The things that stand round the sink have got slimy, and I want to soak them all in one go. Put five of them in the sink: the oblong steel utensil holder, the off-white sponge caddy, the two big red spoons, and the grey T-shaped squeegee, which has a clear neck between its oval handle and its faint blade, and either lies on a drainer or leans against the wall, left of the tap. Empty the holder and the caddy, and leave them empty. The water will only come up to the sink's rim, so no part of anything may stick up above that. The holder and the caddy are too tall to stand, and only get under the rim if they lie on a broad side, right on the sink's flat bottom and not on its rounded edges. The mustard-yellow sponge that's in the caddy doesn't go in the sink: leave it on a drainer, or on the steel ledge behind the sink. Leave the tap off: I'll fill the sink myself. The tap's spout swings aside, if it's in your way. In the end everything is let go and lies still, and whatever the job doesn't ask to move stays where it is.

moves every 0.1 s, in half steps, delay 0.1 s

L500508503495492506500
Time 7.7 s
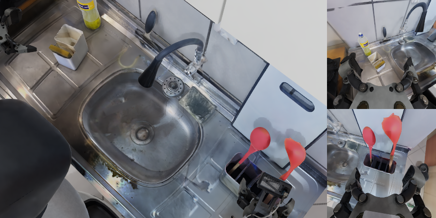C569 R564736286538557573589500455121e504750192 L401730401587525542543501410121e345754307

L500514506488486513500
Re513474466 L504518504485482516500e464482494
Re515466457 L503520506482480519500e455476496
R501506496 L503528503481480523494
L504524504482480522494
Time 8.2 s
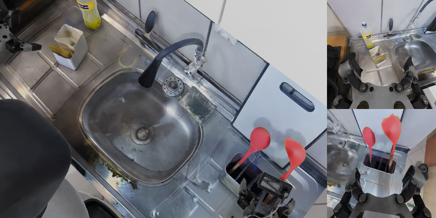C569 R564736286538557573589499454121e505747188 L401734403575542551558495419120e340751307

R498520520503510500484e502484477 L506520503482480519494e460470520
R496538537507518498484e498490482 L506518505484480518500e447458527
R482552546503520497471 L506530503482482522495
R475550550504522498479 L507532501481484520500
R476530540504512498488 L507518501489490512500e466462528
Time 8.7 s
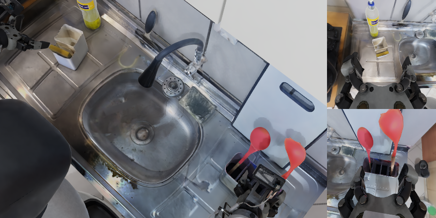C569 R564744293549554568581499442093e504747189 L401741405555563555574493433111e332744313

R469522539503514497479 L509518503490490510495e459452530
R466520545505524494481 L506536500484486518495
R460518542504514496489 L506530500488490513500
R467524535503512497486 L510532501489490512500e477454539
R476528529503518497488 L511540502486486515500e473440549
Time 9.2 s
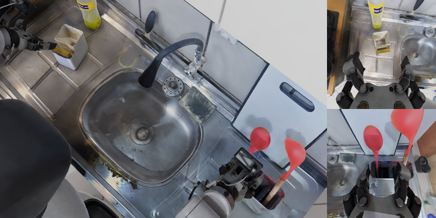C569 R557749303562550560570498429066e503752197 L403747405541574553582494444106e326735322

R473534529500514500493 L510542498488490516500
R485522516500506500500 L506524500495496509500
R497510503e485510508 L506518500496496507500e490462526
R505504494e485510502 L506522503495492509500e488452533
R504508493 L504526498495496509500
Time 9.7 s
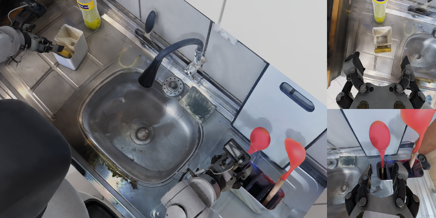C569 R552753308567549556565498424057e500756203 L405754406530581550587498451106e322725331

R504508493 L504520498495496506500
R505506494 L504514501496496504500e498468523
R504504496 L504510501e495466523
R501502499 L501514501497498506500
R501502499e487508505 L501516499496496504500
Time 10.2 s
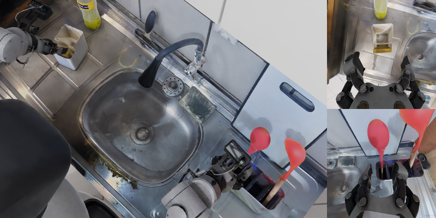C569 R553753308567549556565498424057e499756203 L406759406525584549589500454106e322718337

Re486508506 L504510501497496503500
L503506500
hold
Le499490504
Le499490504
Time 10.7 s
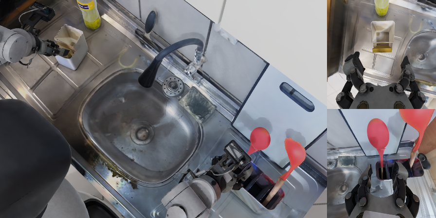C569 R553754308567549556565498424057e498757204 L406761405522585548590501456106e322716339

hold
hold
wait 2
R517514514 L500526506
R534526529 L500552508500500503500
R538526533 L500560503
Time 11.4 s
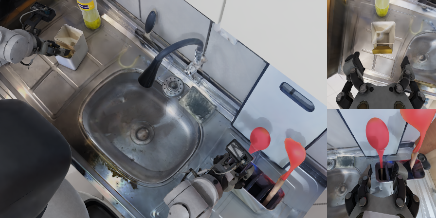C569 R555756309567549555564498424057e498757205 L406764406522585548590502456106e322715339

R534524531501502501500 L502554504
R531522529 L503548506
R528520529 L503546503
R516510518500498500460 L503526503500500500460e507522493
R503500508500500500460 L501508501499500499460e503514494
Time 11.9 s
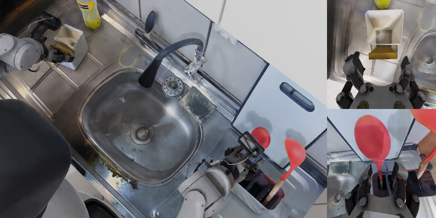C569 R564762316567549555564499423050e498758211 L406776407521585548590503456099e324719339

R499496504501500499460 L503498500500500497465
R497496503501500499468 L501498501500500500484
R499498501500500500468 L501500499500502500492
R499498501500500500468 L500500500500502500492
L500500500500500500492
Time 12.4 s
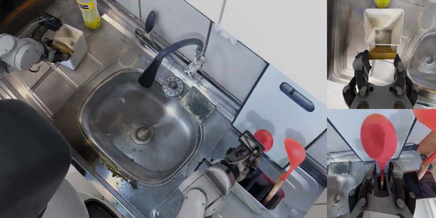C569 R564762316568550555564498423033e499758212 L407777408521585547590502456066e324720339

R507470507 L500466497
R515444514 L501432496
R522420518 L503408500
R522416518 L501404499
R523412519 L501410499
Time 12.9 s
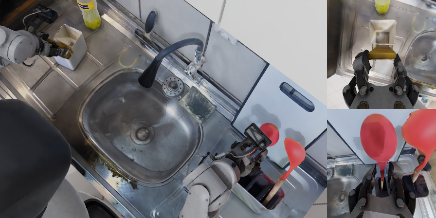C569 R566752319567550554564499423033e504755217 L407763407521586547590502456066e323715341

R523414519 L501418499
R520424516 L501454499
R517440514 L501482501
R512454511 Le493478502
R509466508 Le493474502
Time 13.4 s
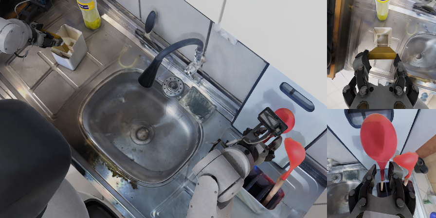C569 R571734322568549555564499423033e512748226 L407751406521585547590502456066e323711343

R507472507e523478505
R506478505e523478499
R509480503
R507484501
R504488501
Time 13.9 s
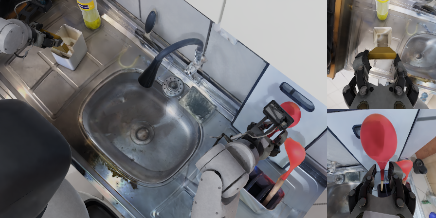C569 R572728324568549555564499423033e517744229 L407751406521586547590502456066e322708343

R503488503 Le496480502
R503488503e518482492 Le496480502
R504488504e519480491
R508490500
R504494498
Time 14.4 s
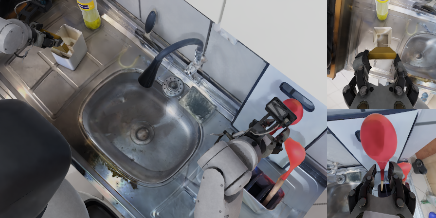C569 R573725325568549555564499423033e519741229 L407751406521586547590502456066e322706343

hold
hold
hold
hold
hold
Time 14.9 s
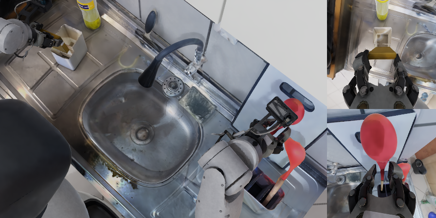C569 R573725325568549555564498423033e520741228 L407751406521586547590502456066e322705343

hold
R479504494499488499490
R457506487494476497490
R444510481490470496490
R436512481488466495490e512492437
R463510487493480496490e515484451
R466512487490482493490
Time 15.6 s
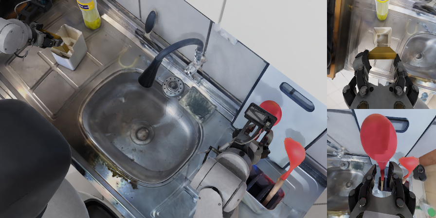C569 R561726322554552566580493440033e521741219 L407751406521586547590502456066e322705343

R442520492486474495490
R454516493490480496490
R456518497489482498490e515478470 Le499488501
R441524499486476498490e519470471 Le499488501
R453518497488480495490
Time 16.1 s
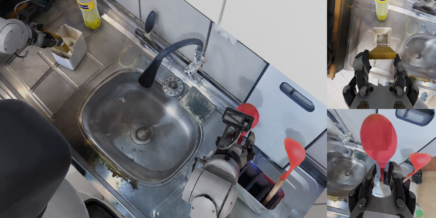C569 R548731321543558570589485458033e523738212 L407751406521585547590502456066e321704343

R455520502488482495490
R441528505484478496490
R442526506486478498490e518472498
R444524510486480498490e523466505
R448528509481482494490
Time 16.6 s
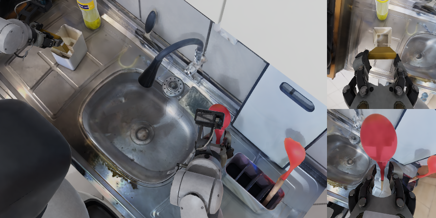C569 R534738322531565569595479477033e526734211 L407751406521586547590502456066e321704343

R442528512483482495490
R440530515484482496490
R437532518483482498490e515476533
R438534519483482498490e518468539
R447532519481482494490 L481498494501504496490
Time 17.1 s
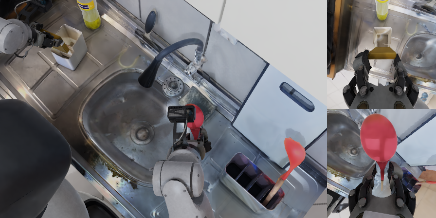C569 R519746325523575562597474496033e528730219 L407751406521586547590502456066e321705342

R443536520480484495490 L460496487502508489490
R439536525481484496490 L448498482500506486490
R460522517490490499490e511468535 L464498489500502492490e478522447
R464522515489490498490 L461504486504504490490e478520433
R457530517483488495490 L447510478507510487490
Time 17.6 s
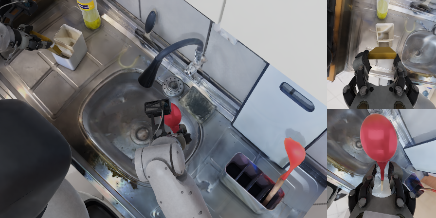C569 R506755329518584552595472512033e530725230 L399750403532582547587496450066e316716328

R438538522480484498490e498462567 L434516474505508483490
R461522516489490498490 L457508485504502490490
R467520518488490495490 L474528487508498491490
R453532519483486495490e485476560 L482548484517504491490
R438538522481484496490e480472569 L478568474514502491490
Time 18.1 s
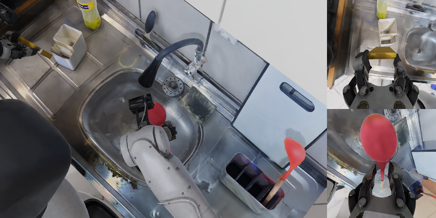C569 R495763332515590541593473526033e529719243 L389754399543574552582492444065e314725306

R462522517490490496490 L487546479508500494490
R462526514489490498490 L498548482508498494490
R454540514484486499490e476480552 L509556487517498494490
R442548515480484501490e469476559 L512574478515498495490
R469526512489490498490 L507550484508500497490
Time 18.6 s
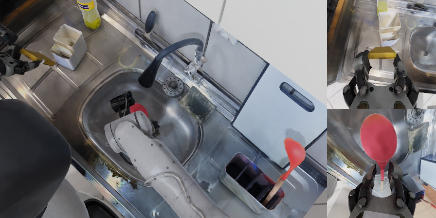C569 R483772336512595529589477540033e523715256 L388767396547562563582495443065e317728289

R466530510492488500490 L513534480508496497490
R458546507486484503490e473490538 L525526479517490494490
R449560505482482505490e466488545 L536532468515490492490
R473534508490488499490 L525522477510496495490
R475538504490488502490 L527516476507496496490
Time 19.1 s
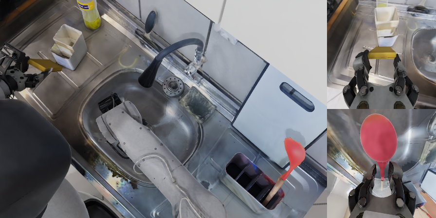C569 R474783337508598518584484552033e517712265 L392774391545551573585499448065e322732278

R466554498486484506490 L532514478513490495490
R460568493485484508490e467500529 L541516470514488494490
R472544495490490505490e478484526 L530510479508494494490
R484540499490488502490 L517524488
R476554497489482506490 L503538494
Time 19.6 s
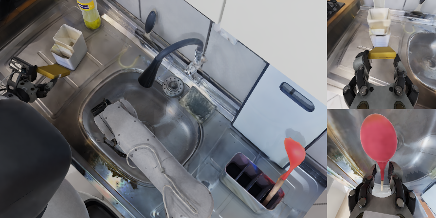C569 R467795337502600509577493563033e511713271 L399777387542542580589501454065e327734272

R469568490486482509490 L501548493
R476546491490490507490 L501532496e515512492
R477546492490490507490 L498526490e514506488
R471558492489484509490e461516518 L495526485
R470564488488486508490e454520520 L492532479
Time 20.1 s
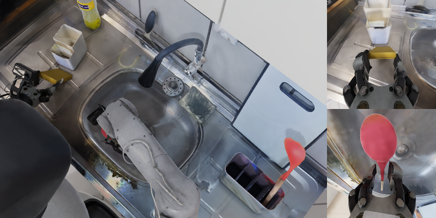C569 R461808336494600499568505573032e504718274 L399784385542541581589501454065e329736271

R481544494490490505490 L492530482
R487536496494496503490 L494530483
R490536499 L494528486
R491536497499498501490 L494530486497500500504
R493528496 L497524489
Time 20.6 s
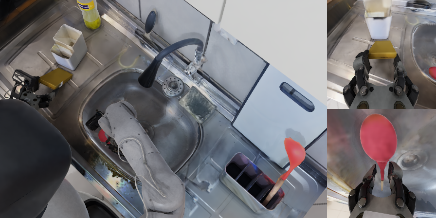C569 R458818335492599493564511576032e497723276 L397789382542541581589501454065e330735269

R494522497 L498520490497500500490
R494516497 L500512492499500501495
R496514499 L500508494
R496514499 L500506497
R496514499 L500504497
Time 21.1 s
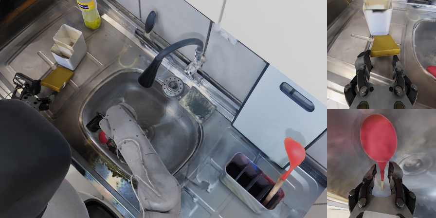C569 R458823334491599493563511577032e494725276 L396792381542542581589501454057e330735268

R496514499
R496514499
R494510497
R494504497
R496504496e497512494
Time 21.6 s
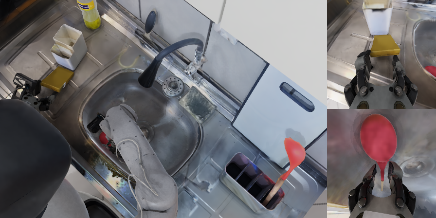C569 R458825335492599493563511576032e493726276 L397793381542542581589501454057e330735268

R496504496e497512494
R493502496
R493502496
R494502497
R494502497
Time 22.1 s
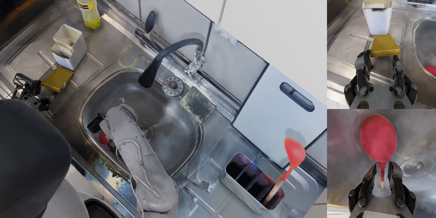C569 R458825335492599493564511576032e493727276 L397793381542542581589501454057e330735268

R494502497
R494502497
R496502496
R496502496
R494502497
R494502497
R496502496
R496502496
R494502497 L500500500500500500528
R494502497 L500500500500500500528
R496502496499498501514 L499500499500500500517
R496500496 L497500497
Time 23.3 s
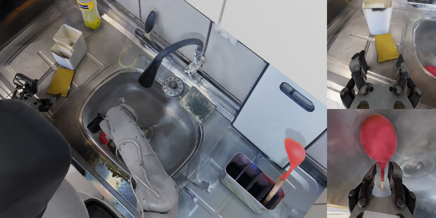C569 R458825335492599493563511577033e493727276 L396793381542542581589501454083e330734268

R496500499500498500510 L488492475
R500498500 L477484454
R504490501 L486460476499502504500
R506480503 L500438506496504510500
R509476505 L509430519499506507500
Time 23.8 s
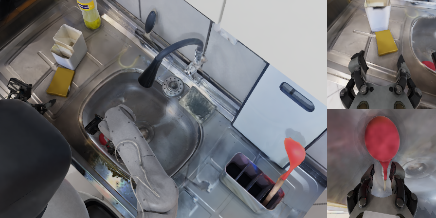C569 R456825333491599492562512578044e493727276 L394788375541545579588502453085e328729265

R514464508 L517450538496510513493
R520454505500500497500 L523464554494512521493
R522454509 L527460558498512517500
R531454505500494494500 L530462558498512517494
R545452498498490490500 L532464563495514520495
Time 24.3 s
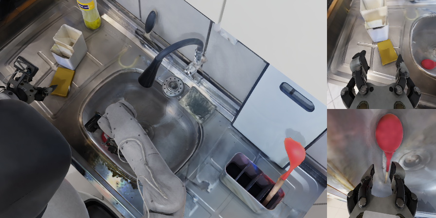C569 R459816333492599490561512579044e498723276 L397779385540556572583512445078e323732278

R544456500498492490500 L530462558498512517500
R551460495497490489500 L527464558496512519494
R562460489497486486500 L528468561494514521494
R558468494498490487500e524450503 L525464556498512517500e515510599
R559468492498490487505e520444505 L523468552496512519494e519502594
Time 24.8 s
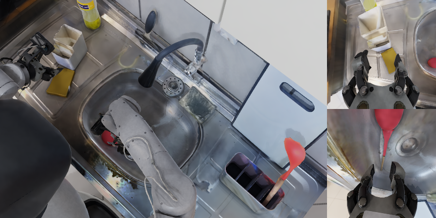C569 R469807329502599486553511584044e504716275 L404773399536568564573523435069e323737305

R572462490497484483505 L526472551494514521495
R562466492497488486500 L524470547498512517500
R558466491497488486500 L521474542496512519495
R565462486497484483500e513438501 L520478540494514524495
R558468491498488487500e507432504 L517476538496510519500
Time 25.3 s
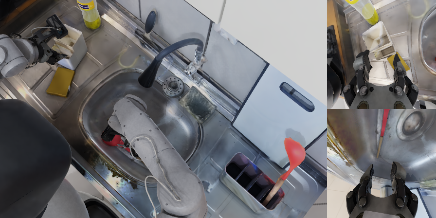C569 R482800325514597482543510590048e508706275 L409768409528579555559531426061e328733328

R565464492499486483500 L515478531496510519495e513444577
R566460488499484483500 L515482528494512524495e516430583
R556464490500488486500 L509480528496510521500
R558464491500488486506e504440496 L509482522496510521495
R562460487499484483506e503430494 L509486519494512524495e533462553
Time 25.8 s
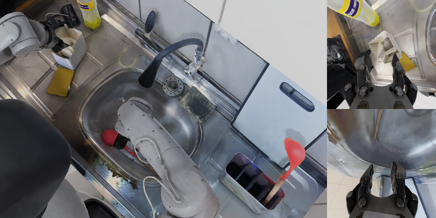C569 R495793321527595482533508594049e512694273 L411765416517586548545537419055e333722346

R561460491501486482500 L511484518496510519500e526460543
R555462491502486486500 L503486514498510520495
R562458487501484484500 L504490507494512524500
R555464488501488487500e501446487 L507490507496510519500
R553462487502488486500e497442486 L507488507496510519500
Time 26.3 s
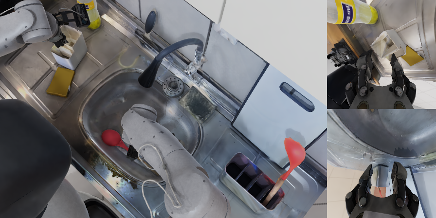C569 R508785316541590486521506598053e514682270 L413763418503590543528540413047e341716356

R565454486502484480500 L502492504495510526500e524418542
R553462490502486486500 L497488509498508523500
R553464487501486487505 L499486510499510521493
R559458484500484486505 L500490508497512524493
R550462487498488487500e501460479 L500488508496508521500
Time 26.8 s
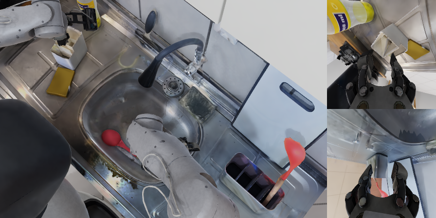C569 R522777312553584493507504600056e516672265 L413763418489592538512540409043e348701364

R550462487498488487500e498460479 L503486508496508521500
R560456488498484485500 L503488508495510526500
R552462488498488487500 L502488510498510520500
R552462485498490487500 L502488510499508521494
R558458485495486487500 L503492508495508526494
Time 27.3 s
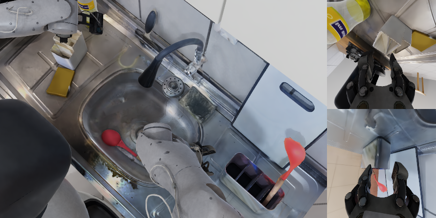C569 R534769308563578497496508600058e517665259 L413762419473589536496536407040e359689369

R552464488497488489500 L505490510496510521500
R552464488495490487500e496468477 L503490511496508521500
R559460484492486488500e491462478 L502494510495508526500
R553458490492488488500 L503492511498508523500
R552460488492490488500 L503492511498508523500
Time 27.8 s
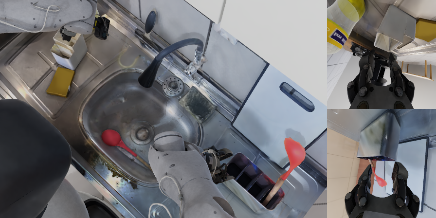C569 R547761303570571500484516598058e518659252 L414762421457584534481529406035e374680371

R558458488492486488500 L506492511495508526500
R549464486494490489500e485466484 L506492511496506521500
R550464484494490489500e477460489 L505492515498508523495
R558454488490484485500 L503492514495508526495
R552460488492490488500 L506494511496506521500
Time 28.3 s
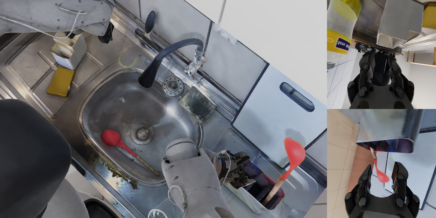C569 R559753300577564503475526593058e516653248 L415761423443575534469519407033e390677369

R542468490495492490500e481474494 L505494513499504518500
R535472492496492493500e469468504 L503498508498504517500
R532468495495492490500 L502498507498504514500
R527474498497494492500 L500498506498504511500
R520482499498496496500e471480514 L500498506499502510500
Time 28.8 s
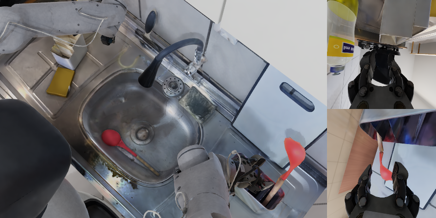C569 R569748297581559505470534589058e513648246 L416760426434566535462511408031e403677365

R517482499498496496500e461476521 L502500504499502507500e533498485
R517476502498496493500 L500500503497502506500e532496483
R510484504 L502492510500502511500
R504490504e467488524 L505492513499504516500
R503492506e459486530 L506500508495504517500
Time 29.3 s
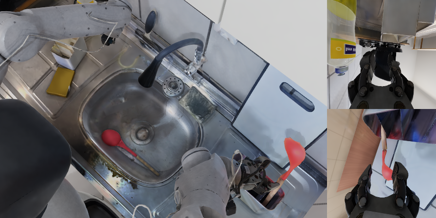C569 R571746295581558505469535588058e508645248 L417759427429561536459506409031e410679362

R504486507 L504502507496504516500e544532476
R503490506 L502498507502502510500
R503492506
R502492507e488496508
R500496506e488496508
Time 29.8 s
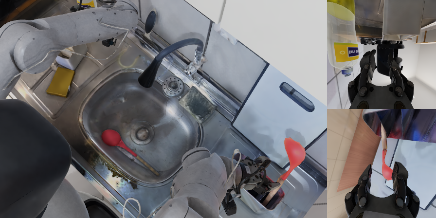C569 R572745296582557506469536588058e504643252 L418759429425555537457502410031e417684359

hold
hold
hold
hold
hold
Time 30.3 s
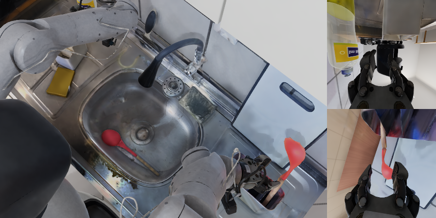C569 R572745296582557506469536588058e503643253 L418759429425555536457501410031e417685359

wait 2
R520514502500496500500 L494526503499502501500
R541528506501492501500 L487550505
R547536500 L485558502
R542534499499498501500 L487550505
R537532502 L489544506e512538490
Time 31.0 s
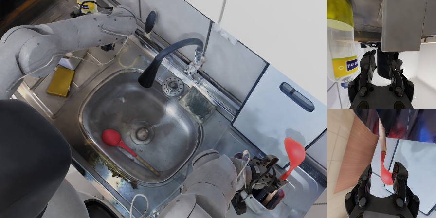C569 R579749298581557510465535587058e507647253 L416768429425555537456500410031e417691359

R535532500 L490544505e514538488
R520520499500500500460 L493520507501500501469
R506510497500500500460 L496508502500500500469
R501504499500500500460 L500502500499500499483
R500504497499500501474
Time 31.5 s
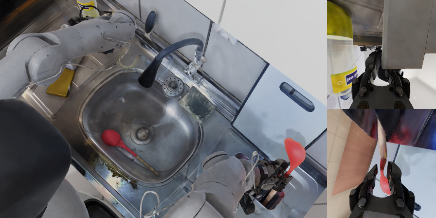C569 R585753298581557510465535587021e510651255 L414774430425555537456500410003e419697358

R499504499499500501484
R499502499500500500484
R499502499500500500484
R502476507 L501480499
R505448515 L501458499
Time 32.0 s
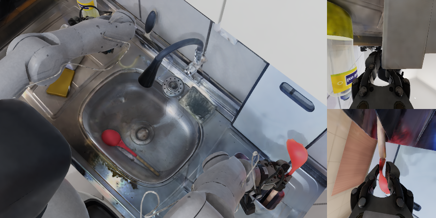C569 R585753298581558510465535587017e510651255 L414774430425555536457500410003e418696358

R509420525 L502446504
R512410528 L500446506
R512412528 L500468503
R511414527 L500484503e517486488
R509440519 L499494501e519494485
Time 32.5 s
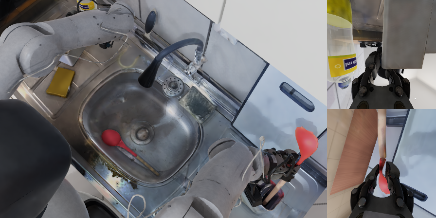C569 R586737302580559509464535587017e504643252 L414766430426557535457500410003e418687358

R508446518 L499488507
R506450514 L499492504
R508444515 L501494501
R508456512 L500494503
R506464511 L499496501
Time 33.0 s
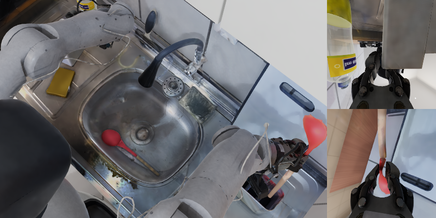C569 R587726306581558510464535587017e499639250 L414765430425556536457500410003e420687357

R506470508
R504472507e482494505 Le512500490
R504476507e483494506 Le514500488
R503478506 L499496501
R503480506
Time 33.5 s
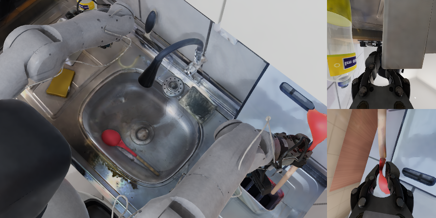C569 R588721307581558510465535587017e496638251 L414764430425555536456500410003e422686356

R503480506
R504480507
R504484504
R503488503
R501490501
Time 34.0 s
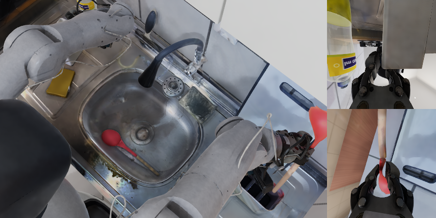C569 R588718308581558510465535587017e495637251 L414765430425555536457500410003e422686356

R501492501
R501492501
R501494501
R501496501
hold
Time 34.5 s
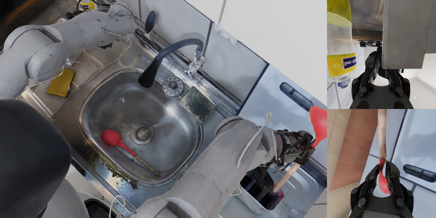C569 R588717308581557510465535587017e495637251 L414765430425555536457500410003e422685355

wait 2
L505496477501494490499
L510492454502486480499
L516486439503482473499
L519486433503482470499
L511490456501490482499
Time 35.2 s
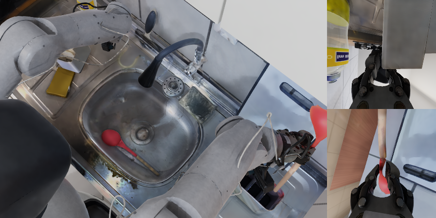C569 R588717308581557510465535587017e495637251 L416764420431566530467508406003e421674354

L513494457502488480499
L516502441505482474499
L514498456502488483499
L515504454502490483499
L522510441505484474499
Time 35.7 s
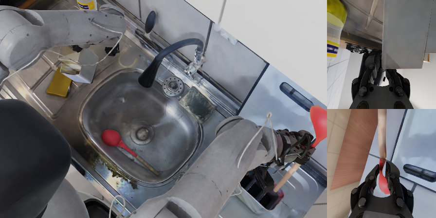C569 R588717308581557510465535587017e495637251 L420763408441577525480516403003e418661351

L518506451502488480499
L518508457504488481499e476476502
L525518444505484477499e473476502
L524516448501488482499
L524518451504488481499
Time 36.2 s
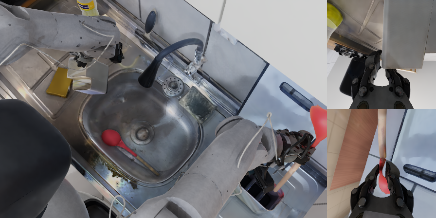C569 R588717308581557510465535587017e495637251 L425766395453586521497523403003e413653350

L526524445508484477499
L522522447505486483499
L524524451504486484499
L531530447505486480499e488502510
L528530447505488483499e488506513
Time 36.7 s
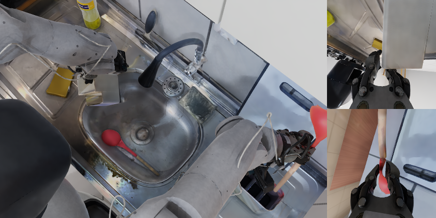C569 R588717308581557510465535587017e495637251 L432772383466592522515528405003e412651349

L529534445504486481499
L531538444505484480499
L526534445505486483499
R481496488500504508490 L529534445504488481499
R464494474501508517490 L535536445505486480499
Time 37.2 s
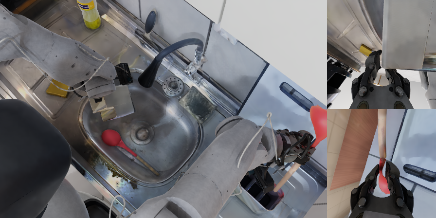C569 R588717307581558509465535587017e495637250 L440780370480595524533530410003e411653351

R461490474502508515490 L529534448505486483499
R452490472502512518490 L532534448504486481499e498542526
R441490467504514523490 L536534446504484479499e500548527
R447488472505510518490 L534532449502486483499
R444498481509510517490 L535530451502486483499
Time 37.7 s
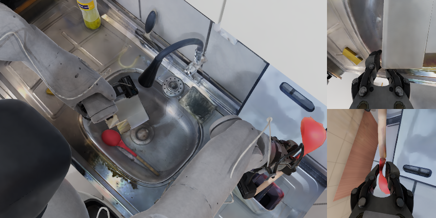C569 R576715300570571503468528591017e489631244 L449788359493596529550528418003e411662356

R433510490515514519490 L544532450505484480499
R439512495513510515490 L535530454502486483499e524542501
R445522498515510511490e478490488 L537528455502486483499e528536493
R442538498519514512490e480492495 L546526466508486480499
R449538496515512511490 L541526462504488481499
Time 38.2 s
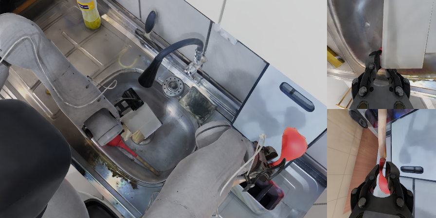C569 R561719298560580506476511597017e486628238 L459795349506594534566522428003e416673357

R457544487510514512490 L537524463502486483499
R461556483509516514490 L543524466504486481499e542528473
R461564480508516515490 L543526463504486481499e552520461
R461568480506518514490 L544520473508488483499
R462568479506518514490 L543522472506486481499
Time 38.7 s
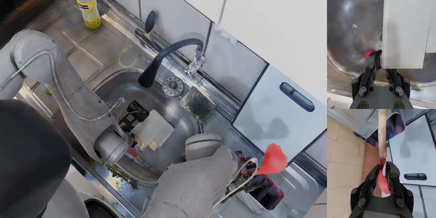C569 R551732294552585506491498600017e486628238 L470800340517590540578513438003e424683353

R461568477505516515490 L544524465506486481499e542534460
R477542484502510510490 L526516475502492489499e536510465
R478542482502512510490 L523520484503494491499
R471554481508516512490 L529530486505490488499
R467562474506516514490 L530538476504490487499
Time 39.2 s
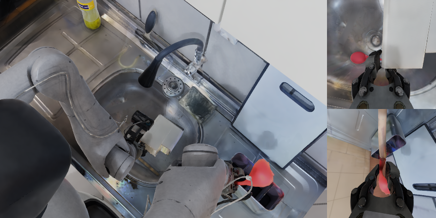C569 R544744291544590505505492600017e489630240 L479805335525585546585504447003e431690346

R477544481502512510490e528512502 L519528480501492493499
R481536485500510508490e528512499 L507530493
R478534488503508508490 L504532498
R478532488503508508490 L499534499
R483526489502506507490 L500528497e493534502
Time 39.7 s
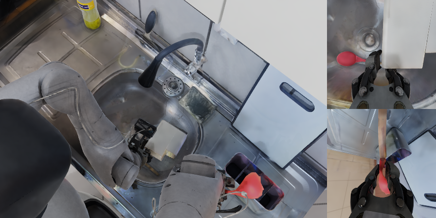C569 R539754287537593504515489598017e494632241 L483813332527583548587501451003e434700342

R488522492502506504490 L500522500e490530505
R491516492 L500514500
R493510493 L500512500
R496506496 L500512500
R497504497 L500514500
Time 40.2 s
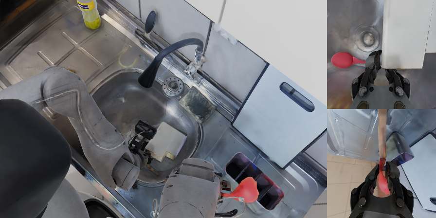C569 R537758286535594505519488597017e496633242 L483817332527583548587501451003e433704341

R497504497 L501514499
R497502497 L501514499
R497502497 L500510497
L499506499e493512504
L499504499e492512506
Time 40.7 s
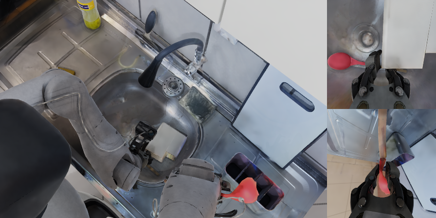C569 R537758286535594504519488597017e496633242 L483820332527583549587501450003e433706341

L497504497
L497504497
L497504497
L497502497
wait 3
L499502499500500500516
L499502499500500500516
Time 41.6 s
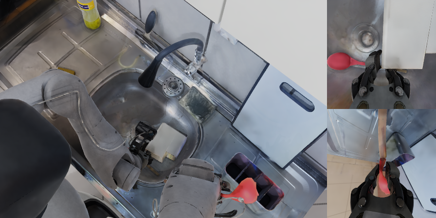C569 R537758285535594504519489597017e496633242 L483820332527583549587501451004e432708341

L500498500501500499516
L501496501501500499507
L497492494
L495486487
L489474476
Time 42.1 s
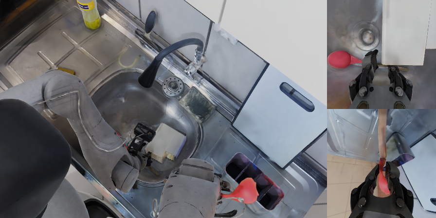C569 R537758285535594504519489597017e496633242 L482820330526583549587501451022e432708341

L483466468
L483456465
L486448468
L496442499503500491500
L500440527507500487500
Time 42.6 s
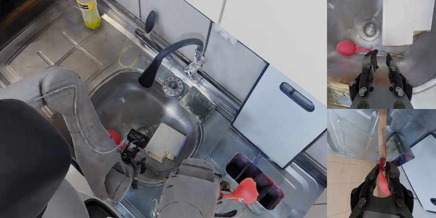C569 R537758285535594504519489597017e496633242 L477810323527583549587500451022e432703343

L499446554509498484508
L499456562509498481508
L497472547508498488505
L496480548509498487507
L499476562511498480506e489474515
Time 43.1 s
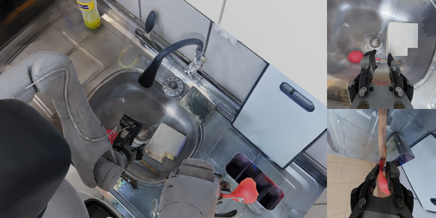C569 R537758285535594504519489597017e496634242 L477800334537575554587492451030e428696350

L495482555509498487500e495472509
R479516513504504507490 L498478555511500485507
R458530524508508512490 L498476564511500480506
R464526524507506510490 L493482557511498485500
R463528525506506508490 L495482550509498487507
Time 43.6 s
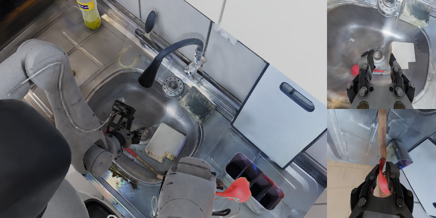C569 R531762288530595506524487596017e498635244 L476795348547564560586483451040e424692354

R453534530509510511490 L498480552508500486507e489484509
R447536533509510514490e527526517 L496478560509498484505e489482509
R446536532506510514490e530528517 L499476559509500484509
R443536535506512514490 L499478559508502486508
R446536534506512514490 L498478561508502486505
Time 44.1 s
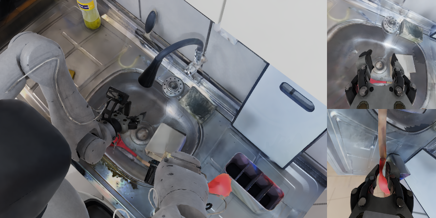C569 R519770295520597510535484592017e502641249 L476790361556553564582474450052e420689357

R447536533505512513490 L501478561508502486510
R446536532503514514490 L501478561507502487509
R445536533503514514490e522538526 L501476561508502488505
R446534534502514513490e523542525 L501476561507504490510
R442534536501514517490 L504476561507506490509
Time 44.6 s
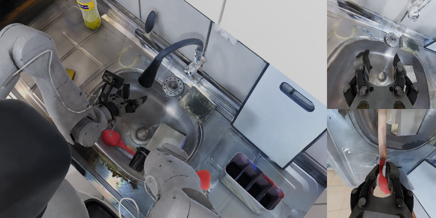C569 R505779303509599511549486586017e506649256 L476786375563543564577468445064e415687360

R445534536499516516490 L502474562507504490505
R446534534499516513490 L501474561508504494507
R443534535500514514490 L502474559510504498506e472488515
R442532533499514516490e514550526 L504474561510504498500e471490514
R443536532499516516490e516556523 L502474559511504500500
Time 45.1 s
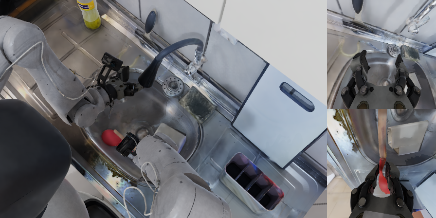C569 R490787312497599510562494578017e509659264 L477781389569537563573468439076e410683363

R442538533499516518490 L501472561513504504500
R446538529499514518490 L502474559512502505500
R446542529502510518490 L502472559513502507500
R446546526504510520490 L502472559514502508500
R447546524501510520490e513568512 L502472559514502508500
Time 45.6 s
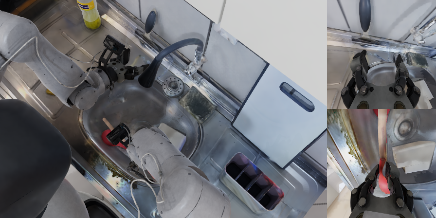C569 R476797319482598511571505570017e511673270 L477776402569535564572477434076e407679364

R450548522502508521490e514574508 L503472558514502508500e489488503
R450550522504508523490 L503470558514502508500e487488505
R457548517502508518490 L500472555513502507500
R473530511502504510490 L500480535509502503500
R487526505 L500484533507502504500
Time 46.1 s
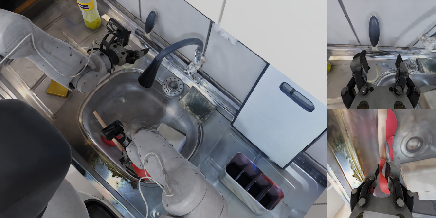C569 R465808324467593515574516565017e513689272 L477770415568533566572490431076e406676364

R496528504 L503484535509502505500
R497528500500500503490 L504478537510500504500
R499524499e503526497 L504482528507502504500
R501520501 L504486523507502504500
R500514503 L502486518506500503500
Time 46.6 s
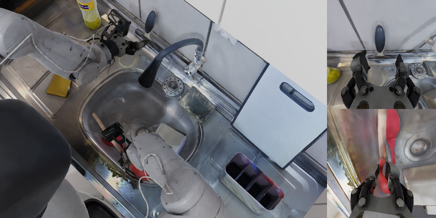C569 R463814324464592515574518565017e512694273 L477768423567533567571498430076e406675364

R502508504 L503490508
R500508503 L503492506
R500510503 L502494504
R500512500 L503496503
R501514499 L503496503
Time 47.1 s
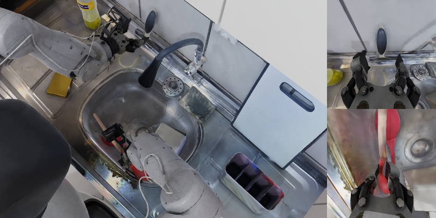C569 R463816325464592515574518564017e512697273 L477767424566533567571499430076e406675363

R501514499 L501496501
R501510499
R501506496
R501504496
R501504496
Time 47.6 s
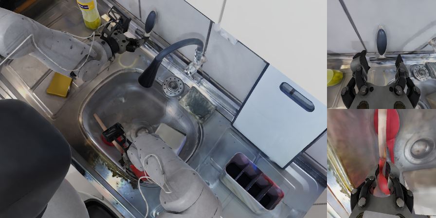C569 R463818325465592516574518565017e512698273 L477767425566532568571500430076e407675363

R501504496
R501504496
R500504497
R500504497
R500502497
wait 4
R500500497500500500517 L518508516
R500500497500500500517 L535516536
R500498500500502500513 L540520540
R503492508 L535520536
R509464505 L529518530
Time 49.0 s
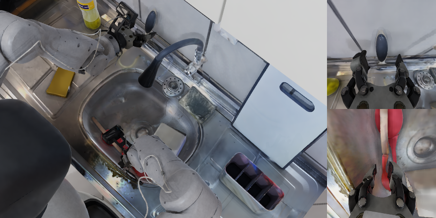C569 R463819324465592515574518564032e512698273 L483769431567532567571500430076e409680363

R514436502 L529516527
R513448507 L518512516e499528501
R527456500504508496500 L506506505500500500460e493514504
R541452489501514493500 L497504503499500499460
R545448490503514494500e537462458 L497504503500500500460
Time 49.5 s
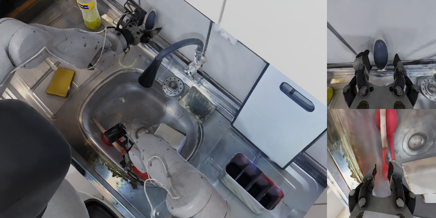C569 R467809322467593516577517562032e516690269 L488771435567532567571500429054e411687363

R550456487503518494500e539470452 L497504503500498500460
R557462482501522493500 L499504501500498500463
R563462479503524491500 L499504501499500501463
R541476489503514494500 L499504501499500501463
R541476489503514494500 L499504501
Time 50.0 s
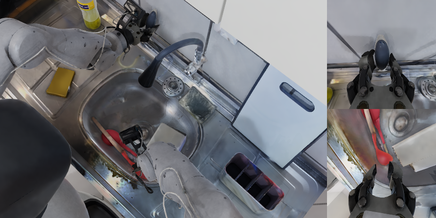C569 R480800316476595521587511548032e524681259 L488771435567531567571500429038e410687363

R553470481503520491500 L497504500
R564466478501524490500e529478442 L497504500
R541476489503516494500e521492460
R536474490504516496500 L499504501
R550466484503520494500 L499504501
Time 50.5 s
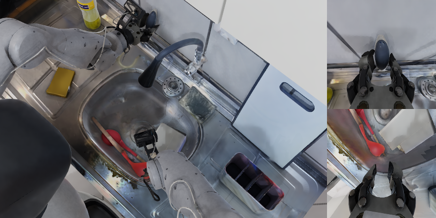C569 R492794311485596524594506535032e528677249 L488771435567532567571500429038e410687363

R564462478503522491500 L497504500
R541474489503514494500 L497504500
R538474486503514497500e514494453 L493490496
R552466480504520496500e516492439 L487476491
R560458480505524494500 L487462491
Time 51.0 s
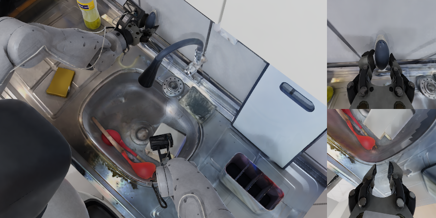C569 R503788306494596526598501520032e531672238 L488770434567533567571499429038e410685363

R538472489503516497500 L493474496
R538472489503514497500 L493476496
R550464478504520496500 L490474493
R560458477507524496500e506494426 L490466493
R536472487504514498500e505500450 L494478495
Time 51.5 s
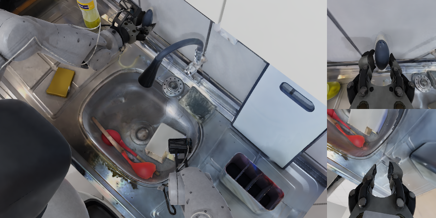C569 R515780300502596529600497503032e533669225 L485764432567533567571499429038e408678363

R538472489504514498500 L497492500
R550462481506520497500
R561456475506524497500
R536472487504514498500
R541474489504516498500
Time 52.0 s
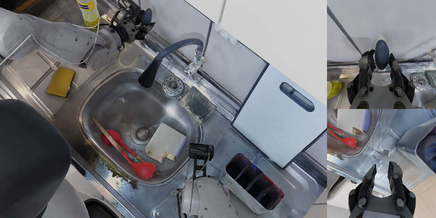C569 R526773295507595530599496488032e533668212 L485762432567532567571499429038e407675363

R554470480501520499500
R566462479503524497500e495516444
R542474490504516498500e499518460
R542476493506516500500
R559474484503520500500
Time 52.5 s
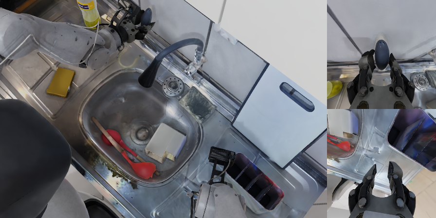C569 R537767290512595529596496474032e532670202 L485762432567532567571500429038e407675363

R570470481501524499500
R545480490501516499500
R546482491500516500500
R560482482499520501500
R574478482500524500500e501516484
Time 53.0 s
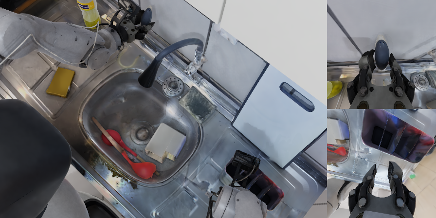C569 R550763285516595526591496459032e531671198 L485762432567532567571500429038e407675363

R545486490501516501500e502516489
R545486493501516501500
R560484485499520501500
R567480486500520500500
R544486491500514500500
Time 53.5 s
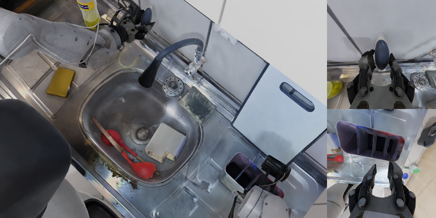C569 R565760280519596522583497444032e531672197 L485762432567532567571500429038e407675363

R537488493500512500500
R535488495500512500500
R535488495500510500500
R525490496500508500500e503510503
R521492498500508500500e504510501
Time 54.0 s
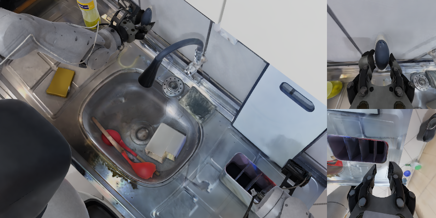C569 R573758278520596519577497436032e531672198 L485762432567532567571500429038e407675363

R518494498500506500500
R515494498500506500500
R513492501
R513492501501504499500
R513494501
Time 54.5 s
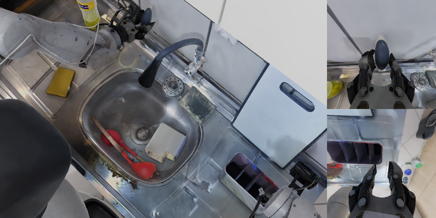C569 R577757276520597517574496433032e532673199 L485762432567532567571500429038e407675363

R513494501500504500500
R509494503
R504494504
R502496504
R502496504
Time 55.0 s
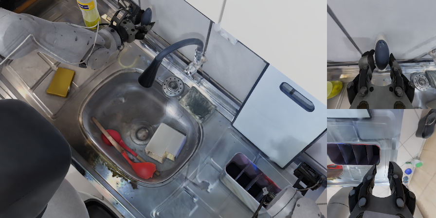C569 R579757276520597516573496431032e532673199 L485762432567532567571500429038e407675363

R500496503
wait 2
R499524504506504500500
R499548507508506500500
R496562502
R499558501501502501500
R503550503 L473506488493492499490
R501548501 L446512479486484500490
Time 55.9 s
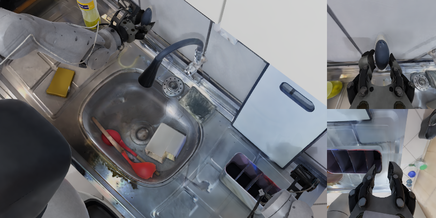C569 R579767278521596520570499429032e534677200 L484762432566533568572499430038e406675363

R501528501500498500468e506518505 L435516473480480501490
R499512499499498501468e501512499 L438512472480480498490
R500502500500500500482 L451510476484486499490
L451510476483486498490e452486510
L441510475480480498490e442488512
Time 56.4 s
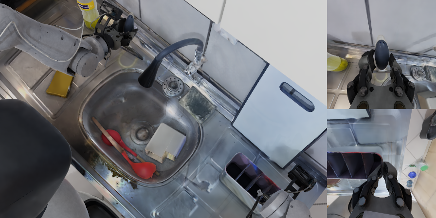C569 R579772279521596520571500429004e534680202 L468766426555543571582490443038e398669365

L454510479483484498490
L458508477483486495490
L444512472479482496490
L455510477483486498490
L455508480486486498490
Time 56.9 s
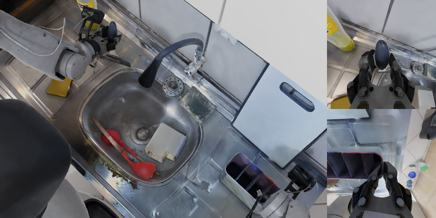C569 R579772279521596521571499429004e534680202 L454769421545554571589480459038e386667367

L447512478483484498490
L451512479484486499490
R500486497 L463508481487488499490e458500501
R500474497 L467506483489490500490e460502501
R499468501 L474506484490492499490
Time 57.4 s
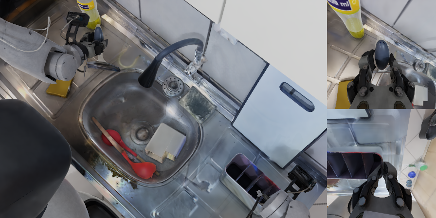C569 R579771278522596520571499429004e534679201 L442772416536562569593475474038e377666367

R499470507 L484504488493494499490
R500472508 L493502493
R499474507
R499476507
R499478507
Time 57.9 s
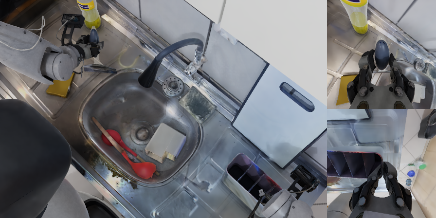C569 R579766278522596519571498429004e534678200 L439773415534565568594474478038e374666367

R500478506
R500478506
R499480507
R499484507
R499488507
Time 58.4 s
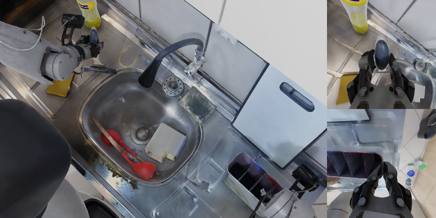C569 R579763277522596519571498429004e533677199 L439773414534565568594474478038e374665367

R499490507
R499492507
R499492507
R497492506
R499494504
R499496504
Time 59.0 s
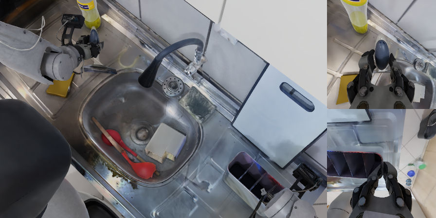C569 R579762278522596520571499429004e533677199 L439773414534565568594474478038e374665367

hold
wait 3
R474500516500500503497
R450500533499498504497
R456500530499496504497
R457502528499496504497
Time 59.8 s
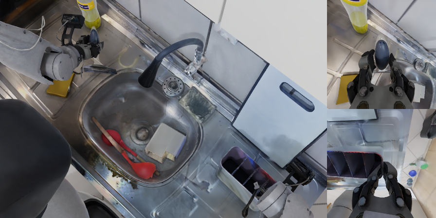C569 R573762282519596520571501430004e533676201 L439773414534565568594474478038e374665367

R447502533496498504497
R435502540497496506497
R438502540499496504497e507508525
R439502539499496504497e507510525
R436502539497496506497
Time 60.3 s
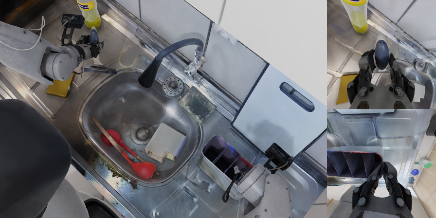C569 R560761291515597519572502431004e534675207 L439773414534565568594474478038e374665367

R436502539497496506497
R438502540499494504497
R439504539496496504497
R439504539496496504497
R438502540499496504497e501508540
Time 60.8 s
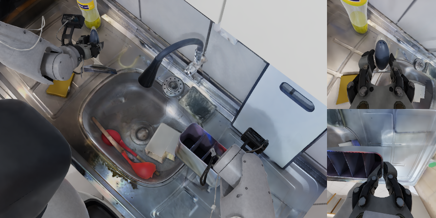C569 R544761301509598517574505433004e535674216 L439773414534565568594474478038e374665367

R438502540499496504497e501510540
R435506538502496504497
R436506539
R436506536501498501497
R433508536506496500497
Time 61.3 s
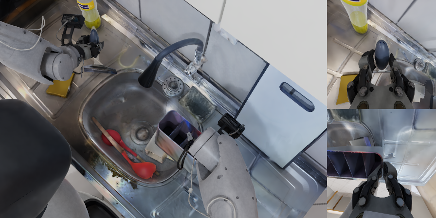C569 R528761312507598518575507434004e535676226 L439773414534565568594474478038e374665367

R435512535508498500497
R433514533508498500497
R433514531510498495497e496512534
R430516531514500494497e487488540
R433518528514498494497
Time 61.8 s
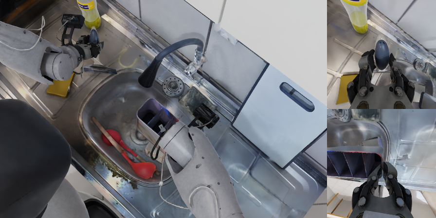C569 R512763321509596528575512435004e534680235 L439773414534565568594474478038e374665367

R439518528515498490497
R436520528518502489497e481494550
R431522524517500488497e481504553
R436522525518500487497
R433524528519500488497
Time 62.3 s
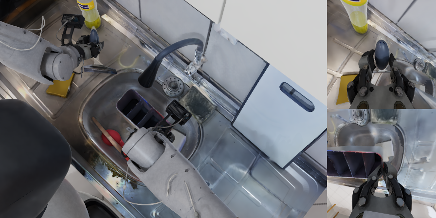C569 R497767330519588543575516436004e530680247 L439773414534565568594474478038e374665367

R430526525519500491497e474534560
R437532532516500485497e457526575
R450538539515502478497
R460538534512502484497
R477544533508504483497e437516570
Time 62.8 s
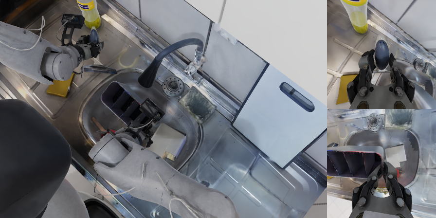C569 R483773339532576557575516436004e521689263 L439773414534565568594474478038e374665367

R497552544508508474497e419512578
R503538541505506474497
R498540528504504481497
R501546523502504486497e445518539
R502546518501504487497e446512534
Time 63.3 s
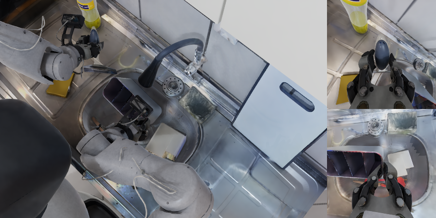C569 R482784347547567557573507432004e507695277 L439773414534565568594474478038e374665367

R504530520501500487497
R505526513503500491497
R502524504
R501520501
R503516503e489504506
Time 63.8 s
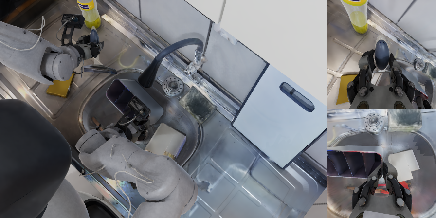C569 R482792350552564557572503431004e499699282 L439773414534565568594474478038e374665367

R503514503e489502506
R504510504
R504510504
R504512501
R501510501
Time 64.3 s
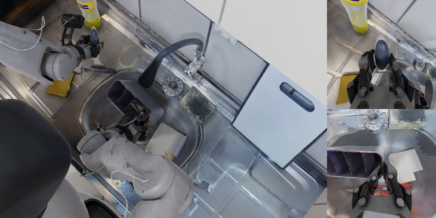C569 R482795350552564557572503430004e497700282 L439773414534565568594474478038e374665367

R501504501
hold
hold
hold
hold
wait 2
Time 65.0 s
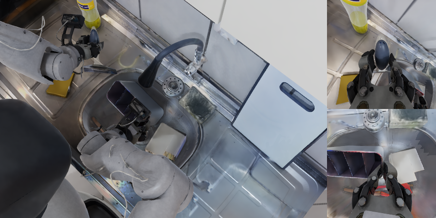C569 R482796350552563557572503431004e497701283 L439773414534565568594474478038e374665367

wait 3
R485514486497500500508
R472526471
R459536462494498503500
R456544456490498505500
R456550456489498506500
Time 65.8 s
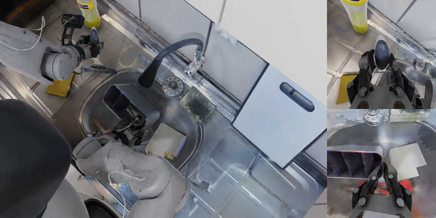C569 R478799347553563557572503431005e495705283 L439773414534565568594474478038e374665367

R460552458487498505508
R478564471487500505500
R497568489487500505500
R508560497490502502500e497544489
R505552494492502503500e498544487
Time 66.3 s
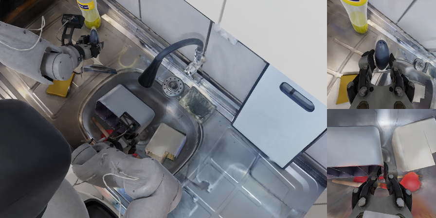C569 R473812342550568553573500432006e491712283 L439773414534565568594474478038e374665367

R498536487493504504516
R500514492496502502517
R498504493497500500511
R497504492
R482492478
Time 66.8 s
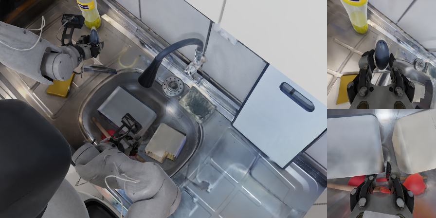C569 R473817342550570551572499431021e491717282 L439773414534565568594474478038e374665367

R468482464
R457474458
R460470458
R472448471
R485430484
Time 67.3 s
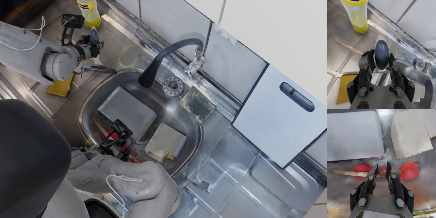C569 R466809334550570551572499431022e491715282 L439773414534565568594474478038e374665367

R496452496
R500486497e497476506
R501502493e495486506
R500502494
R498506493
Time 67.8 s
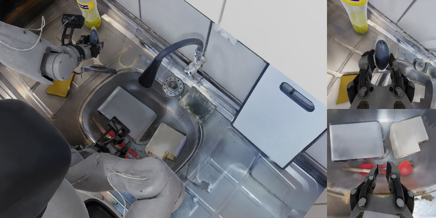C569 R465801334550570551572499431022e493708283 L439773414534565568594474478038e374665367

R498506493
R498504493
R498502496
hold
hold
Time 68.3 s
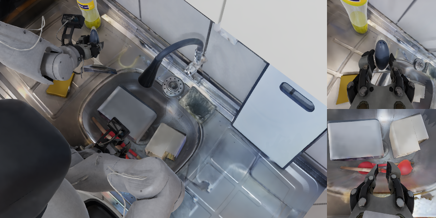C569 R465802333550571551572499431022e493709283 L439773414534565568594474478038e374665367

hold
R510528501503492503500
R520556502506484505500
R533566500503486506500
R531556507504490504500
R523532508
R519522512
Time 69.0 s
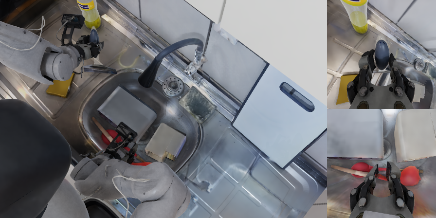C569 R469814335540570559580505440022e496713281 L439773414534565568594474478038e374665367

R516518521e508518491
R516514521e510518490
R515514514
R510510515
R509508514
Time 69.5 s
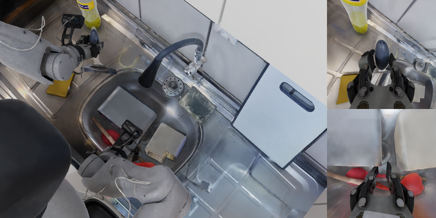C569 R473818339540570559580505440022e497716279 L439773414534565568594474478038e374665367

R506506511
R506504508
R506504508e507508493
R503504508e507510493
R503504503500500503478
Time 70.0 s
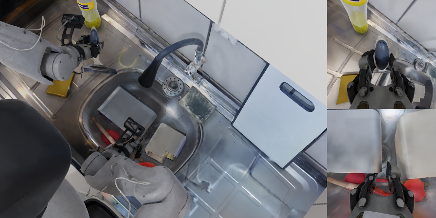C569 R474819341540570559580504440022e497717279 L439773414534565568594474478038e374665367

R501500501501500501478
R501498501500500500490
hold
hold
hold
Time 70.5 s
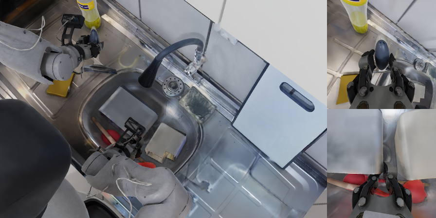C569 R475820341540570559580505440004e497718278 L439773414534565568594474478038e374665367

R500498500500506500497
R500498500500512500497
R499498501501512501497
R496498502501512501497
R497498500501514499497
R497500500501514499497
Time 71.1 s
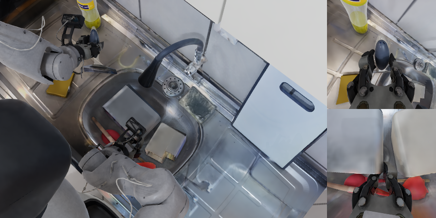C569 R475819341546571554573505432004e496720278 L439773414534565568594474478038e374665367

R494500500501512501497
R497498500501512501497
R497498500500508500497
R496498502
hold
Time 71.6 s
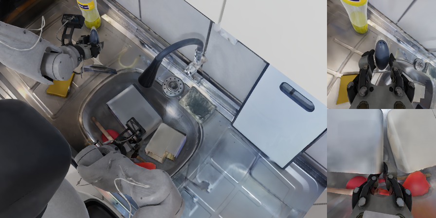C569 R475819340551571550566505425004e494722278 L439773414534565568594474478038e374665367

hold
hold
R499498501501500499517
R499498501500500500517
R496500499500500500512 L504504479493492499490
L508508459483484498490
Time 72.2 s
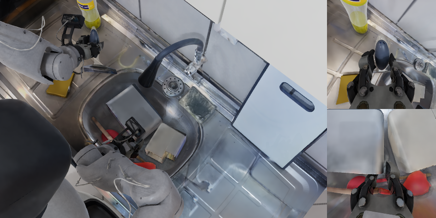C569 R475819341551570550566505425018e493722278 L439773414533566568594473480038e374666367

R480488481 L516512441477480498490
R462474465 L519512436474476498490
R459456465 L522512433477478498490
R469444471 L520512437480480498490
R481454485e502454518 L515510454484488499490e506516505
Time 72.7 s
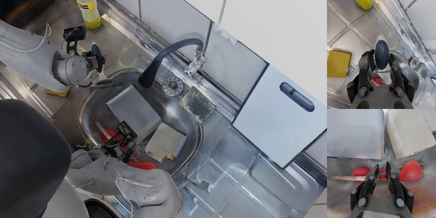C569 R468812335551570550566505425019e495720278 L442776399521578559595470506038e377666368

R509458484499490504506e523430513 L515510457484488499490e506516505
R536448485500482503506 L514514450483482498490
R553446481499484501500 L517512447484484499490
R556456475499482504507 L518512446484486499490
R560460474497478506506e561408470 L521514443484484499490
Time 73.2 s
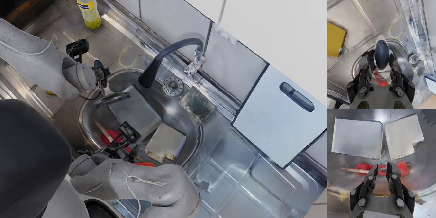C569 R472800330542572555574507433025e504705277 L445779386514586549593472524038e381669368

R567462467497478506500e557402463 L519514441484484499490
R568456471497480503508 L522516441484484499490
R568458468494484503507 L519518441484484499490
R567456469496484504500 L521518440483484498490e521528504
R545474481497492500500 L513510466490490499490e510522504
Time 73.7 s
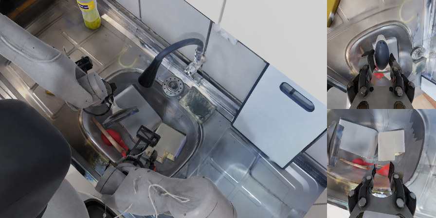C569 R485790323525576559586510450036e517684267 L450783371508593537588476542038e389673368

R545474479494494500507 L509516467490490499490
R544468470489488506507 L508524456486484500490
R564456469489488503505 L512528446483484501490
R545470484496494499500e515458451 L509516470492492500490
R542470482493498499507e510462452 L505520472492490500490
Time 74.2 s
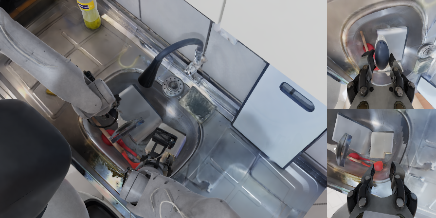C569 R496783317517581556590510458043e522667254 L453787360504596527582481554038e393678369

R541468467483494503506 L504530463486484500490
R558454470485492502500 L504536455483482501490
R561452470486494500507 L503540456484482499490e502548504
R560452468484498499506 L501544458484482499490e496554504
R558452470486498498500e489458441 L497546459482482499490
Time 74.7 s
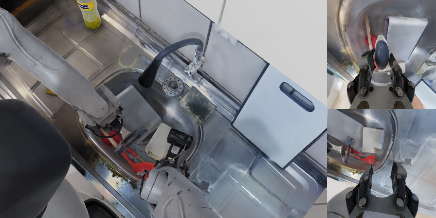C569 R506774309511589544593506463052e521654241 L454795350502599515573488567038e395685369

R539470484494500497500e499480460 L496528477489490500490
R535472483497502500500 L496528480490490502490
R540466466494498500500 L500540470487484499490e492550500
R553454464494500497500 L497548462484482499490e487564499
R551454463499502499506 L493548475489488500490
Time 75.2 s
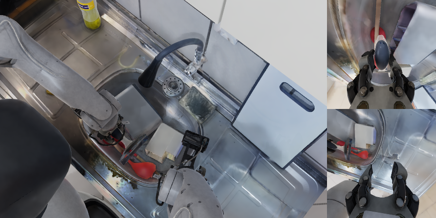C569 R517765302511592537594502465054e518647229 L453804342501600503564497576038e395695369

R550454464503502497506e493486422 L498546490496494502490
R548456460504502496500e493490420 L500546497
R544456462508504497500 L497538497e497536494
R544456459508504497500 L496528499e490532496
R538460462508504497500 L499520499
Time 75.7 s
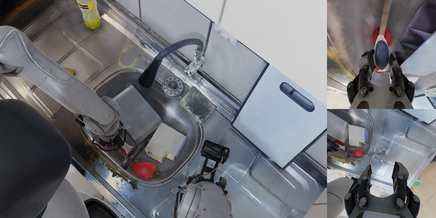C569 R529754293515591540594500465059e515642212 L453814340501600500561500579038e395705368

R526472475507504498500 L500512500
R520478478506502500500 L501506499
R520480478504502498500
R519482480
R512486484503500500500e496508466
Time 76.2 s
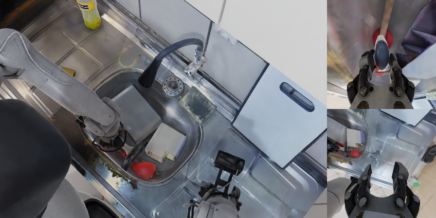C569 R536747286518588544593500463059e511641200 L453816340500600500561500579038e394707367

R511488488e498510470
R508490491503502500500 Le490510499
R508492491 Le489510500
R505494491503502500500
R505496491
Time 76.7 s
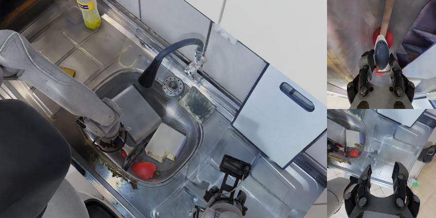C569 R539744284519587545593499462059e510642195 L453817340500600500561500579038e394708367

R505494491
R505494494
R504498496
hold
hold
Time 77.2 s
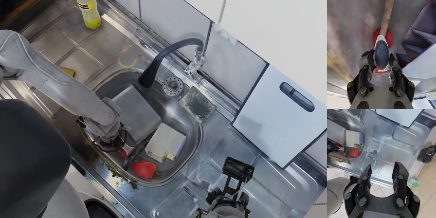C569 R540743283519587546593500462059e509642193 L453817340500600500561500579038e393708367

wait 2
L500498500499500499514
L500498500499500499512
L501498499500500500509
L500496497
L500468500
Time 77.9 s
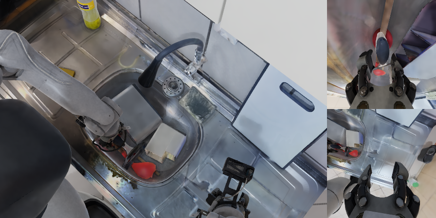C569 R540743282519587546592500462059e509642193 L453816340500600500561500579048e392708367

L499440501
L491424519501500496500
L476422532501502493500e427470517
L455432551503500491505e400474513
L445444558504498490505
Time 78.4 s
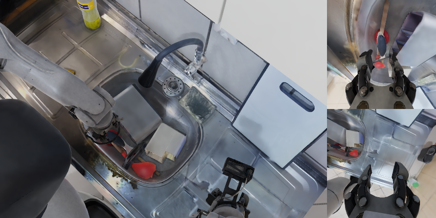C569 R540743282519587546593500462059e509642193 L449801344503600500562498579049e382701370

L441444563504498490506
L443440564505498488500
L443438561505498488505
L443436559505496488500
L447434560505496488500
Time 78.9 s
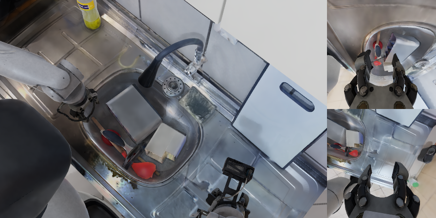C569 R540743282519587546593500462059e509642193 L434786360512599504561489579057e354692368

L448432561505498488500
L448432561504500490500
L447434560504500490500
L448436561504500490500
L450436560503502491500
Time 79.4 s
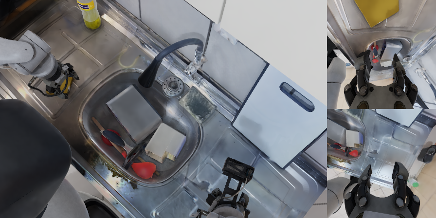C569 R540743282519587546593500462059e509642193 L419770374520598506561483578058e332688356

L470462541503500494500
L492486517
hold
hold
hold
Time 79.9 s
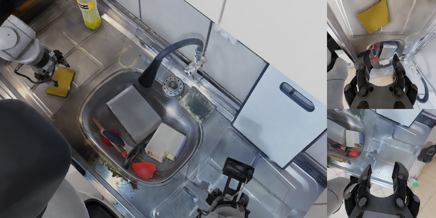C569 R540743282519587546593500462059e509642193 L414764380523597507561480577058e326688350

hold
hold
hold
hold
hold
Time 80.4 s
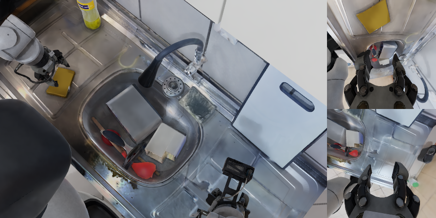C569 R540743282519587546593500462059e509642193 L414764380524597507560480577058e326688350

hold
hold
hold
hold
hold
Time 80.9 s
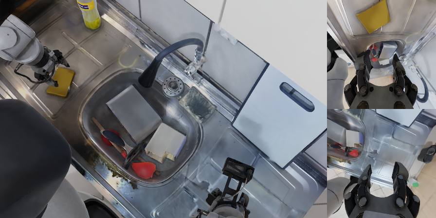C569 R540743282519587546593500462059e509642193 L414764380524597507560480577058e326688350

done
